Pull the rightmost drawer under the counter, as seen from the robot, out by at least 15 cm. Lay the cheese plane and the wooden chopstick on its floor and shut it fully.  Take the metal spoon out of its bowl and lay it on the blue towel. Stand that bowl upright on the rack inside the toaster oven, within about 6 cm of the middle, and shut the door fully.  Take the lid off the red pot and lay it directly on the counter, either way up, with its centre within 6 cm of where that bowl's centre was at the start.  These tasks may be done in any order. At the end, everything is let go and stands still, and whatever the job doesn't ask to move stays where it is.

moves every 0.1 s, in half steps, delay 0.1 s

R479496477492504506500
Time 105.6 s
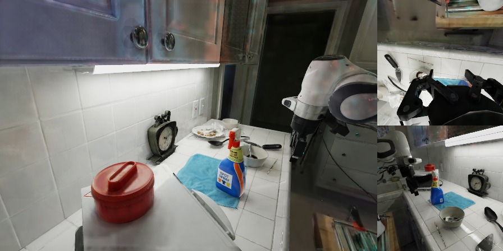C520 R595585402505598521459521411088e676497305

R460490455486506512500
R428482420476512522490
R408472395467518527490
R393464380462520531487
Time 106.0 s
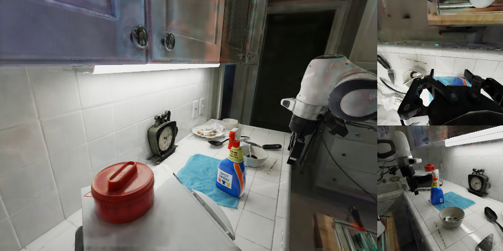C520 R587585394496599512455509411078e678497307

R390458375459520533494
R389458373459522533490
R391458372457522534494
R388460374456524537490
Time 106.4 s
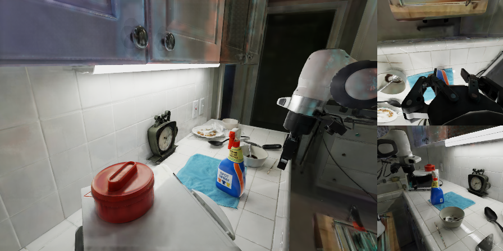C520 R572581378482598494448485416068e680497311

R382462377455524540494
R377468384453526543490
R377478384449528545494
R375486390445530545491
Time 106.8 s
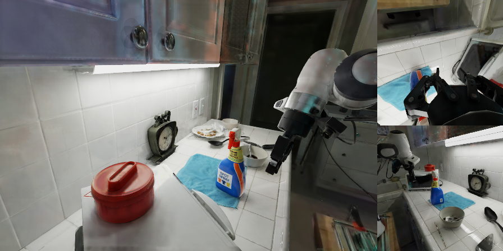C520 R551575356458586473446452431054e683497320

R374494395441532547495
R374500404440532548492
R374506413441530547495
R396512433451526540495
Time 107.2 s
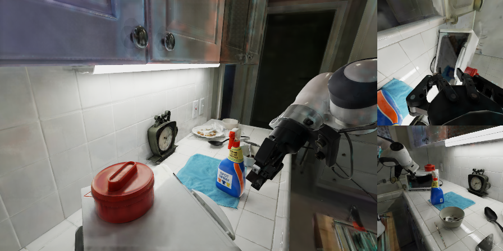C520 R534573341435564459453423456046e682496332

R412514450460522531500e403472604
R439510476476516519500e425478556
R457502500491510509500
R472496515500506504500
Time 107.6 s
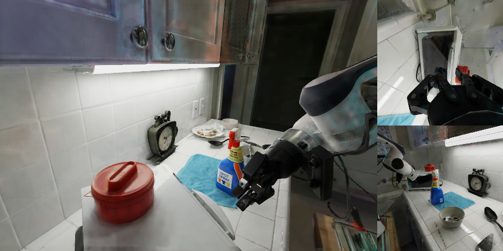C520 R524575331423543453463410478043e673493348

R479490516502504504500
R486490512
R489492508
R490494507
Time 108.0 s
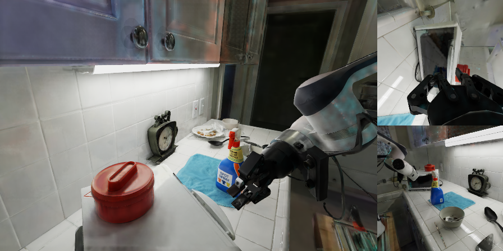C520 R522575332422543454463410478043e671492348

R490494507
R490494507
R490494507
R490494507
R493498504
R495500503
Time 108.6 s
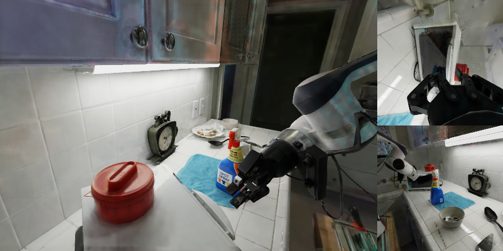C520 R521574333421542455464409479043e671492349

hold
hold
hold
hold
R483508493500500500495
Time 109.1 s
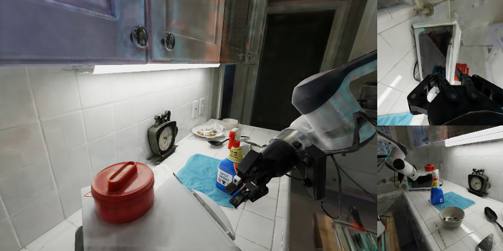C520 R521574333421542455464409479043e669492349

R468514483500500500495
R458520477502498499493
R453524475
R456524481
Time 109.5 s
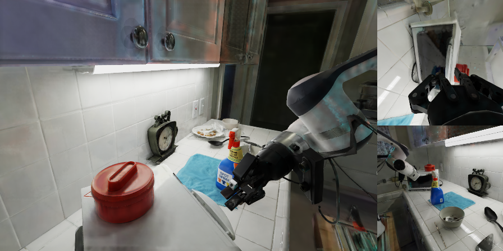C520 R518575331421541455464409479035e665490349

R459520483
R472514490
R483506493
R491500496
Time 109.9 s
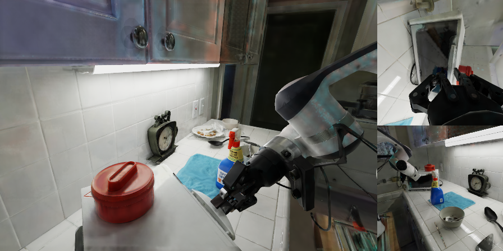C520 R513579329422544456463410477034e657488347

R495494496495496503500
R497492495495496503500
R498494496
hold
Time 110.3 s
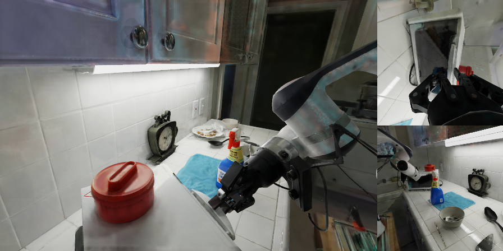C520 R512579329422543455463410478034e656487346

hold
hold
hold
R502500499498498501466
R503500501500500500466
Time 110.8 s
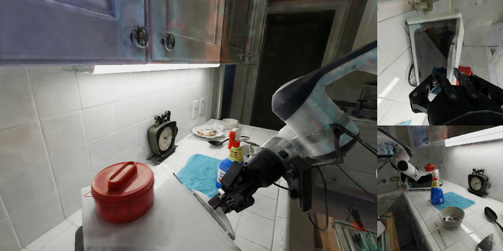C520 R511578328422542454464409478031e656487346

R502500504500500500470
R502500504500500500479
R504502503500500500483
R504502503500500500483
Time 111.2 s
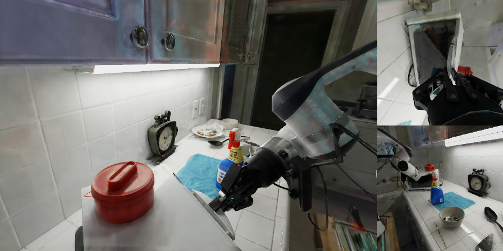C520 R511578328422542454464409478017e655487346

R504502503500500500483
R504502503
R504502503
R504502503
R504502503
R504502503
R504502503
R504502503
R504502503
R504502503
R504502503
R504502503
hold
R524506515498500505490
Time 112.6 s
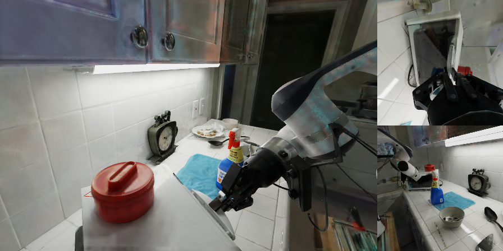C520 R511578328422542454464409479017e656488346

R546512527493500513490
R570522542490500519490
R586532551488502524490
R594544557488504524490
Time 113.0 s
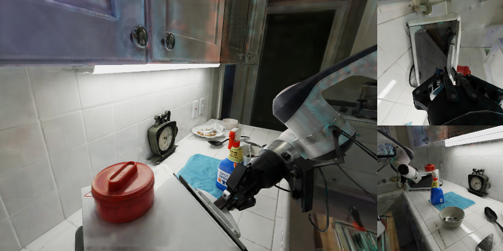C520 R517579331420533450472406483018e659488347

R594554557490506524490
R586566554491506521490
R579572551493504517490
R566574544495502512490
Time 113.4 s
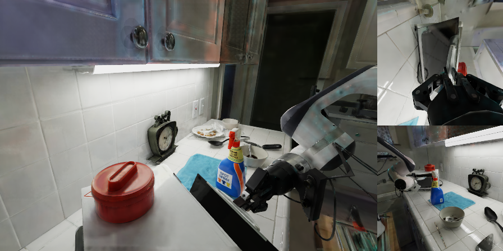C520 R528585337416520450483402490019e664490350

R554572537496500509490
R531552524
R515536515
R503522510
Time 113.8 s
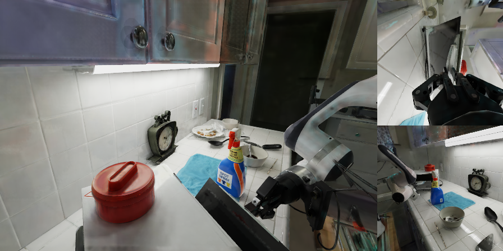C520 R536593342414512450490401494019e659489351

R500518509
R499516507504498495540
R499516507504498495540
R499516507504498495540
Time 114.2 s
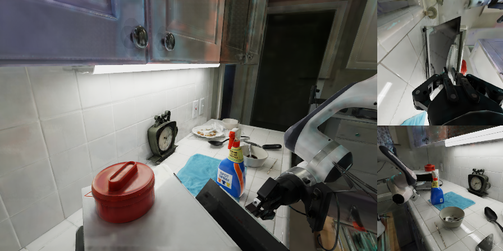C520 R537594342414512450490401493028e657489351

R496510505503498496538
R495500503502498499529
R492496502500498500520
R492492502500498500512
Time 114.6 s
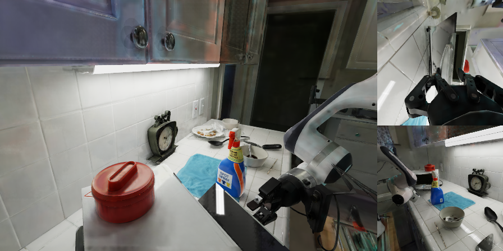C520 R538596343414514451488401492063e656488350

R491492500
R491490500
R491490500
R491490500
R491490500
R491490500
R491490500
R491490500
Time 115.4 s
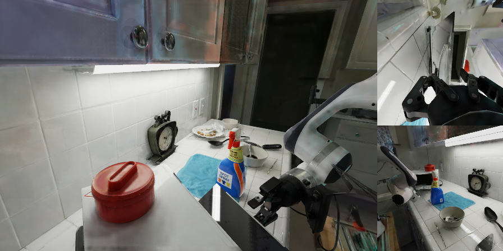C520 R538597343414515450488401492066e656488351

R486502499506498490500
R482514496513500477500
R484534495520500465500
R486546491522500456500
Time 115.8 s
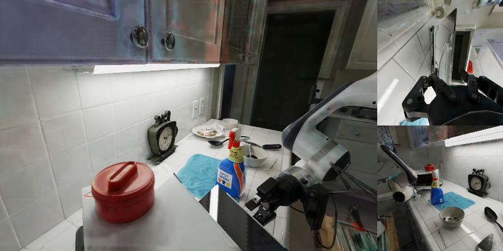C520 R536600343417526451479403485066e656488350

R492554493522502456500
R497562495520502460500
R502566495515502465500
R504570498513504468500
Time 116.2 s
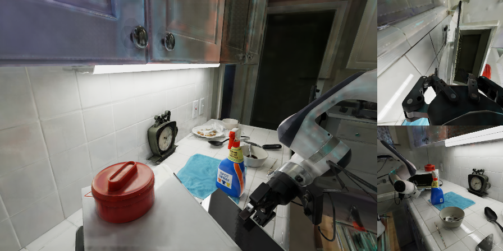C520 R535606343423545455463411474066e656488349

R504558498508504477500
R503544496505502484500
R503530496502502490500
R501522497500504491500
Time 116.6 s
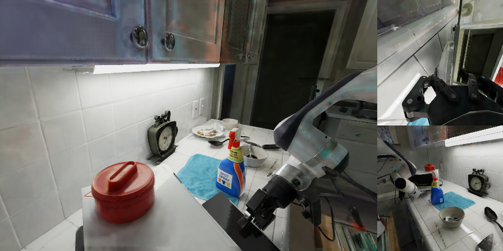C520 R536611343427554457455416470066e652487347

R501516497499504494500
R500514496499504494500
R500514496499504494500
R500514496499504494500
R500514496499504494500
R500514496497504495500
R500514496498504496500
R500514496
R500514496
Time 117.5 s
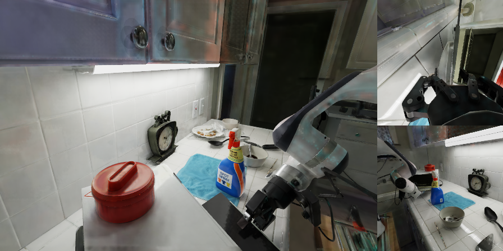C520 R536612343428555457454416470066e651487347

R500514496
R500514496
R502512495
R502510495
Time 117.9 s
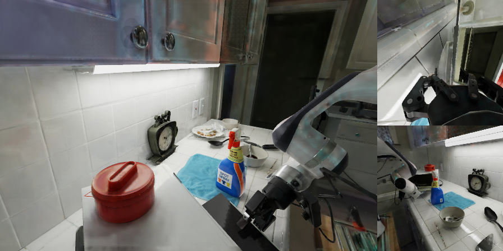C520 R536613343428555458453417472066e650487347

R502506495
R502502495
R502500495
R502500495
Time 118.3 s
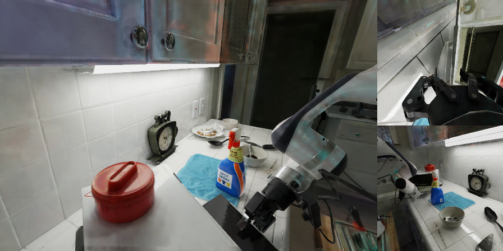C520 R536614343428556459452417471066e649487346

R502500495
R502500495
R502500495
R502500495
R522494507503498496500
R542490519505498493500
R561472538511498483500
R572452554514502475500
R564410577522506461489
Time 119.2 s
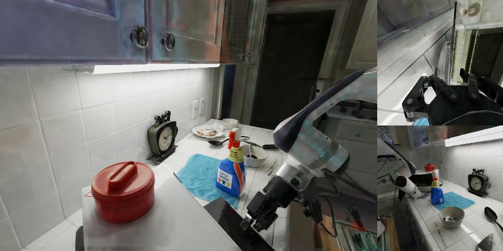C520 R541614347436565459445424465066e655487344

R555380595534510448489
R567378618539518441487e598526319
R586386636540526431495e552522313
R606412661536538436500e519518336
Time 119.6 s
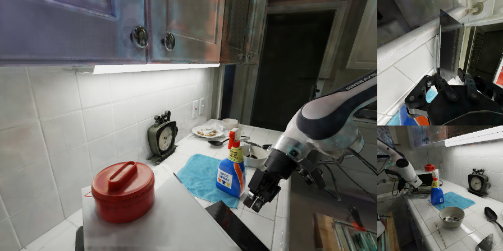C520 R545597358449581470432441456050e669490331

R620440674527548445500
R615470674520550457500
R608490669514550463500
R594502668513548466500
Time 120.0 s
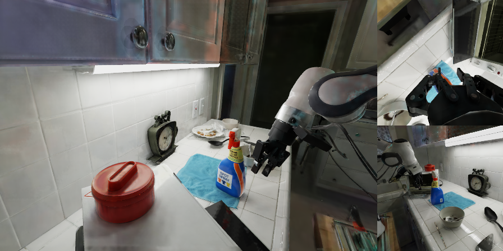C520 R557588381462592490415461465050e670491315

R584508670512548464500
R571516675512548464500
R565522681511548465500
R554528686511546465500
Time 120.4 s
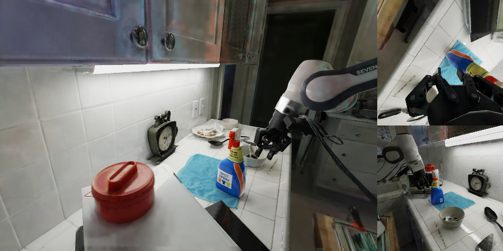C520 R568586404474596505405475484050e661489315

R548532692512546467500
R544534697513546468500
R542536698513546468500
R540552690512540471493
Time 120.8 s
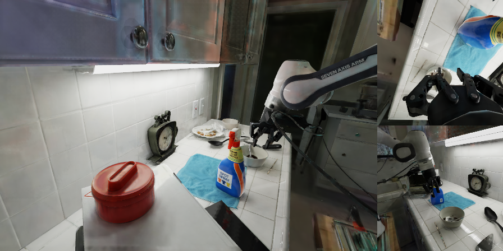C520 R574588429489598515401489503050e647485326

R539566683510536476493
R533576650507524483489
R531580622505516488494
R527558581504510491495
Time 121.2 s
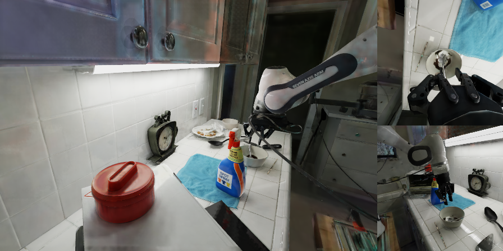C520 R577597454501598519402497518036e635486344

R526534552502508492500
R526514532503506494500
R526502523503506494500
R529502516503506494500
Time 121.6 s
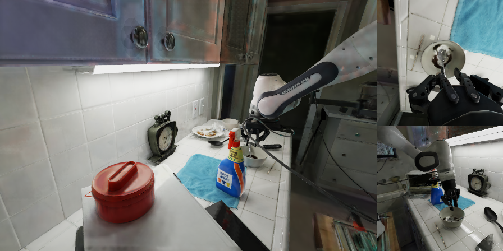C520 R576601458502598519402498519036e631488351

R531504515503506494500
R532506513503504494500
R532506513503504494500
R532506513503504494500
R532506513503504494500
R532506513502504495500
R532506513502504495500
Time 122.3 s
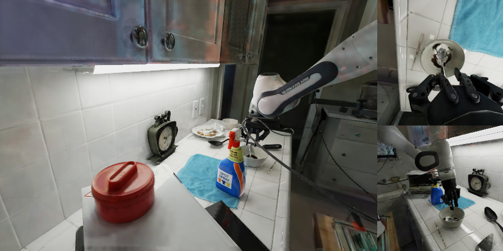C520 R577601459502598520402498519036e631488351

R528506510502504495500
R523506508502504495500
R522506507502504495500
R520508508
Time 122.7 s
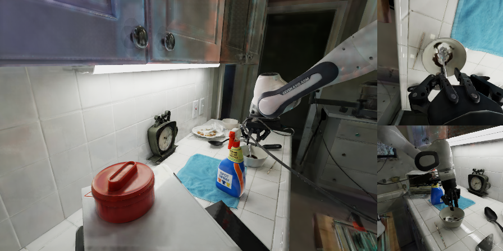C520 R578601459503598520402498520036e631488351

R520508508
R520508508
R519506506
R519506506
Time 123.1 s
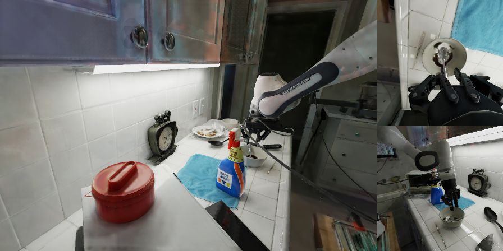C520 R578601459503598520402499520036e631488351

R519506506
R516506505
R516506505
R515504503
R515504503
R515526510501498497500
R515550515501492497500
R513572520501488497491
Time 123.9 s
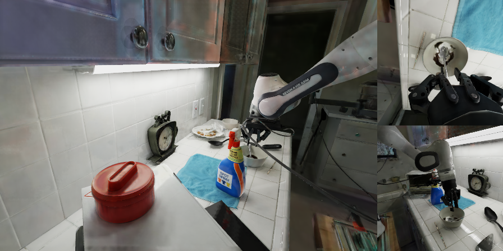C520 R578603460504598521402499520036e630489353

R514588522499484498491
R515580519499486498493
R516566517501490497500
R515550515502492499500
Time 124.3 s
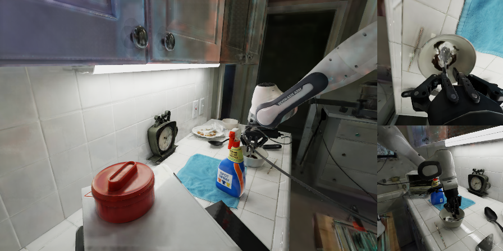C520 R578614462503598520401500515026e628491359

R514540513502494499500
R515526510
R515516508
R514508506
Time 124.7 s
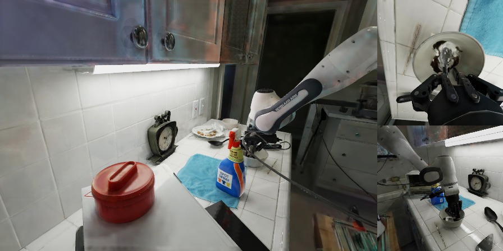C520 R578619463503598520401500514026e626493362

R514504506
R514502504
R510502502
R505502497
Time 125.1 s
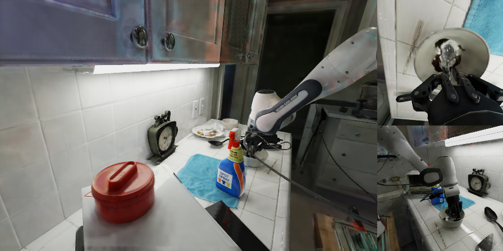C520 R580619464503598521401500513026e626493362

R503502496
R500504496
R500504496
R502502495
R502502495
R502502495
R502502495
R502502495
R500502496
hold
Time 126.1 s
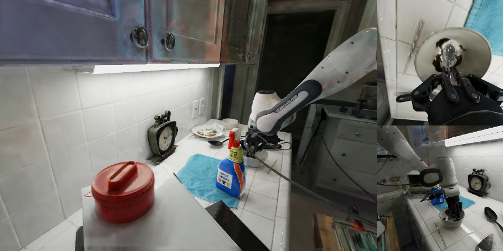C520 R580619464503598521401500513026e626493362

hold
hold
hold
R499498498500500500474
R499498498500500500474
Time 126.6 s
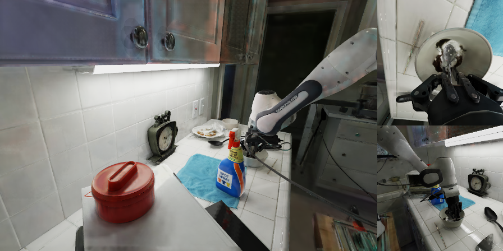C520 R580619464503598521401500513023e626493362

R499498498500500500478
R499498498500500500487
R499498498500500500491
R499498498500500500491
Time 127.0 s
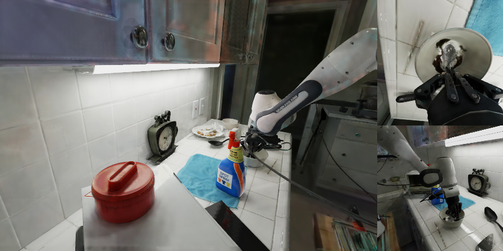C520 R580619464503598521401500513009e626493362

R499498498500500500491
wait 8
R502470499498500501491
R502444499495500503491
R495404491487500505491
R487372484480500509491
R447384460469498514491
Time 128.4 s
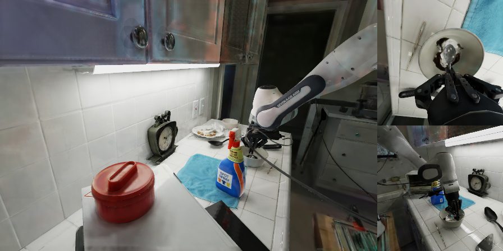C520 R580612464502598519401500512009e628491359

R412408436462498518491
R383452417456496519491
R366484410452494521491
R363516412452494521491
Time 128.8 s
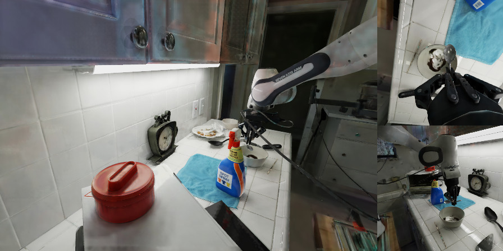C520 R567597452493600501401493512009e629489354

R364538419452496521491
R386578439459496517491
R406610455466496513491
R436620478475498509491
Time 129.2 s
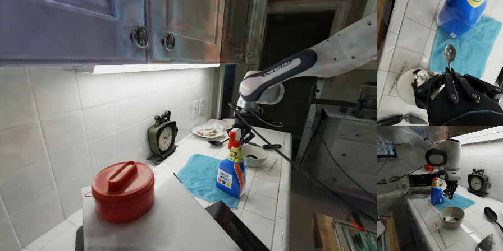C520 R553602440486598484401488512009e625491358

R455614497483500507491
R466590509490502507491
R471566513495502507491
R474538514497502506491
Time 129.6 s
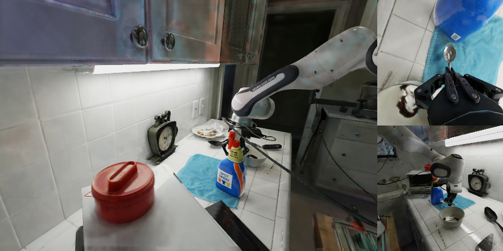C520 R549619437485596476401488512009e620496365

R474518511497502506491
R474508511497502506491
R474504511497502506491
R475504509497502506491
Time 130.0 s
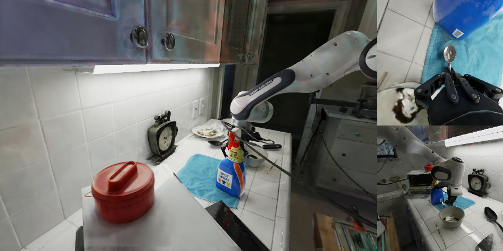C520 R549621437485596476401488512009e618497367

R477506508497502506491
R477506508497502506491
R477506508497502506491
R477506508497502506491
R477506508497502506491
R481508508
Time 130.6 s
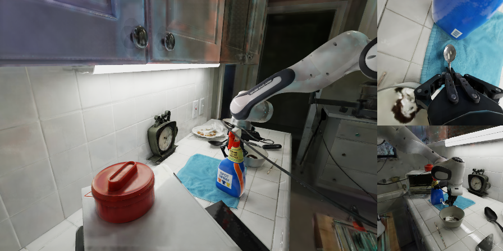C520 R547621437484596476402486513009e618498367

R487508505
R493506504
R495502503
R496500502
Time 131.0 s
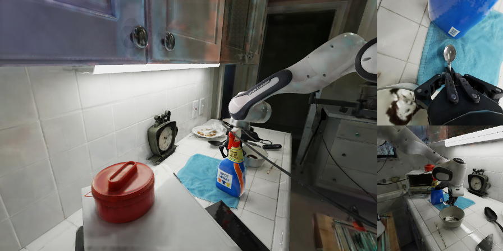C520 R546622438483595475402485513009e618498369

hold
hold
hold
R497500499500500500519
R497498499500500500519
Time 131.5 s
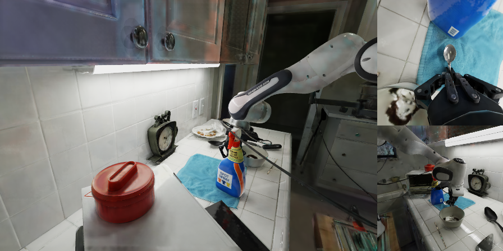C520 R546622438482595475402485513010e617498369

R499492498500500500518
R500486500500500500509
R502452499
R503418496
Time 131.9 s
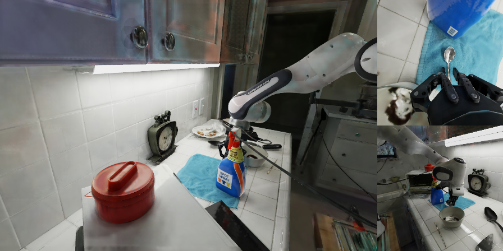C520 R545621439482595476402485513028e618498368

R517376498500498500500
R535342497502498499500
R581354511508494502500
R624380525514490504500
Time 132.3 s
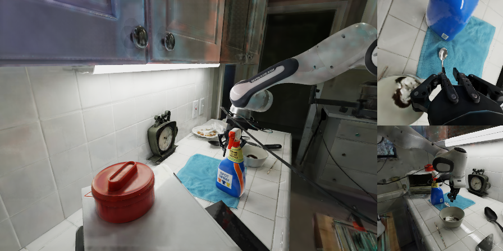C520 R545603441479595478402481511028e622495363

R661432534519486506500
R684474535521484505500
R690502533523482506500
R683512534526482506500
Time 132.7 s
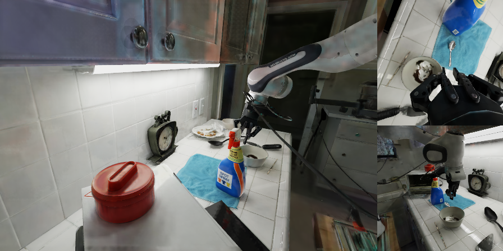C520 R564594449476596485403476503028e629490357

R673516530525482509500
R663518529524482510500
R629526517518488508512
R600534510512494505512
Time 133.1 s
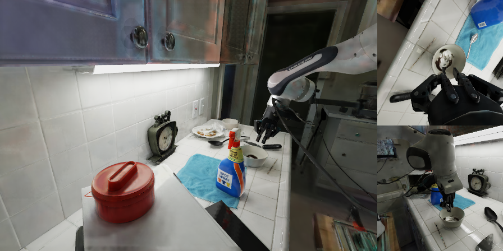C520 R589597458472596494404472491030e635488354

R555528498505496502509
R525516491
R508508489
R504504491
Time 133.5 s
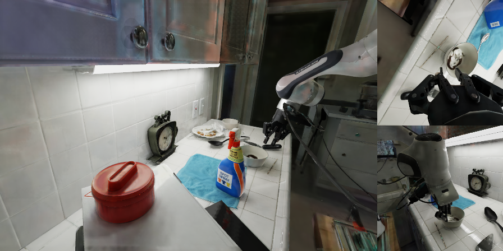C520 R599600459471596496405471488040e637488354

R504504491
R504504491
R504504491
R504502491
R502500492
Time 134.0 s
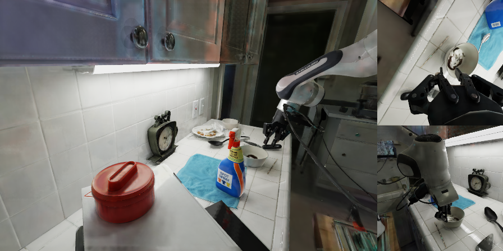C520 R599601459471596496405471488040e637488354

R502496495
R500494496
R501494497
R501494497
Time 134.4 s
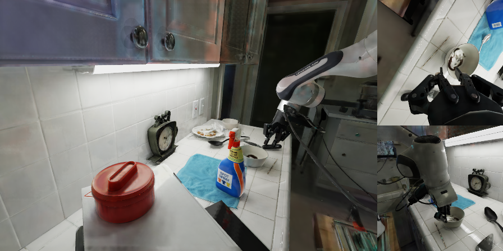C520 R599601458471596496405471488040e637488353

R501496497
R501496497
R501496497
R501496497
R501494497
R501496497
R499496498
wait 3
R492522498500500500495
R485546497500500500495
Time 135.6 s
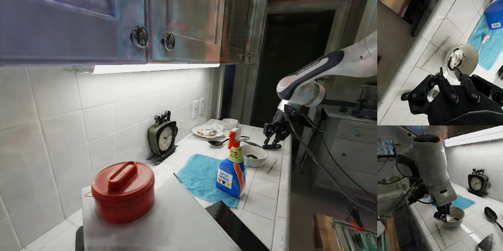C520 R599601458471596496405471488039e637488353

R480560497
R480566501
R482562505
R483556507
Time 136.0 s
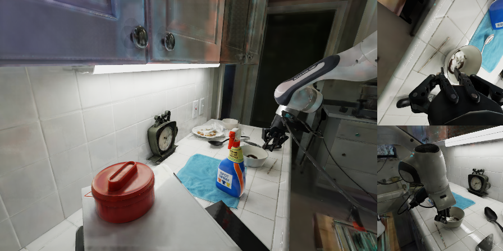C520 R597608457471596497405471488035e636489355

R489538508
R493524508
R496514509
R496508509
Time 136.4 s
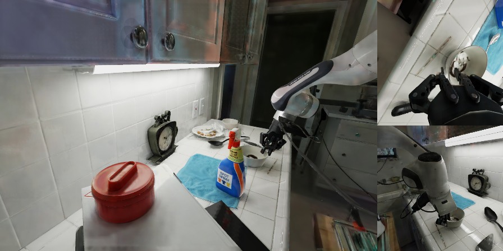C520 R596612457471596497405471488035e635490357

R496508509
R496508509
R496508509
R498508508
R498506508
R498506508
R498504508
R498502508
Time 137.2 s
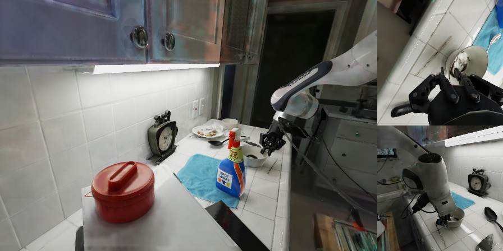C520 R595613457471596496405471488035e635490358

R498502508
R498502508
R498502508
R499502507
R500500504
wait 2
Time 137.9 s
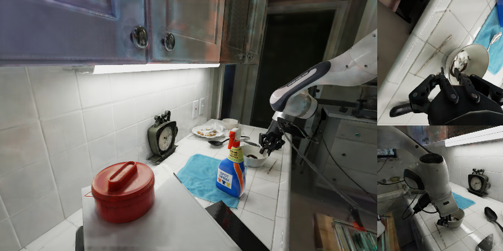C520 R595613458471596497405471488035e634490359

hold
hold
hold
R501498497500500500465
R501498497500500500465
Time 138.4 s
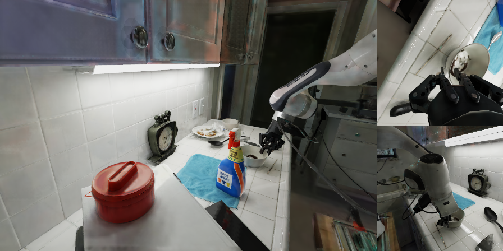C520 R595613458471596497405471488032e634490359

R501498497500500500469
R501498497500500500478
R501498497500500500487
R501500497500500500495
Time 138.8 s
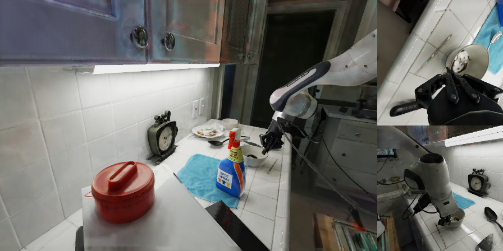C520 R595613458471596497405471488005e634490359

R501500497500500500495
R501500497500500500495
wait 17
R500468496
R500436496
R504394469500498500495
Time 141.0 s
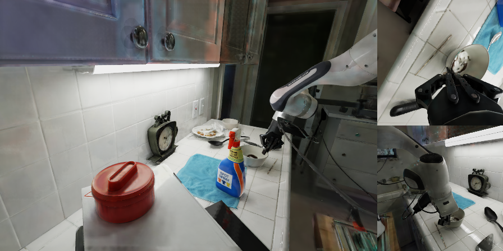C520 R595612458471596497405471488005e635489356

R509364441498496501495
R518374393497494499495
R527400354499492498495
R531434325499490498495
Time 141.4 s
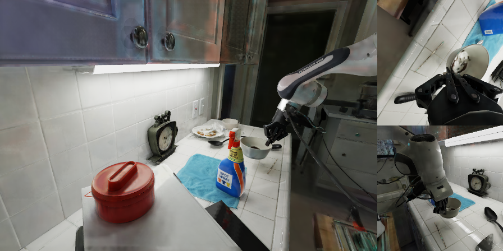C520 R595597450469595496406468484005e640487345

R534456312498488496495
R529466308498488496495
R525468310501486497495
R509468312503486496495
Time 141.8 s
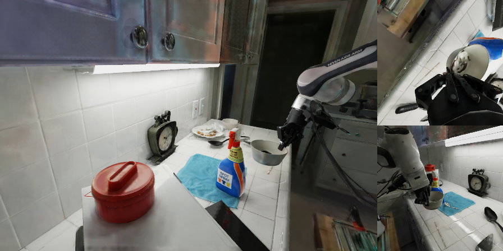C520 R598591425468594491408467478005e649486322

R497470316504486498495
R477474320505486497495
R461478328505488497495
R437482339505488497495
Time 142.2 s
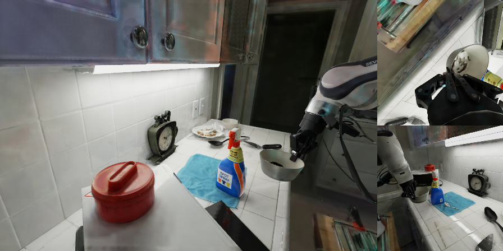C520 R594588394468594487412465467005e661495297

R417486349504488500495
R398490364503490501495
R385494378500490500495
R375498392500490500495
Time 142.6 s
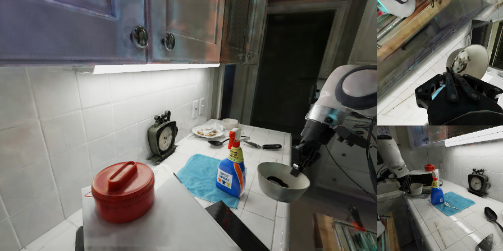C520 R580588371468593484416464459005e671504287

R363502405502490499495e494468544
R354504413502492499495e468450560
R346506415499492498495
R341502419498496496495
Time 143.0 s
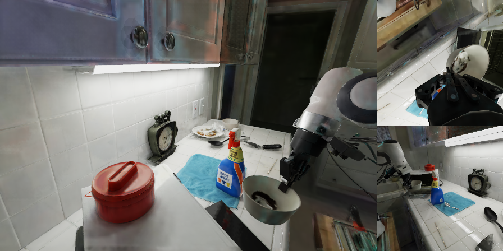C520 R564590358467593484420464453005e674503290

R338498421
R343496427495500496495
R348494431494500497495
R353494433494502497495
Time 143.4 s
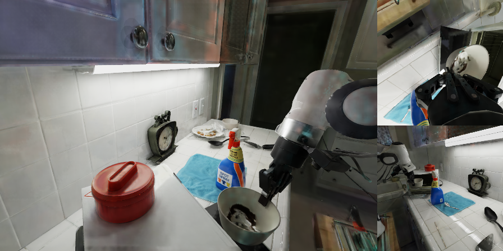C520 R543591345468594484421465450005e665495299

R355494432495502498495
R357494431493502499495
R360494432493502499495
R376498441493504499495
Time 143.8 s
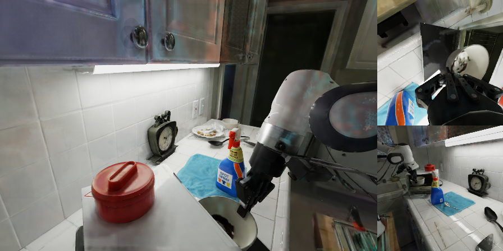C520 R529591336469594484421465450005e655490305

R389502453495504498495
R415514473
R438524486
R454518495
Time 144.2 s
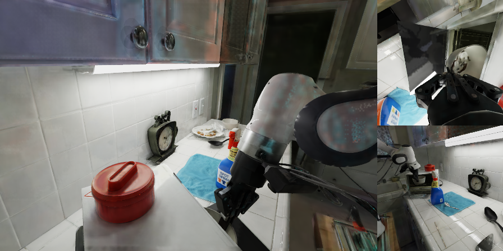C520 R517593329468593483421464451005e645487311

R465508498
R468496499
R471490497
R473490496
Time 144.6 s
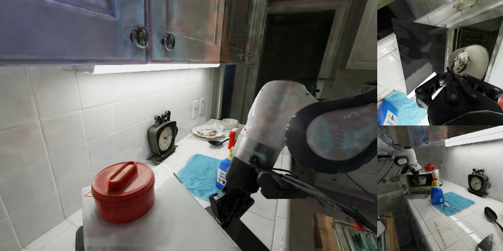C520 R516595329469593482421464451005e642487313

R474490498
R474490498
R474490498
R474490498
R474490498
R476492497
R481496499
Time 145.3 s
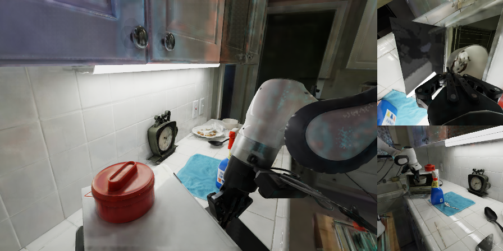C520 R514594329469593483420464452005e641487314

R490500498
R496500500
hold
hold
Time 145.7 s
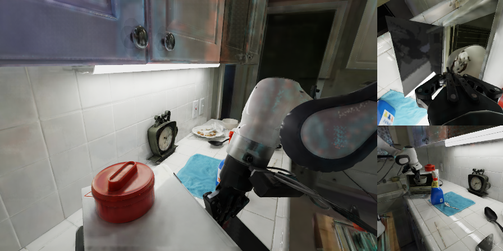C520 R513594329469593482420464452005e640486315

hold
hold
R500500500500500500514
R500500500500500500513
R500500500500500500512
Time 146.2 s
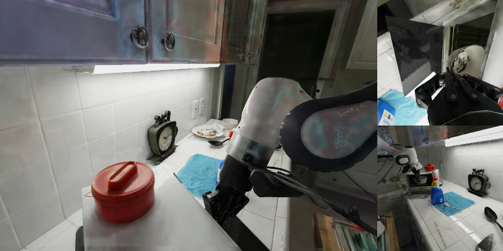C520 R513594329469593482420464452015e640486315

hold
R503504501
R503504501
R503504501
R504504500
R504504500
R504504500
R504504500
R505498502491500514505
R507494501483500527505
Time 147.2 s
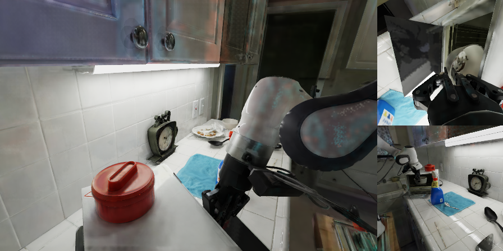C520 R512594329468593482420463453020e640486315

R507492501470498550507
R513492502468496558500
R516492505474498553500
R516490505473500560500
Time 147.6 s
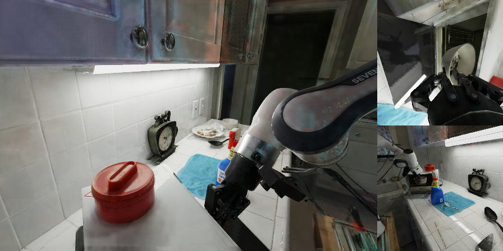C520 R511593329450581468430441460027e642486318

R511486499467500570500
R509482495461500580506
R506480494456500587506
R486482491465502575505
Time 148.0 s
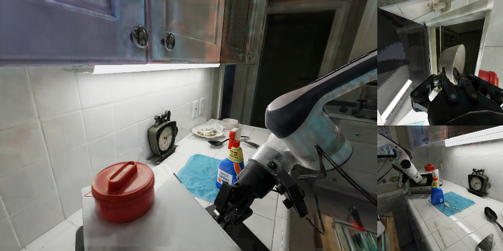C520 R513592327427550453456413477033e642485322

R466486491475504559500
R447490481488502536500
R436488473496502522500
R429486472500502513500
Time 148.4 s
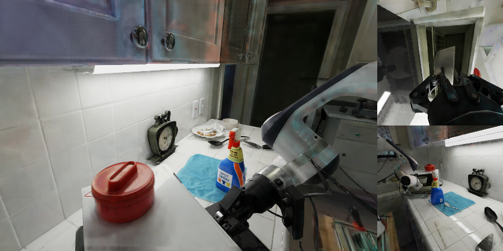C520 R509592325418528450475404487033e635485328

R428484466501502511500
R446488475502502508500
R464496488503504505500
R478498498505504504500
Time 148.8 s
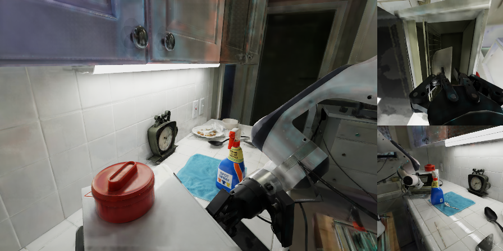C520 R502590321418525449478403489033e630486330

R486498503505504504500
R488496504505504504500
R490496503505504504500
R490496503505504504500
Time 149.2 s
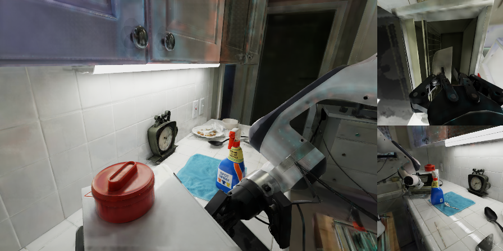C520 R501591321418525449478403489033e629486331

R490496503505504504500
R490496503505504504500
R490496503505504504500
R492496502504504503500
R495498503
R497498504
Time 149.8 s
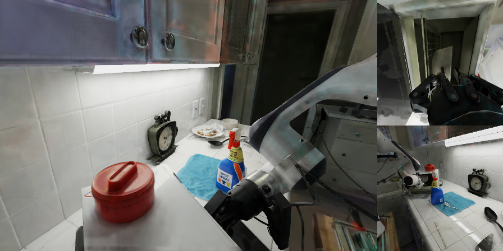C520 R500591321417524450479403487033e629486331

R497498504
R497498504
R520492516
R546488530
R585486545502496499500
R624482550504490498500
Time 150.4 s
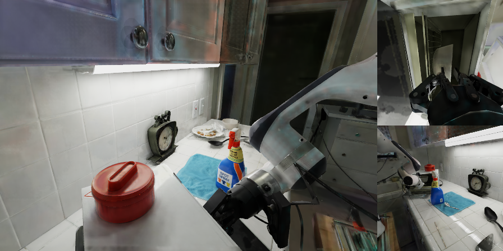C520 R501591323416525451479403487033e630486331

R658486536508474494490
R680492519511462487490
R692502502515452481485
R693508492516448478492
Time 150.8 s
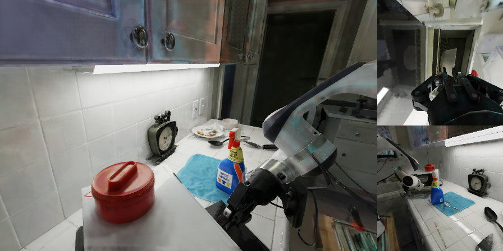C520 R523593331427535441477406474021e641485327

R693514488517448477487
R690518487517448477492
R678540482516450478489
R666562480515454476494
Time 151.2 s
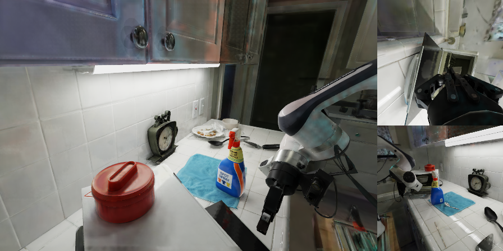C520 R544597331446547430477412458007e649486322

R624594473508466482495
R588616469504476486500
R555614471500484491500
R534610475498490492500
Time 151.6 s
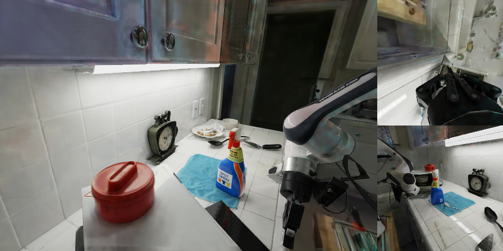C520 R561611329462556426478417448000e647485324

R518574479497494495500
R509544484496496497500
R505518488
R501504493
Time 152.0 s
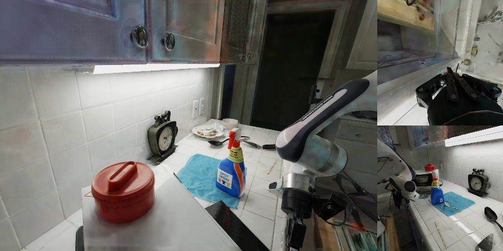C520 R563620327465556425478417448000e639485331

R501500493
R502500492
R506500490
R506500490
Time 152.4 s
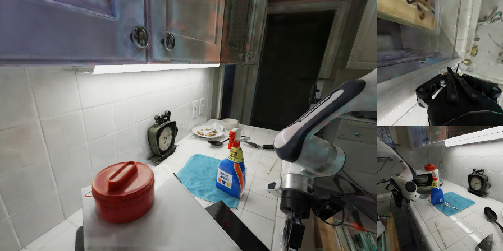C520 R562620327465556425478417448000e638485332

R506502490
R506502490
R506500490
R506502490
R506500490
R506502490
R506500490
R506500490
R506500490
R506502490
R506502490
R507500492
R507502492
R507500492
R507500492
R507500492
R507500492
R498502476
R491504462
R484508449
R484510445
R487506455
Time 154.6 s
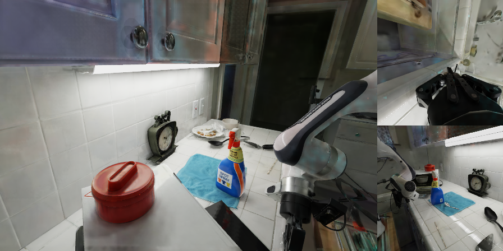C520 R560620322465556425478417448000e637485331

R486498462
R482486471
R479478473
R478456480
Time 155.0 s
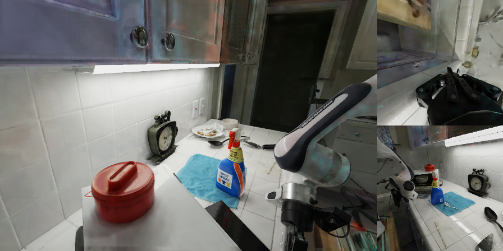C520 R559622318466557425478418447000e637485330

R477436483
R472402486496500500500
R469370485
R458350481496500502500
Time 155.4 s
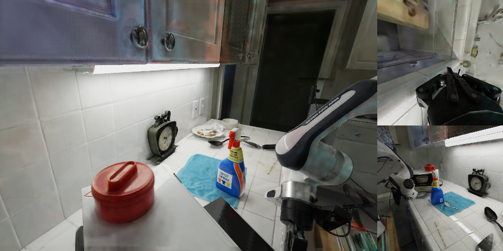C520 R557618317466557425477418448000e641485327

R449342477498504501500
R438350472500518500500
R431362464499530498500
R422378456499544498500
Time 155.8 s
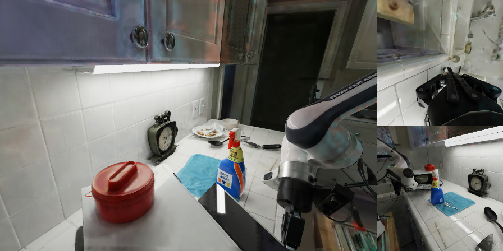C520 R547597313461556427475417450000e656488316

R414394453500556500500
R421418454500556500500
R430436458500552500500
R445456466497540499500
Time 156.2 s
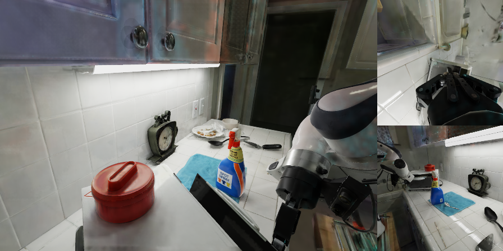C520 R534585306444556440463417457000e668492308

R452470474497532499500
R455480479497522499500
R457486482497516499500
R457490482496512497500
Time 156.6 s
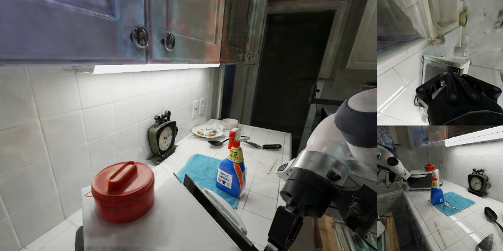C520 R529583303437556447459417461000e671495305

R457492482496512497500
R455494483496510497500
R454496482496510497500
R465496485496508497500
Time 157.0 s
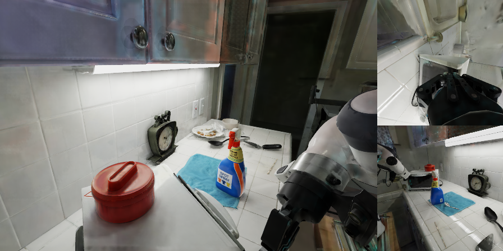C520 R525582300434556450457417463000e669494305

R474496489496504497500
R480496492
R480494492
R480494492
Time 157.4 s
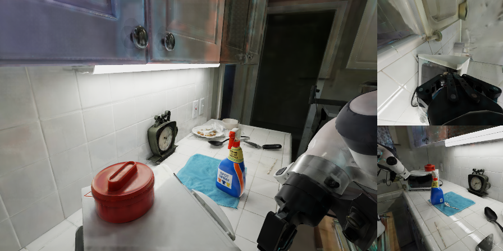C520 R523583300433556451456417464000e668493306

R480494492
R480494492
R480494492
R496474509
R510456524
R518420551506500499500
R530390573516498500500
R512368578540496503500
R490358575559496505500
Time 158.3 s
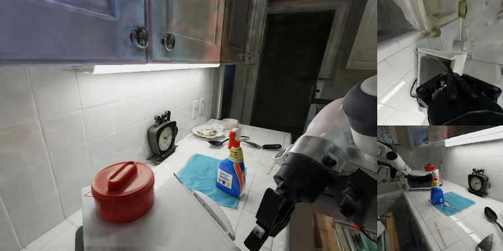C520 R524571309433560456458420457000e673496303

R456366571575494505514
R428380568583496503510
R392414565585496502527
R363440562584498500518
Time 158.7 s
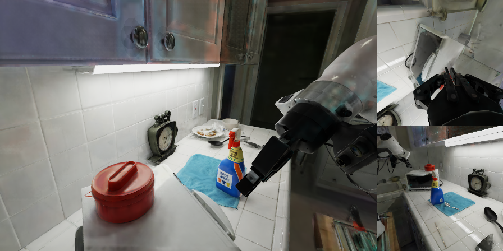C520 R518553316431568476464438430013e675500296

R340468553577498500540
R326484547572496500532
R323492542566496501540
R325494537562496501537
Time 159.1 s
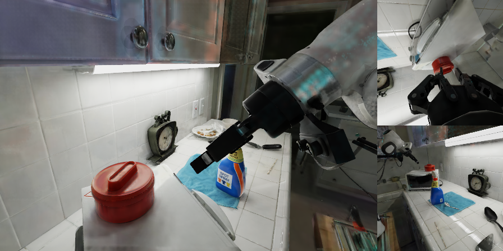C520 R498547322430571505466473410045e657498290

R351492532548496501539e356490506
R379488528539498502530e383500506
R423486525523498501521
R457488521513500502513
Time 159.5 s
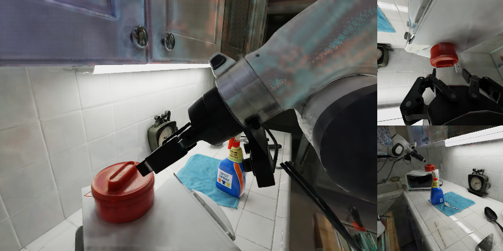C520 R478547324428567521469497405080e638497289

R478490518
R488494516
R491498516
R492498518
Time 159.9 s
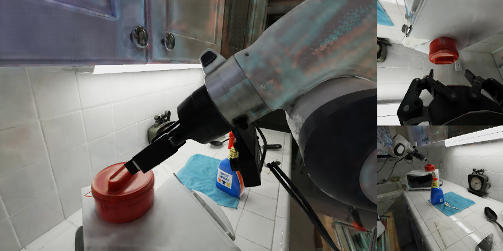C520 R475546324427565522470499405088e635497289

R492500520
R492500520
R492500520
R492500520
R492500520
R492498518
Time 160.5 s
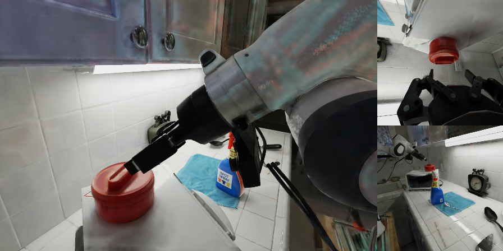C520 R474546325428565523469500405088e635496289

R493498513
R496498505
hold
hold
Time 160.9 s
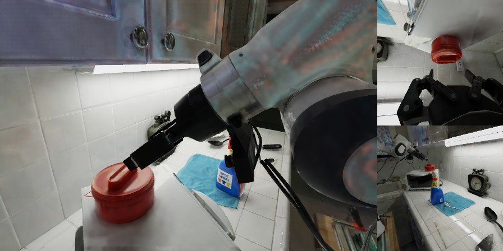C520 R474546327428565524469500405088e634496290

hold
hold
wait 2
R489514506499498498500
R476528510499496498500
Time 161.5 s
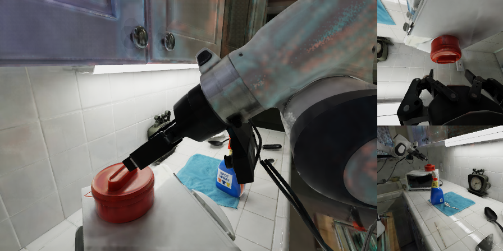C520 R473546327428565524469500405088e633496290

R466540513500492500500
R458544515500490500500
R459540513500490500500
R462534509499490498500
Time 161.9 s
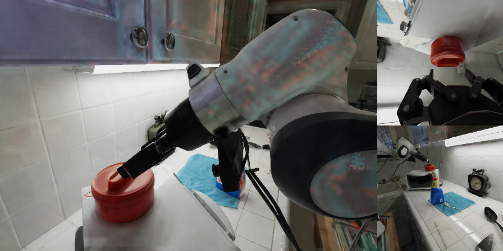C520 R468553329428565523470501405088e627495294

R467526506500492500500
R471522504500492500500
R474520502502494499500
R477522503
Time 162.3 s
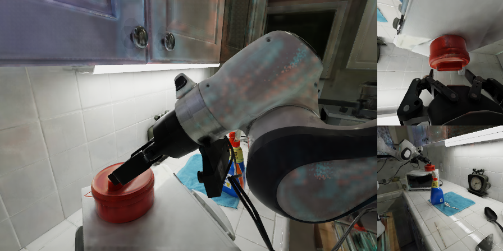C520 R464557330427565521471499404088e621495297

R485514501
R491508500
R497504499
hold
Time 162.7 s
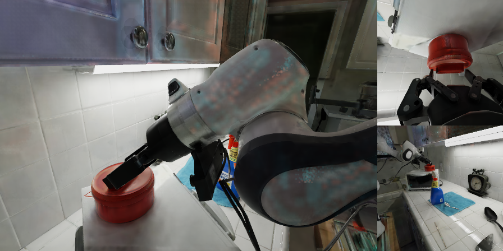C520 R462558331427565521471499404088e619495298

hold
hold
hold
hold
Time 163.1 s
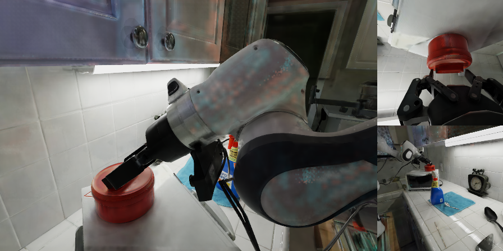C520 R462558330427565521472500404088e619495298

hold
hold
hold
hold
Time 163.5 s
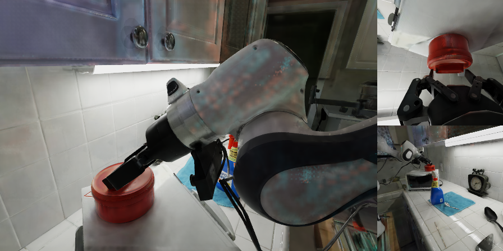C520 R462558331427565521474501404088e619495298

hold
R503502501498500501460
R503502501498500501460
R503502501498500501460
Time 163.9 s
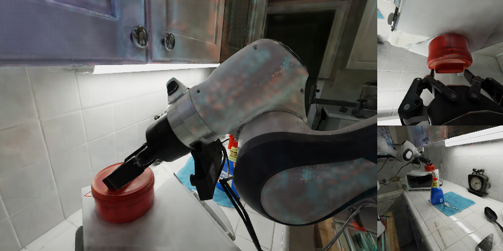C520 R462558330427565521474501404081e619495299

R502504499500500500460
R502504499500500500460
R502504499500500500460
hold
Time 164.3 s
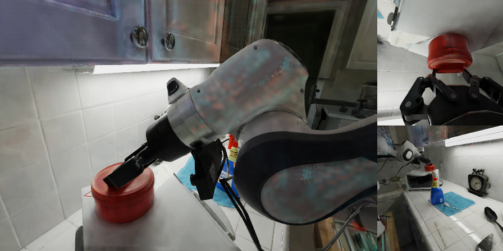C520 R462558330427565520474501403077e619495299

R503504501
R503504501
R503504501
R503504501
R503504501
R503504501
R503504501
R503504501
R503504501
R503504501
R503504501
R503504501
R503504501
R503504501
R502504499
R502504499
R512482501
R521460500
R555450527
R584444551499496498490
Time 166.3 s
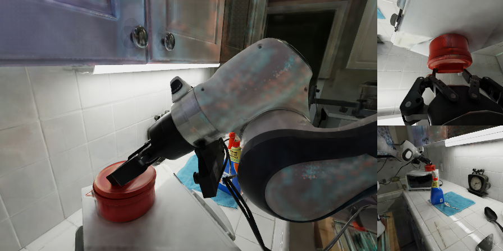C520 R464556332427565521474501404077e623494300

R612452579499492498490
R626466592496490497490
R629478601495490496490
R626482605496490497490
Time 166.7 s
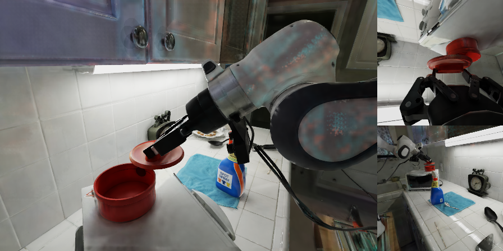C520 R482550347426565519476501403077e637490304

R619478609497490499490
R617470612500490500490
R612468617500490500490
R607466620500492500490
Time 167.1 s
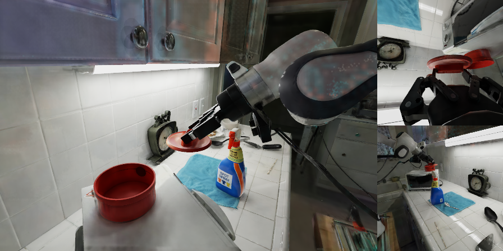C520 R499551368427566516479501402077e647487311

R602468623499492503490e567502528
R597468623499490503490e558502532
R594470625497490504490
R592470626497490504490
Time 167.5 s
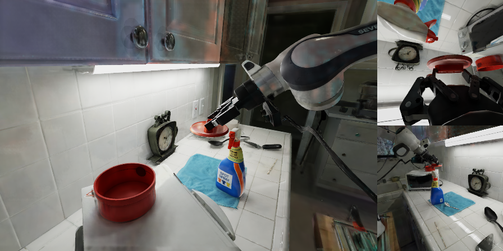C520 R514550391427567515481502402077e654487316

R588468627497490504490
R584466628498490505490
R579460632498490505490
R577460640498490505490
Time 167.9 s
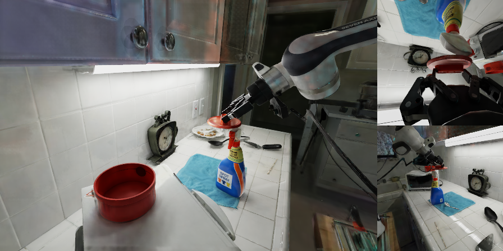C520 R528551409427567513484501401077e657487320

R577468649499490503490
R578474655499490503490
R580496654499492503490
R581512652501492502490
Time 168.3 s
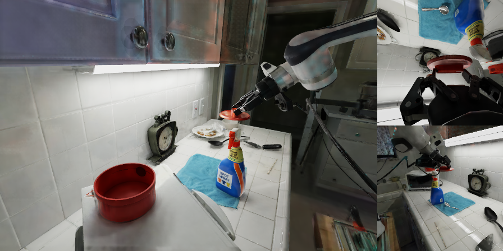C520 R542551429425566510487501401077e655486327

R581542636500492500490
R582564624500492500490
R577588602500492500490
R572604584501492502490
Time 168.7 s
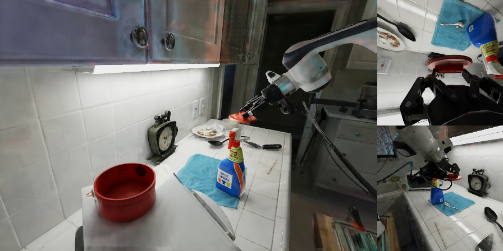C520 R558564449425566508489501401077e648486338

R565618563501492502490
R560626549499494503490
R558632541499494503490
R559636534499494503490
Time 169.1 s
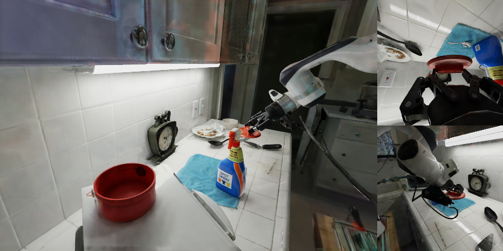C520 R567583455425566507491500400077e640487348

R554638530501494502490
R547638529501494502490
R529618525
R514596522
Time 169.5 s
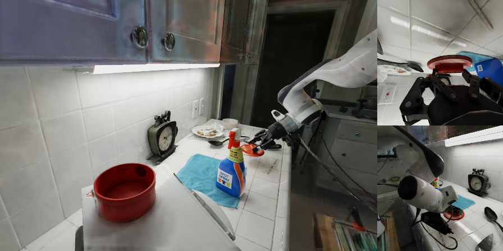C520 R576608457426567506492500400077e630491359

R500562525501496506490
R490536528501496506490
R486506528501498506490
R489492526
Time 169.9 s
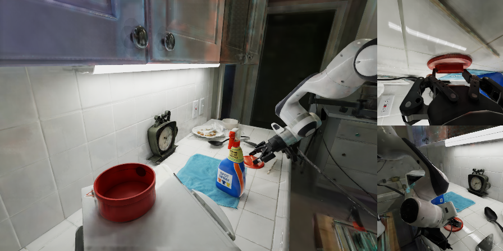C520 R578621457425566505493499400077e624496368

R491492521
R492492520
R492492520
R492492520
R493492517
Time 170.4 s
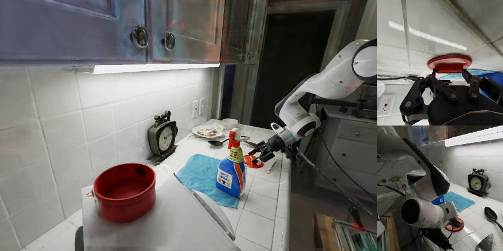C520 R578621458425566505493500400077e623497369

R496492514
R499494507
R499494503
R501494502
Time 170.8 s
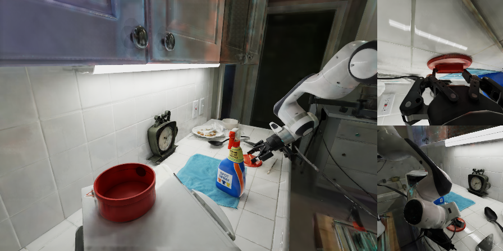C520 R577621460425566505494500400077e623497370

R501494502
R501494502
R501492502501500502514
R501492502501500502512
R504484500501500502512
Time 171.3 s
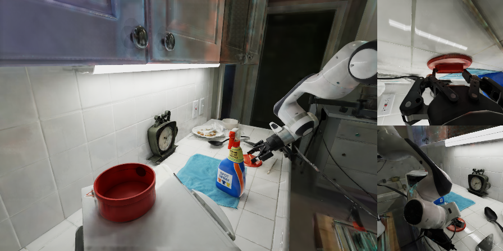C520 R577622460425566505494500400083e623497370

R507474501501500502506
R520438499
R535404497
R572380500498502501500
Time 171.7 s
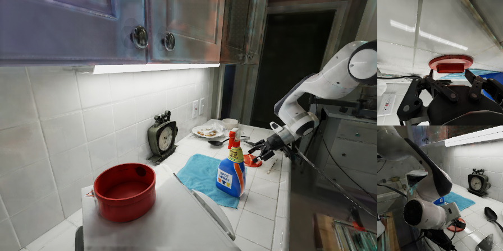C520 R579620461426567505494501400089e625496369

R603364502496508502500
R636392513496516502492
R654430520496522502492
R663466524494524501490
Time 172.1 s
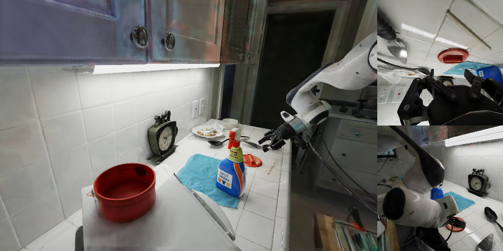C520 R597606467426567511488503401080e633493365

R661490525493524499495
R657498532492524498490
R657502539494522497495
R658504545494522497491
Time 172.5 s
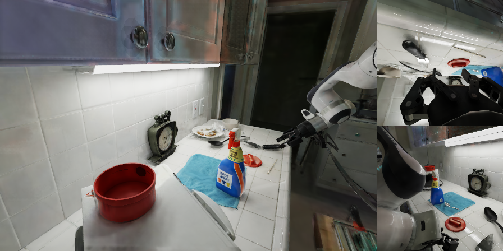C520 R620605472429567520475502403073e637493366

R660506549494522497495
R658512554494522497492
R656518559495522496495
R642542567496520497494
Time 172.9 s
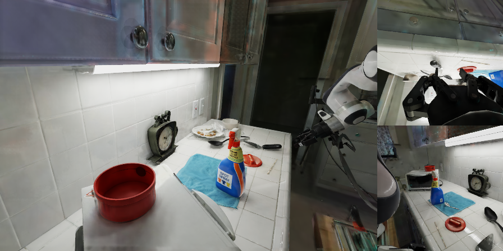C520 R645608479433569528463502407062e640497373

R631566571496518497500
R599602572497512499500
R574630574497508499500
R543652572
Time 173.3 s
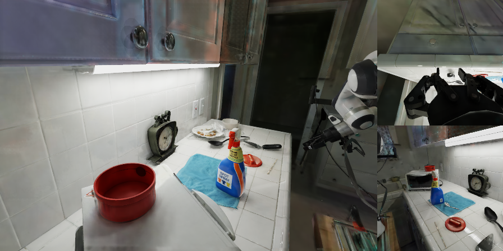C520 R666621489438570535452501412058e644509388

R524660571
R510658565
R503650562
R500622552
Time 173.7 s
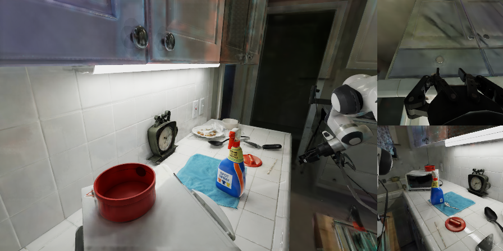C520 R667644495437570534452499412058e646525401

R498594544
R501548536
R502514529
R502494524
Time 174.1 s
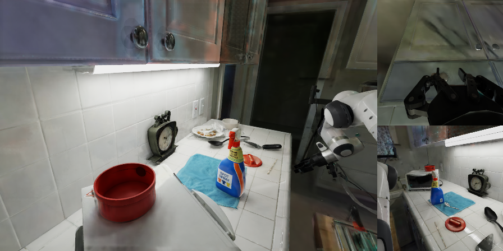C520 R667661498437570533453499412058e649538407

R501486520
R499486514
R496486514
R496488514
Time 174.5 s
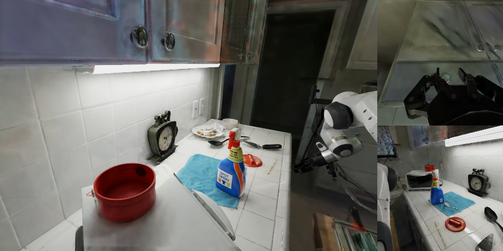C520 R668661499437570533453500412058e649539407

R493488513
R493488513
R474486523500502500495
R454484536500502500495
R445482541
R441482543
R446482538
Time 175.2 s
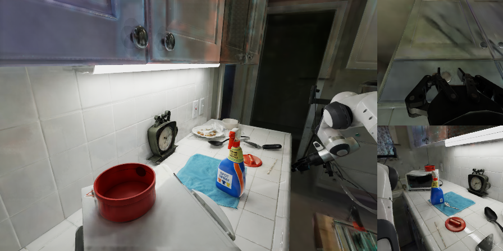C520 R663661503437570534453500412053e648539408

R448484534
R460484528
R468486521
R475486518
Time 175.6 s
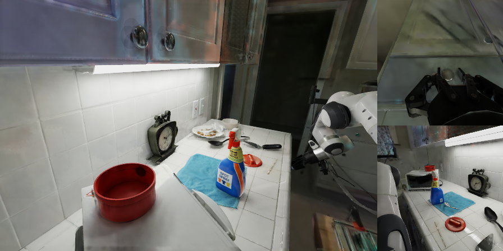C520 R659660505437570534453500412053e646539408

R477486517
R477486517
R477486517
R477486517
R477486517
R477486517499500498460
R477486517499500498460
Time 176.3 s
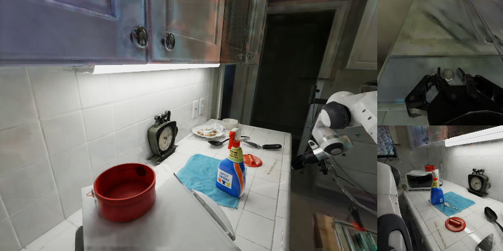C520 R659660505437570534453500412051e646539408

R477486517499500498460
R476486515499500498460
R474486511498500501468
R474486511498500501468
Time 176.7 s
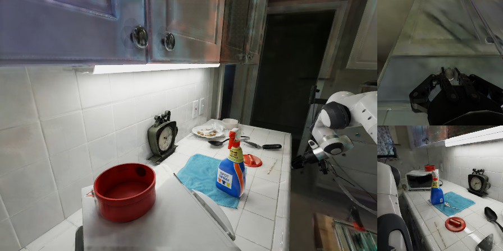C520 R659660506438570535452501412033e646539408

R474486511498500501468
R474486511
R474486511
R474486511
R474486511
R474486511
R474486511
R474486511
R474486511
R474486511
R474486511
R474486511
R474486511
R492492502
R508496494
R530498484
R551500473
R573500459
R591500449
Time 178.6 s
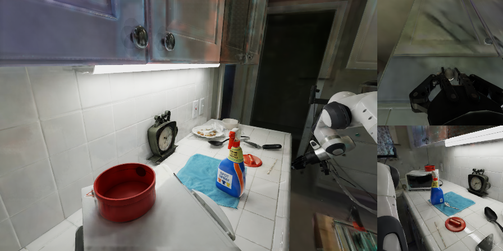C520 R663660504437569535452501412033e649539408

R596500447
R601500444
R603500443497500495490
R600500445496500493490
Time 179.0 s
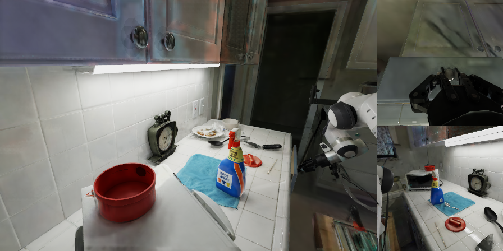C520 R673660498436568535452500412033e654539407

R603500443496500493490
R607500441496500493490
R605500442496500493490
R608500440496500493490
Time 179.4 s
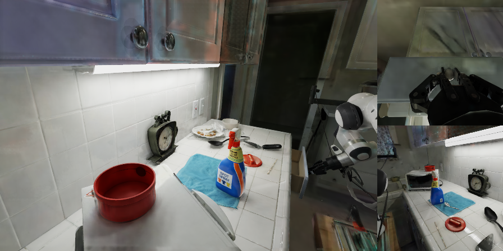C520 R685660492436568535452501412033e660539406

R610500439494498494490
R607500441494498494490
R603500443494498494490
R594500447494498494490
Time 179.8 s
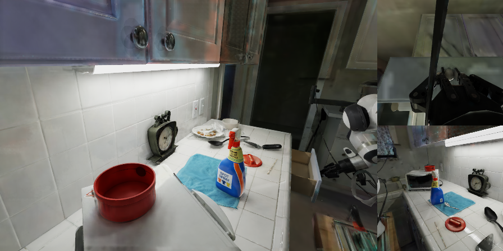C520 R699660484436568536452501412033e667540404

R584500453494498494490
R573500459494498494490
R561500465494498494490
R552500470494498494490
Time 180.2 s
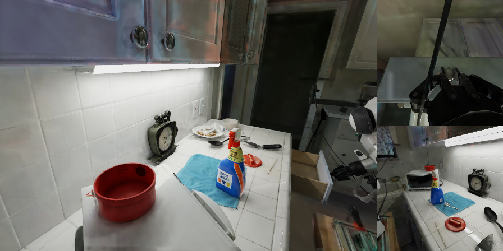C520 R708660480436568536452501412033e672541403

R547500473494498494490
R543500475494498494490
R543500475494498494490
R543500475494498494490
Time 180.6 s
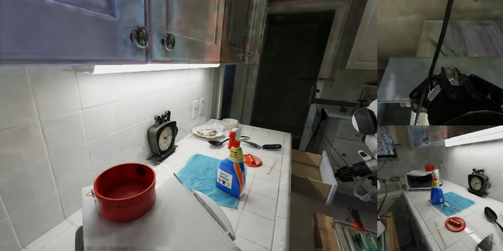C520 R710660478436568536452501412033e674542402

R543500475494498494490
R543500475494498494490
R538500478494498494490
R533500480494498494490
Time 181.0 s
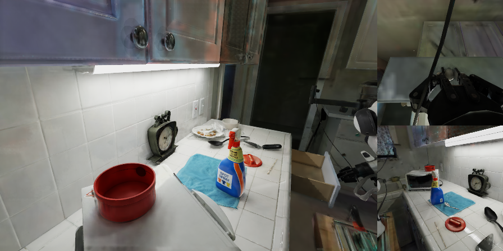C520 R713660476436568536452501412033e676543401

R527500483494498494490
R526500484494498494490
R524500485494498494490
R524500485494498494490
R524500485494498494490
R524500485494498494490
R524500485494498494540
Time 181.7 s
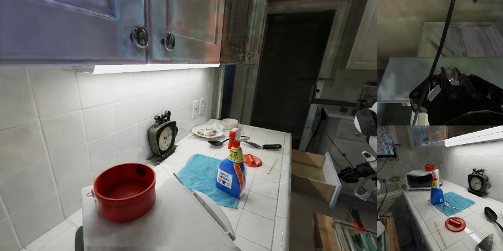C520 R714660476436568536452501412033e676543401

R524498485494498494540
R524498485494498494540
R517492489495498496535
R503476485495498496526
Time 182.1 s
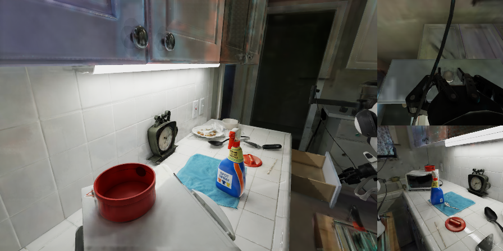C520 R716661475437569536451501413059e676543401

R494462480494498494517
R477424458493498490508
R461388439491498487500
R442350417492500484500
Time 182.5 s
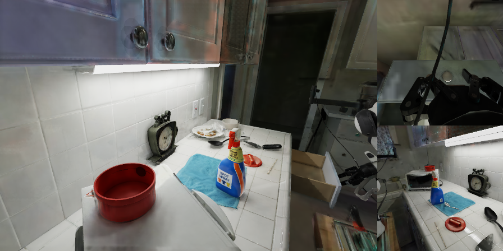C520 R717659473438571533453500412076e675540401

R429328404491502482500
R404320404491500480500
R382324406491500480500
R350344435489494474500
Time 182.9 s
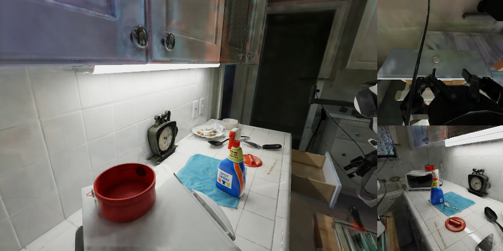C520 R713639464447580528456501410076e663521394

R324364460488490470500
R307388487488484468500
R303404501488480465500
R308418509488480465500
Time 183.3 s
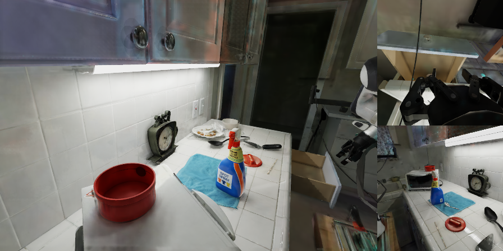C520 R693620463461590518464503407076e647501378

R319426513491480466500
R328440521493480470500
R334450529494478472500
R342468543494478476493
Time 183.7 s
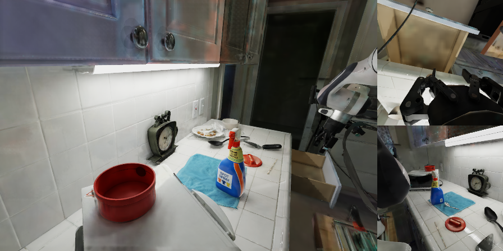C520 R666610470478597508478503403076e639493366

R347478557494478476493
R355490573495480478491
R363502582493480479500
R369510586490480478491
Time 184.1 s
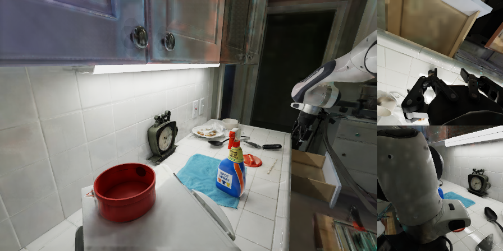C520 R639606481488599505494505400064e630496369

R373514588490480478500
R396510576491482480495
R416506563492486481500
R454500538493494488500
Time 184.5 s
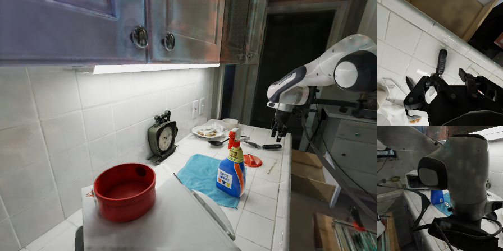C520 R621608492495600503505503400059e621503377

R484494517495500491500
R501488502494504494500
R508484494495506496500
R508484489496506497500
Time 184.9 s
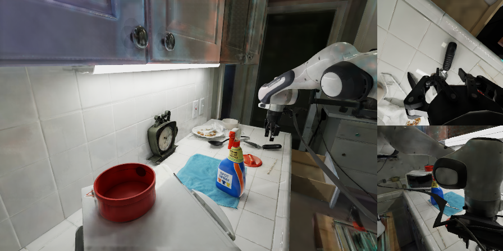C520 R617610497499600502509502400059e617508382

R506486490496506497500
R505486488496504497500
R504488486496504497500
R504488486496504497500
R504488486496504497500
R504488486496504497500
R504488486496504497500
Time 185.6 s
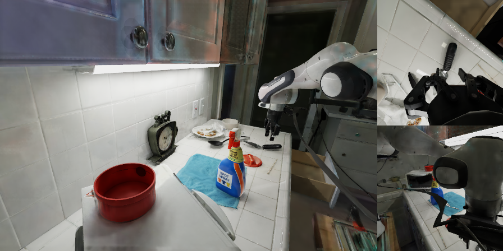C520 R617609497499600501508501400059e617508382

R502488487
R502490490
R500490491
R498492492
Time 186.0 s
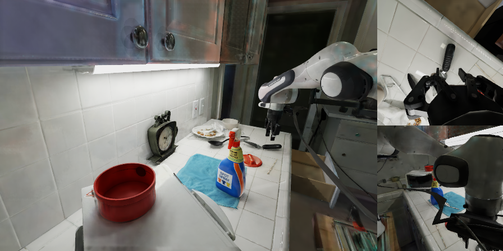C520 R618608497500600500507500400059e617508382

R498494492
R497494495
R497496495
R497496495
R497496495
R497496495
R497496495
R499496494
R499496494
R499498494
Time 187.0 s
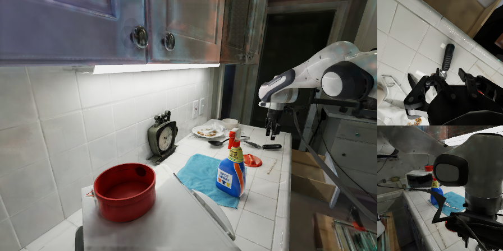C520 R618608496500600500507500400059e618507382

R499500494
R499502494
R499502494
R499502494
R500502496
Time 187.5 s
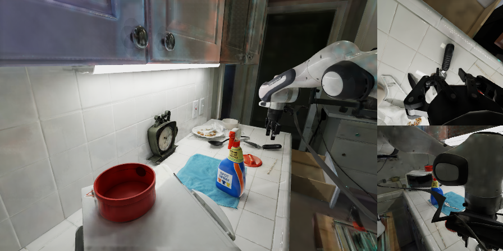C520 R618607496500600500507500400059e618507381

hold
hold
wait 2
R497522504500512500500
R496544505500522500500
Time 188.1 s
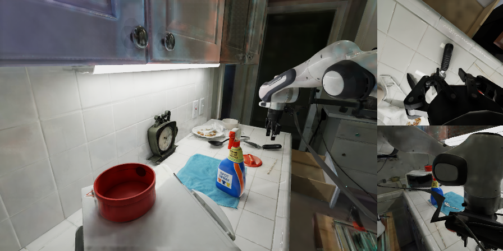C520 R618608495500600500506500400059e618507381

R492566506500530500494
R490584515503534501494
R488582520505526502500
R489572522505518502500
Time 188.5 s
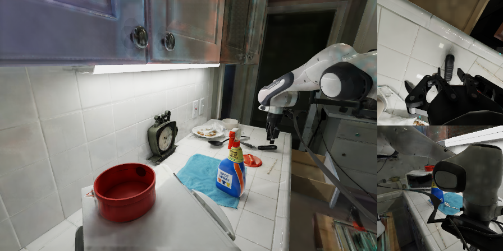C520 R618614494501600498493498400052e616508382

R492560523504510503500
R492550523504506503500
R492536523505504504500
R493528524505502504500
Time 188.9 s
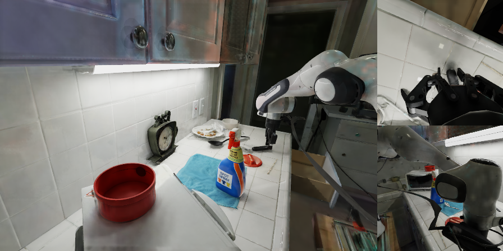C520 R617622494502600498488498401052e614511384

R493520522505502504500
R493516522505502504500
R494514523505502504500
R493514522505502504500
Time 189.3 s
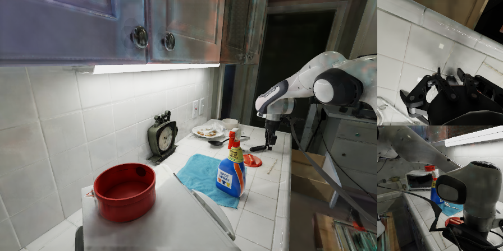C520 R617623494502600498488498401052e614512385

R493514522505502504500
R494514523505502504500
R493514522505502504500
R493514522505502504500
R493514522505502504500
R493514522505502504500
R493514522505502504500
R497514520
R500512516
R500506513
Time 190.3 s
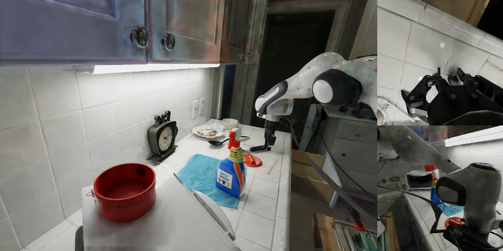C520 R616624495500600499486499401052e614512385

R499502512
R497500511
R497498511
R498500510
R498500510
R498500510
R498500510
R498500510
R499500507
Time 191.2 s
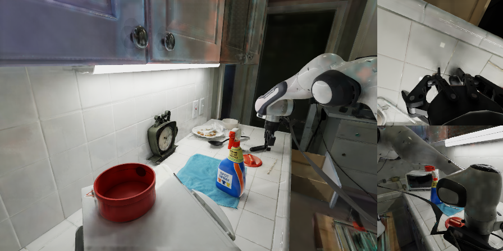C520 R616625496500600500486500401052e614513386

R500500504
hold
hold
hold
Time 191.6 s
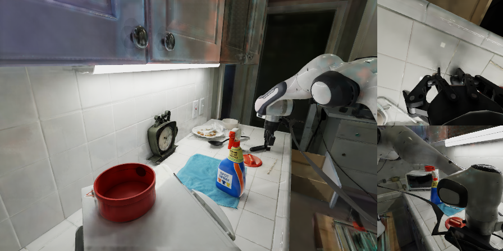C520 R616625497500600500486500401052e614513386

hold
R502470499
R504442498
R477416483500486500500
R451398463497472499500
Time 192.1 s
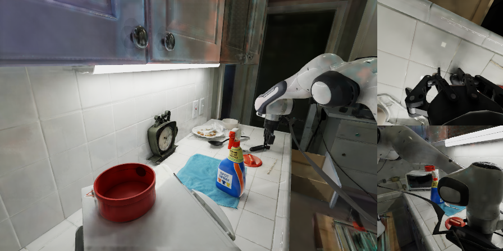C520 R616622498499600501487501401052e614513385

R413410440496454497505
R387428424496442497505
R396456424496444497500
R418474426495452496500
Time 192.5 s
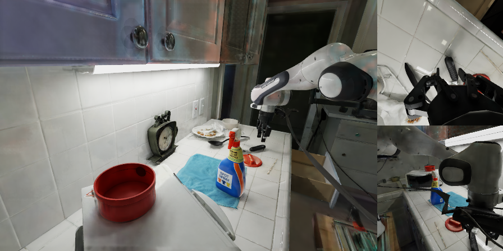C520 R599609494498600502512502401058e614508380

R462488441495470496500
R494492455495484496500
R513494466495492496500
R518492470495496496500
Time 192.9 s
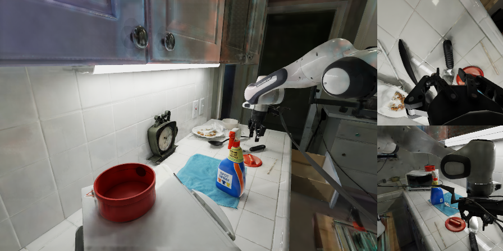C520 R592609490498600501524502403058e613506377

R518492470497496495500
R516492471
R516492471
R514492472
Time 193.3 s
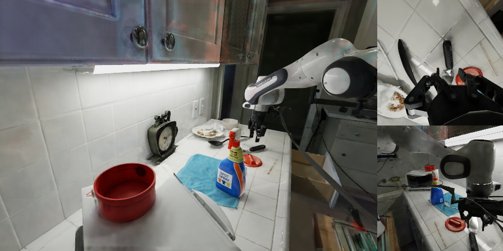C520 R593609490498600501525501403058e613506377

R514492472
R514490472
R509492475
R507492478
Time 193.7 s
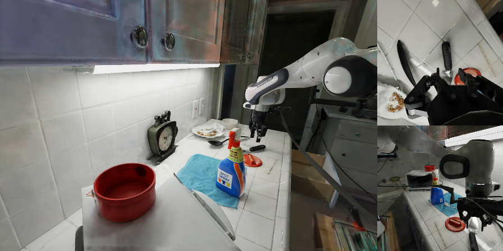C520 R594608489499600501525501403058e613505376

R505494479
R505496479
R505496479
R505496479
R506494481
R506494481
R502494483
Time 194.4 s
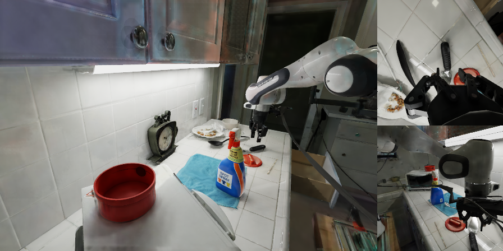C520 R594608488499600501526501403058e614505376

R503496485
R502496487
R503496489
R503496489
R503496489
R503496489
R502518492499494498500
R501540493499486498500
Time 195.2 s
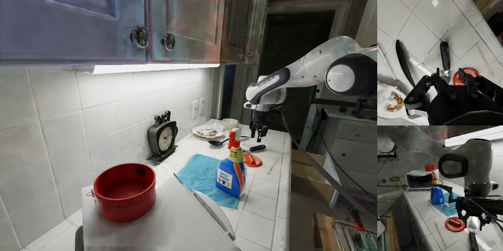C520 R594608488500600500526500404058e614504376

R499562498499478498495
R498578508500474500495
R501576515502480499500
R503568519503488501500
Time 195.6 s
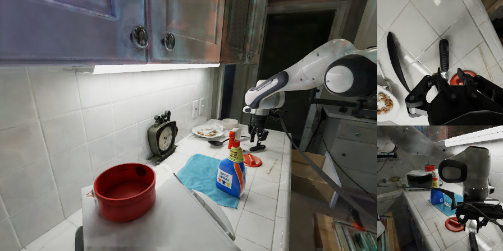C520 R594616485500600498537498407052e613506377

R500556518503494501500
R498548517
R497534515
R497524515
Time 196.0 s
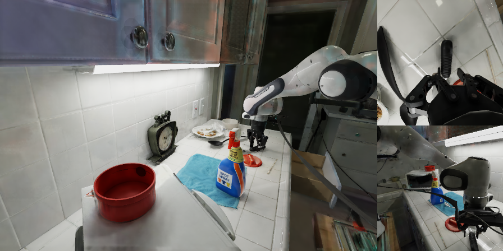C520 R594622486502600498540497408052e612508379

R496516514503502505500
R496512514503502505500
R494510514503502505500
R494510514503502505500
R494510514503502505500
R494510514503502505500
R496510514503502505500
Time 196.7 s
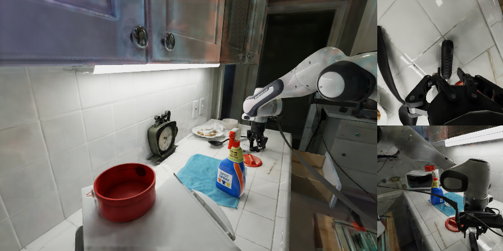C520 R594623486502600498540498408052e611509380

R498510513
R498510510
R498508508
R497506506
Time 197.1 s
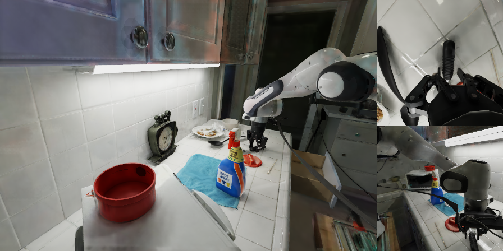C520 R594624487500600499539499408052e612509380

R497506506
R497504506
R497504506
R498504505
R498504505
R498504505
R498504505
R498504505
R498504505
R498504505
R500504504
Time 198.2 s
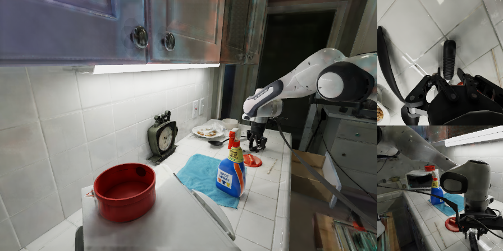C520 R594624487500600499539499408052e611509380

R500502504
R499500503
hold
hold
R497500504502500499460
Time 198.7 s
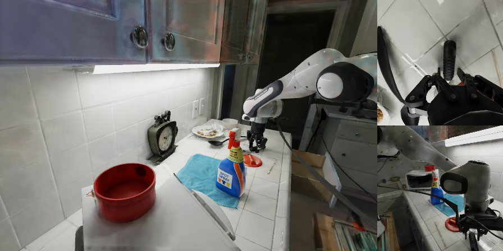C520 R594624487500600499539499408052e611509380

R497500504502500499460
R499500503500500500460
R500500500500500500461
R500500500500500500468
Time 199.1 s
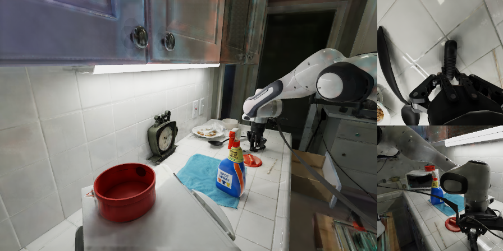C520 R594624488500600500539500408032e611509380

R500500500500500500469
R500500500500500500469
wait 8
R506470503
R514438506
R541398505500516500490
R569366497497532499490
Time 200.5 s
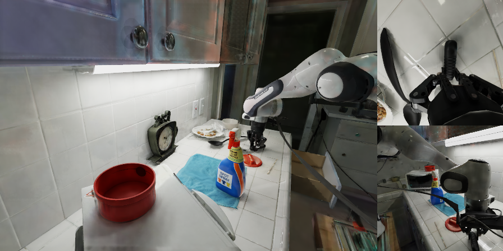C520 R595621490499600501538502408032e613508379

R596382481496558497490
R614412467495580498490
R618454453494592497490
R617486442494598497490
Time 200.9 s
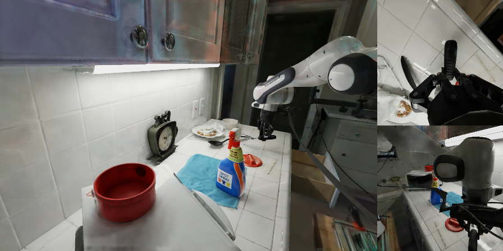C520 R609606491498600502506503400032e618503376

R612500438494600497490
R607502441496602497490
R604498445498602496490
R602496445499602498490
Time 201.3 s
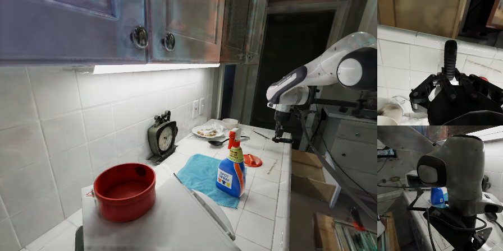C520 R625608486499600500463500407032e622500374

R601496446499602498490
R600496449500602500490
R598498450500602500490
R596498451500602500490
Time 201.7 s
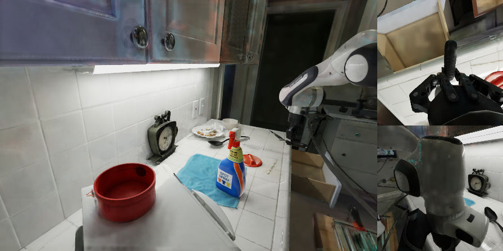C520 R644609481500600500418500442032e626497371

R595502454500604500490
R595506456501604502490
R598526463501604502490
R603546468501602502490
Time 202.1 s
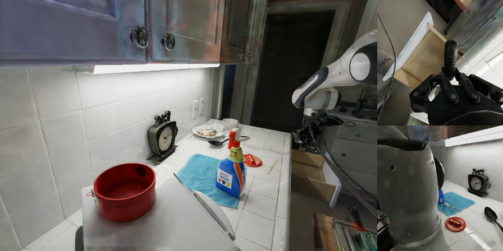C520 R661611476500600500401500490032e628497371

R600584483500588500490e500532550
R598618497499574498490e493556581
R578648515498550496490
R561668529497530495490
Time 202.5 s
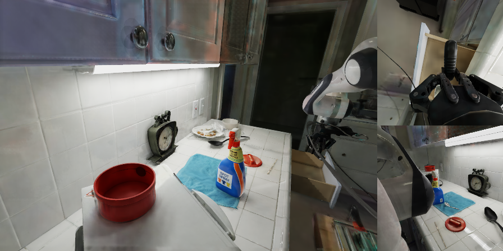C520 R674621474497600502403497525032e630500377

R539670531496516493490
R524664532496506493490
R515646528
R508628523
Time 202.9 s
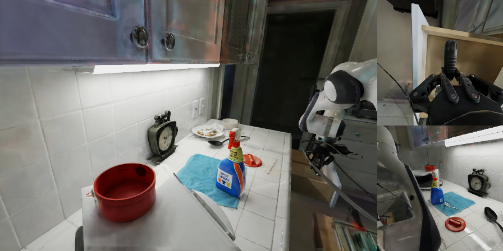C520 R680649475500600500406500535032e629514392

R507594521e515562549
R506568520e519546535
R503548519
R502538517
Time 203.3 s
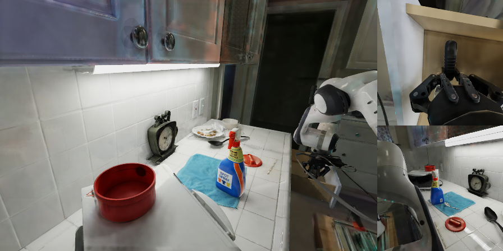C520 R680663476501600499406501535032e629523399

R501522515
R500512513
R499502512
R498498513
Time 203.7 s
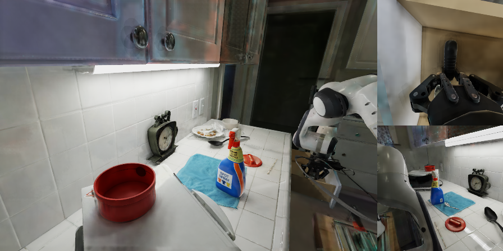C520 R681667476501600500406501535032e630526401

R498498508
R498498505
hold
hold
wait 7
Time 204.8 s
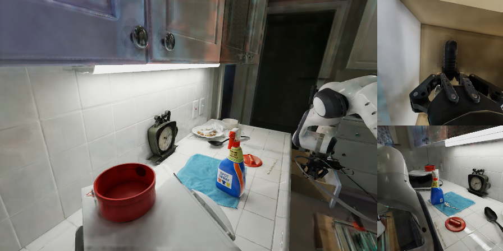C520 R681666478501600500406500535032e631526401

R500500500498500501521
R500498500498500501521
R499490498498500501521
R498482496498500501514
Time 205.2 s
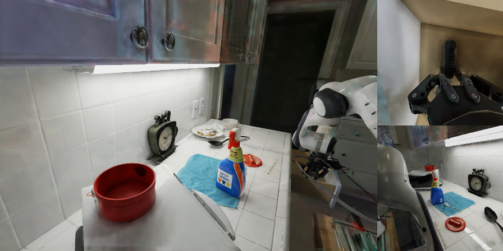C520 R681666478501600501406500535048e631526401

R497444495498500501505
R496406493
R485358492499498503500
R468326487498498505500
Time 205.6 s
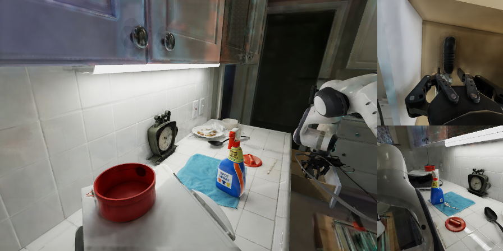C520 R682658481502600503406501533053e631522398

R436316473505486518500
R411320457512474527500
R391332440516464534500
R381342425521456539500
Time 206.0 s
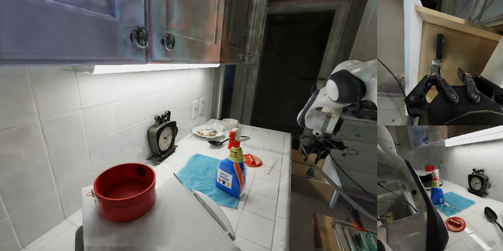C520 R674632484493599510403490523053e632508386

R364362416514464531500
R348378411509474525500
R335420407491498505500
R367458417486508499500
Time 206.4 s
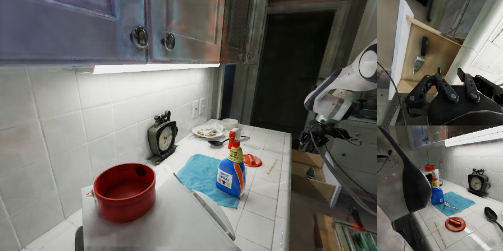C520 R659615479480597516403479508053e637496371

R369486420476524485500
R412502436481524485500
R398510432476540481500
R381514425473552478500
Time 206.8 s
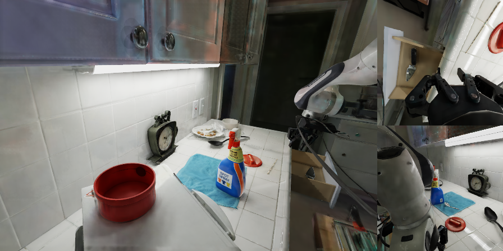C520 R639611471487599508403486519053e636491360

R360514416474562480505
R346514407475566484505
R372512414481560490507
R406508421486552494500
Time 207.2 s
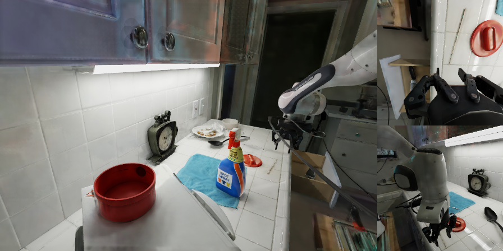C520 R615613463496600500412496548058e633490358

R456504439489534497500
R491500453492520498500
R507498462494512497500
R511496465494508497500
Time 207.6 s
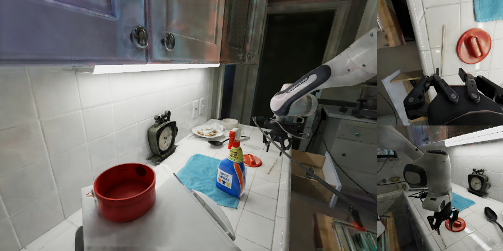C520 R608614460496600499419497558060e631490357

R512498467494506497500
R510500468494504497500
R512500467494504497500
R512500467494504497500
R510500468494504497500
R510500468494504497500
R510500468494504497500
R510500468494504497500
R510500468494504497500
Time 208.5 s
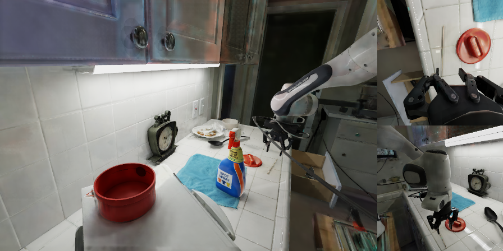C520 R609613459496600499419497559060e632490356

R507498471495504498500
R505498479
R501498488
R499500494
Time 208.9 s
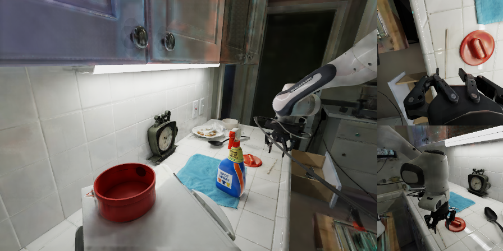C520 R610613456496600497420499561060e633489355

hold
hold
hold
hold
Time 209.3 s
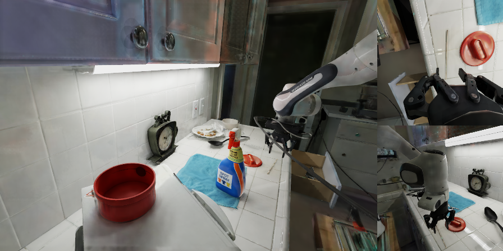C520 R610613455496600496421499561060e634489355

hold
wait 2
R501522502
R501544502
R499556503
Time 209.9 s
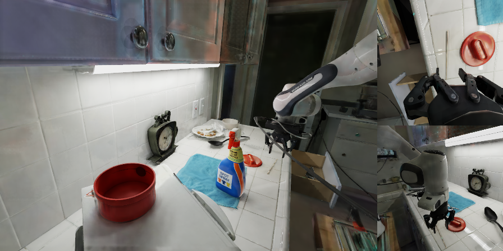C520 R610614455497600496421500561060e633489355

R498562510
R494562514
R493558517
R492544518
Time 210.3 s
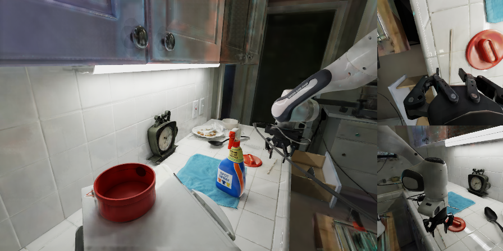C520 R611621453498600494421502562060e630490357

R493530517504496503500
R493520517504496503500
R492512518505496504500
R492510518505498504500
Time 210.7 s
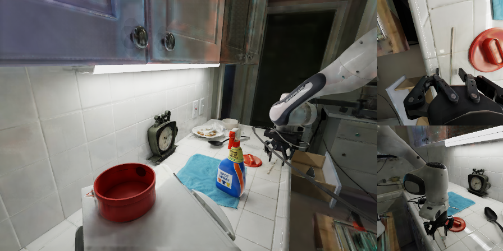C520 R611624453499600494421503561060e628491359

R492510518505498504500
R492510518505498504500
R492510518505498504500
R492510518505498504500
R494510514
R498510513
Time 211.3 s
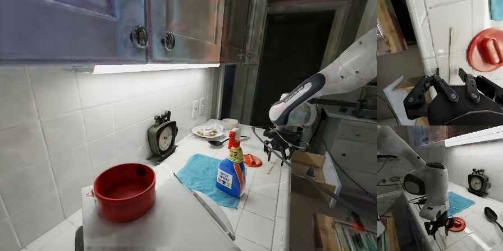C520 R610624454497600495421501561060e628491359

R500506509
R502502508
R501500506
R501498506
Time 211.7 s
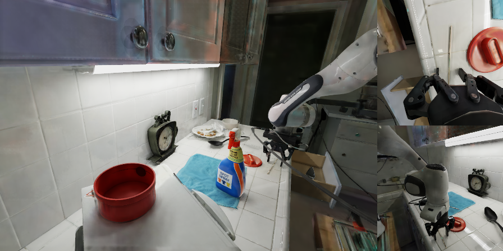C520 R610625455497600496421501561060e627492360

R501498506
R501498506
R501498506
R501498506
R501498506
R500500504
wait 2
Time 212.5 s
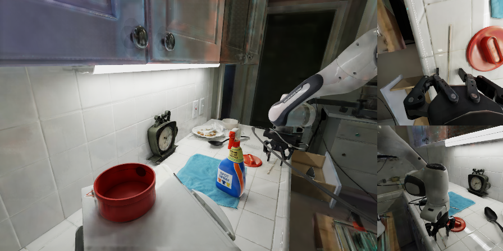C520 R610625455497600496421500561060e627492360

hold
R500502500500500500460
R500500500500500500460
R500500500500500500460
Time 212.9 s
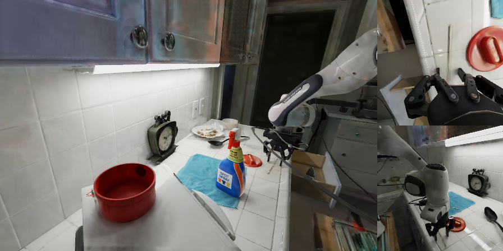C520 R610625455497600496421500561052e627492360

R500500500500500500460
R500502500500500500463
R501504497500500500472
R502498495500500500482
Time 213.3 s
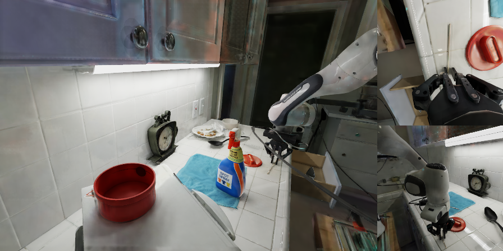C520 R610625456497600496421500561014e627492360

R502498495500500500491
R502498495
R502498495
R502498495
R502498495
R502498495
R502498495
R502498495
R502498495
R502498495
R502498495
R500498496
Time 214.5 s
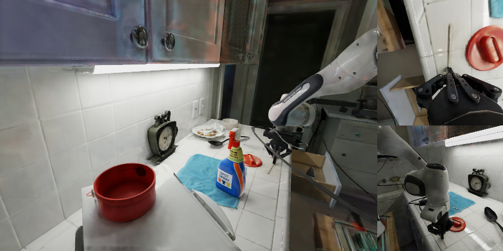C520 R610625456497600496421500561002e627492360

hold
hold
hold
hold
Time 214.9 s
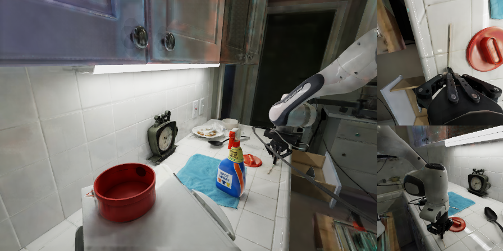C520 R610625455496600496421500561002e628491359

hold
R501466502
R501434502
R527398513500498500498
R552374520499498503498
R598400539498496505498
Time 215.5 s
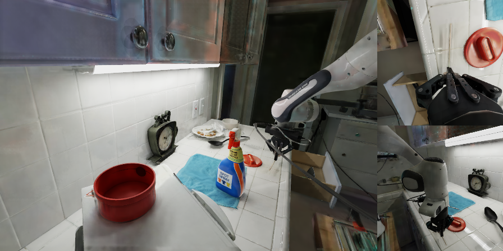C520 R612617457497600498419499559002e632490357

R630436553499492507498
R655476560499488507498
R660502567498486505498
R652518573497486506498
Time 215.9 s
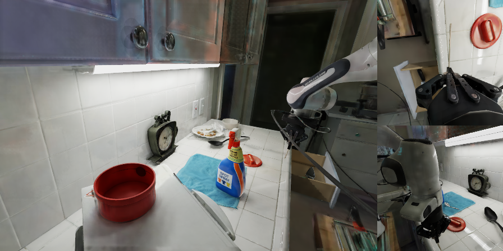C520 R635606464493600501417493556002e639489356

R646526583498484505498
R637550590497486504498
R630572596497486504498
R611606597496488502498
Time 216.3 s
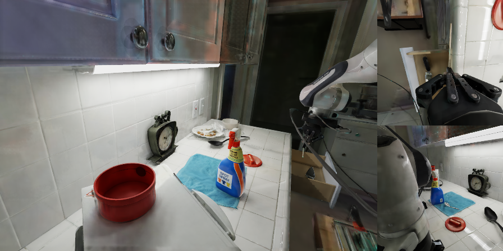C520 R658609473490599503415489551002e637494366

R593632598495488503498
R568656598494492501498
R553672596494492501498
R535678583495494503498
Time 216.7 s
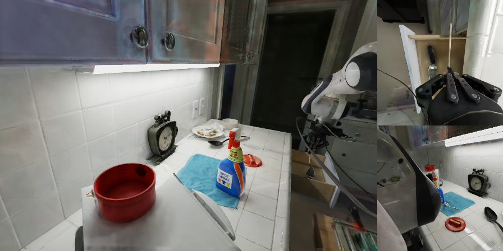C520 R672627483489599502413490549002e635506384

R522678572
R511666555
R503650544
R498618535
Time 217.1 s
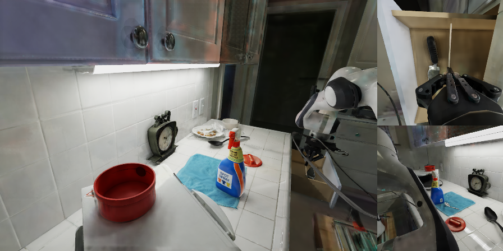C520 R675648488490599499413491548002e635519397

R494592531
R494574528
R494564526
R494550523e518536520
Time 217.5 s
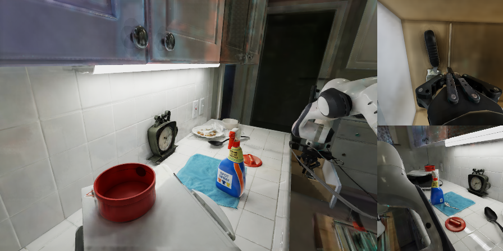C520 R675660489490600499413492548002e636527402

R493538522e517528516
R494528519
R495522516
R495520516
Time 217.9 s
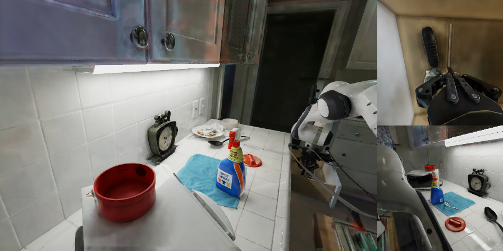C520 R675663490489599500413491548002e637529403

R494520514
R497520511
R498518508
R498516508
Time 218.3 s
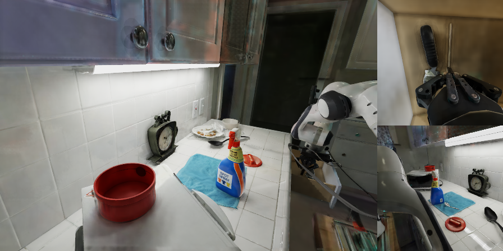C520 R675663491489599500413490548002e638530404

R498514508
R498514508
R498514508
R498516508
R498516508
R498514508
R497512506
R497510506
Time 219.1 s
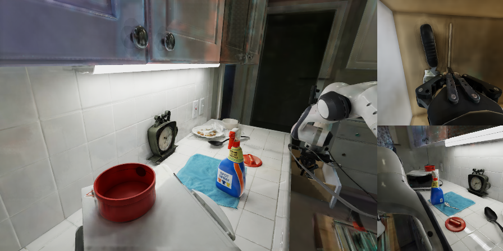C520 R675664491489599500412490547002e638530404

R497510506
R498510505
R498510505
R498510505
R497510506
R496510505
R496508505
R497508504
R497506504
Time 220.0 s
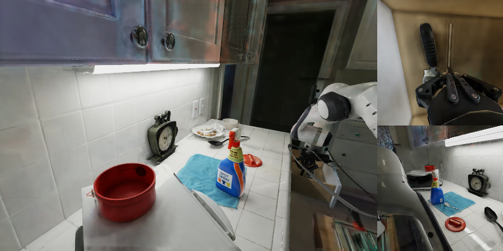C520 R675665491489599500412490547002e638531404

R497506504
R497504504501500502520
R497504504501500502520
R497496504501500502518
R497488504501500502508
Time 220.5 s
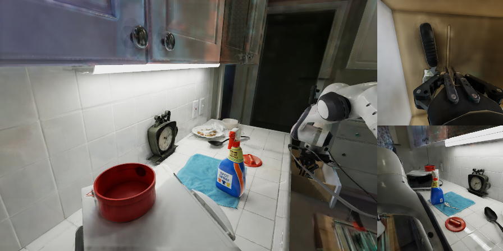C520 R675664492489599500412490547018e638531404

R497452504
R498418501
R491376475502500504500
R481348447503500505500
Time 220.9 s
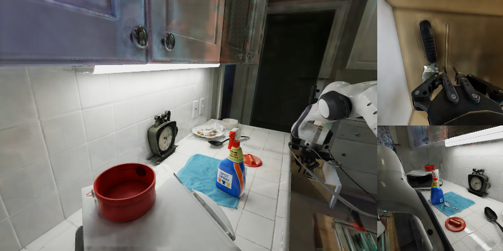C520 R676658495489599503412489547022e638526401

R470342401505502509491
R460348365508502514491
R481372336509500520490
R506392320512500523500
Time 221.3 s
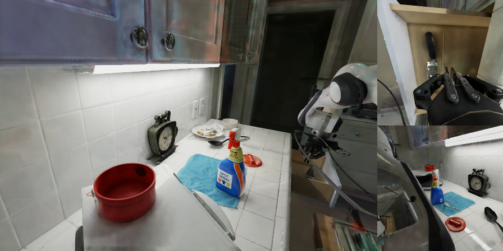C520 R675636486486599508413484547013e639511390

R552428325514500526492
R581454337515500528500
R600476356517500532495
R608486370516500534500
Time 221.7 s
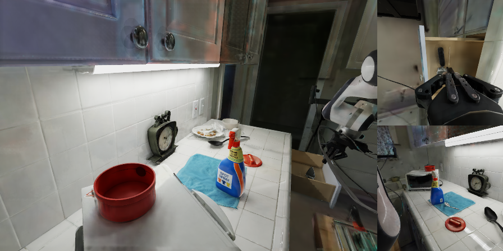C520 R686628466477596514415473546005e645499376

R597518389517498536495
R586544406521498539500
R546592442519498535500
R514632475515498533500
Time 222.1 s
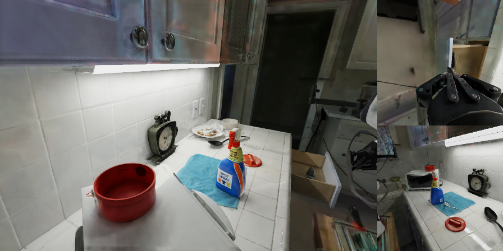C520 R706631447460588525422453542000e657500375

R488636504510498527500
R477626521507496521500
R483582523505496513500
R491540521503498510500
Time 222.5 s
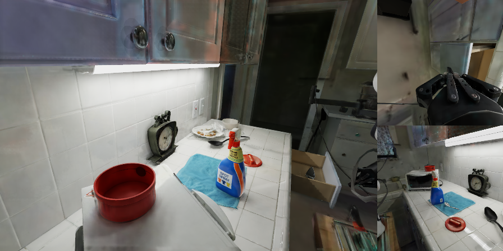C520 R704650445451583527427444539000e664509384

R496508518504500507500
R498490517506500506500
R498488513506502506500
R494490510504502507500
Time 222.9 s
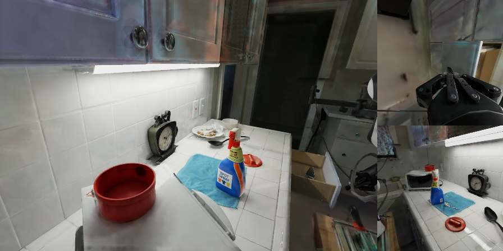C520 R704652447450583527427444539000e665512387

R492492506503502505500
R492494506503502505500
R492494506503502505500
R491494505503502505500
R491494505503502505500
R491494505503502505500
R491494505503502505500
R491494505503502505500
R493494504
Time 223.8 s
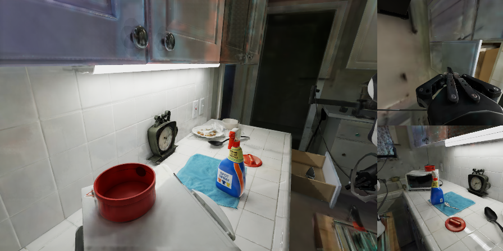C520 R704652447450582528428443539000e665512387

R495496503
R498496501
hold
hold
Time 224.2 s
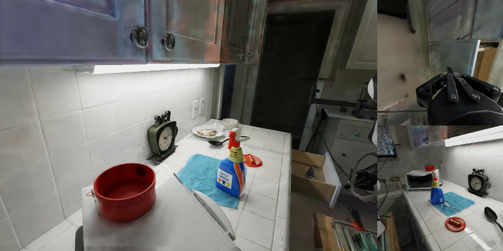C520 R703651448449581528429442539000e665512387

R488498507
R475498513
R465498519
R456498524
R450498525500500500500
R447498524501500502500
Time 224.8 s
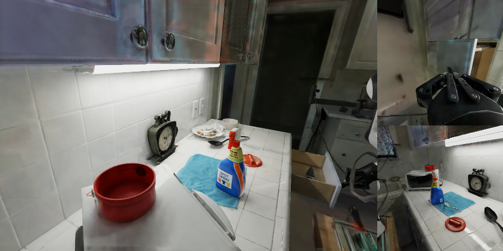C520 R699651451447580529429440537000e664512388

R438498528503502505500
R425496533503504510500
R407496543505502513500
R397494548506502515500
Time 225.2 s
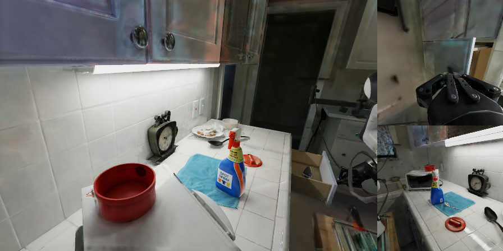C520 R693652455445578530431437536000e662512389

R399494545506500515500
R397494546506500515500
R397494546507500517500
R404494542506500515500
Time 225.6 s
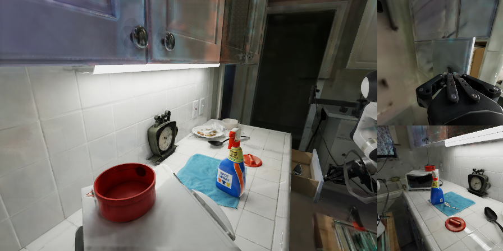C520 R681652461440573533436431534000e661513390

R402494541507500517500
R400496542507500517500
R404496540507498517500
R402498541507498517500
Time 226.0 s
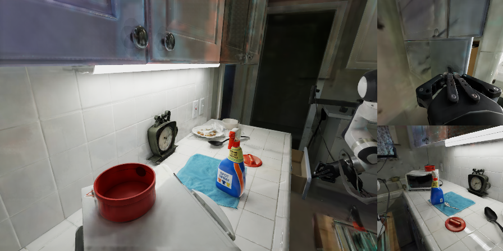C520 R667651469435566537442425531000e659514391

R399498545507498517500
R405500544506498515500
R409502542506496515500
R412502543507496512500
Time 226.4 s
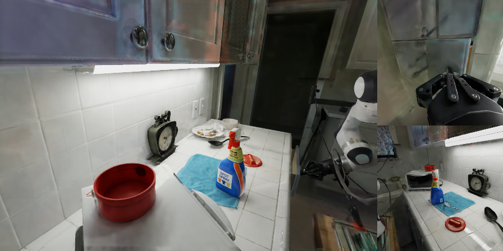C520 R656650474430560540448420529000e657515392

R424502536505496509500
R433504531501496506500
R440504528
R443504526
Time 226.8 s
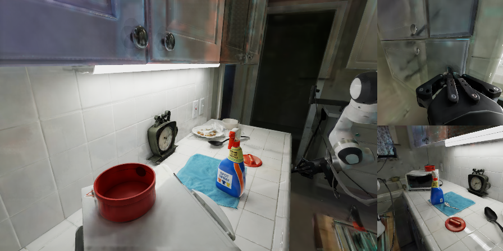C520 R648650478428556541450417526000e655516394

R447504524
R450506522
R457508521
R467510515
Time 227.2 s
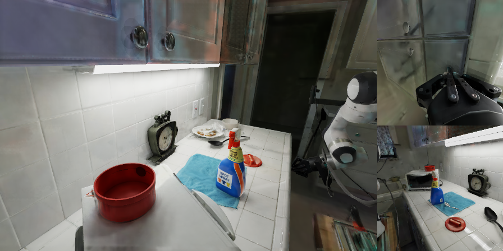C520 R643649481427555540451416524000e654517395

R462508518
R457508521
R451508524
R446508526
R446508526
R445508525
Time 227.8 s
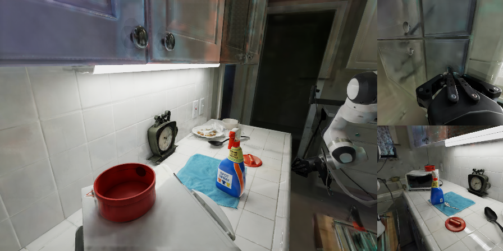C520 R643650481427555541450417525000e654517395

R443508526
R443506526
R443506526
R443506526
R443506526
R443506526
R443506526
R463496511496500502514
R480484497496500502512
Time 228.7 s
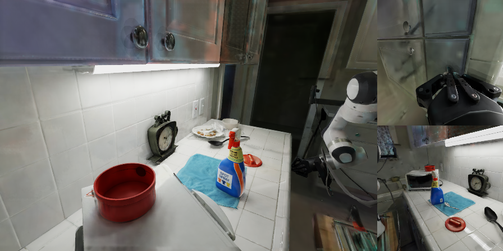C520 R643650481428556541450417525002e654517395

R512464476496500502529
R537440455497500504520
R564428432496500502538
R584424412495500503529
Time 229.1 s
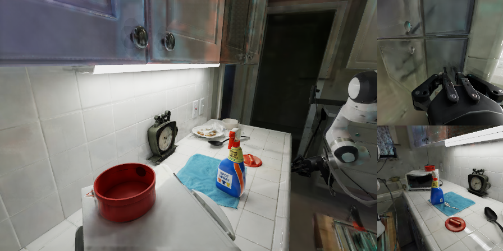C520 R647647480428555542450417525026e654515393

R576434414494500501530
R558446422494498501521
R524466442494498501512
R499482460492496502500
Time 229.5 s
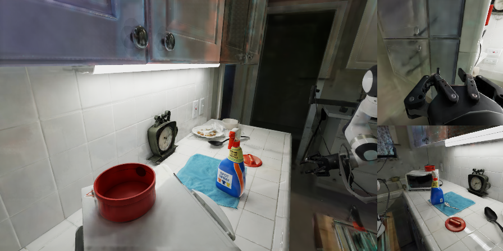C520 R661638471428555543451416524061e658509387

R487492471491496500500
R484498474491496500500
R488498477493496499500
R488498477493496499500
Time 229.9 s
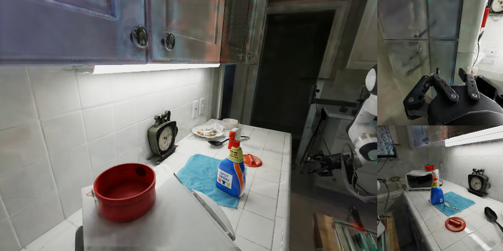C520 R661637470428554543451416524060e659508385

R488496477493496499500
R488496477493496499500
R488496477493496499500
R489496479493496499500
R489496479493496499500
R489496483493498499500
R490496485493500499500
R491496487493500499500
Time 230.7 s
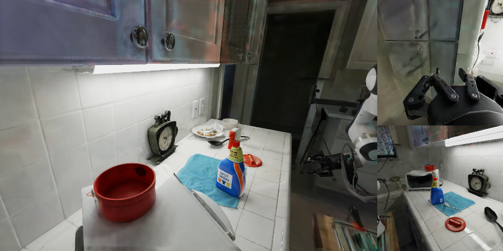C520 R660637469427555542451416524060e659508385

R492498486493500499500
R493498488493500499500
R493498488493500499500
R493498488493500499500
R493498488495500498500
R493498488
R496498488
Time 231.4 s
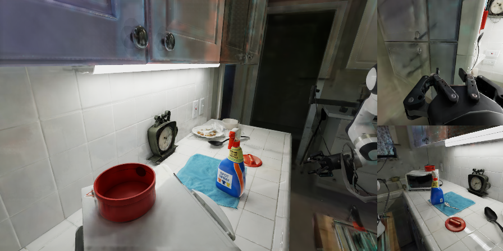C520 R660637469427555541451416525060e659507385

R497500490
R500500491
R499500494
R502502495
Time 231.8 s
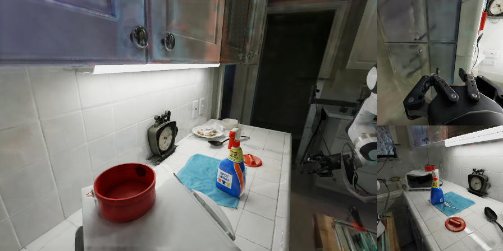C520 R659636468427555541451416525060e658507384

R503502496
R503502496
R503502496
R503502496
R503502496
R501502497
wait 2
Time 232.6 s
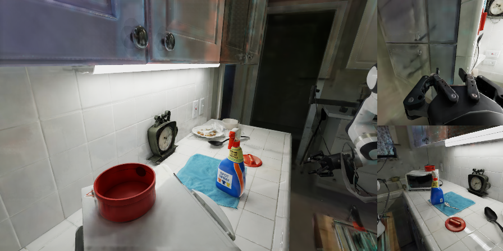C520 R659636467427555540451417526060e658507384

hold
hold
hold
hold
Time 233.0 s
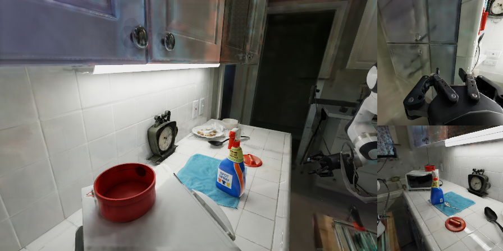C520 R659637467428556540450417526060e658506384

hold
hold
hold
hold
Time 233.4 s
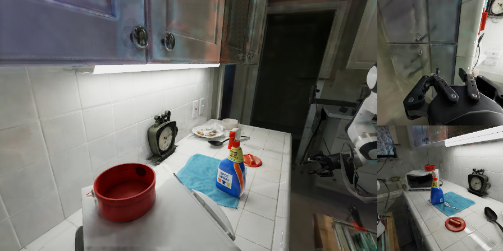C520 R659637467428556540450417526060e658506384

done
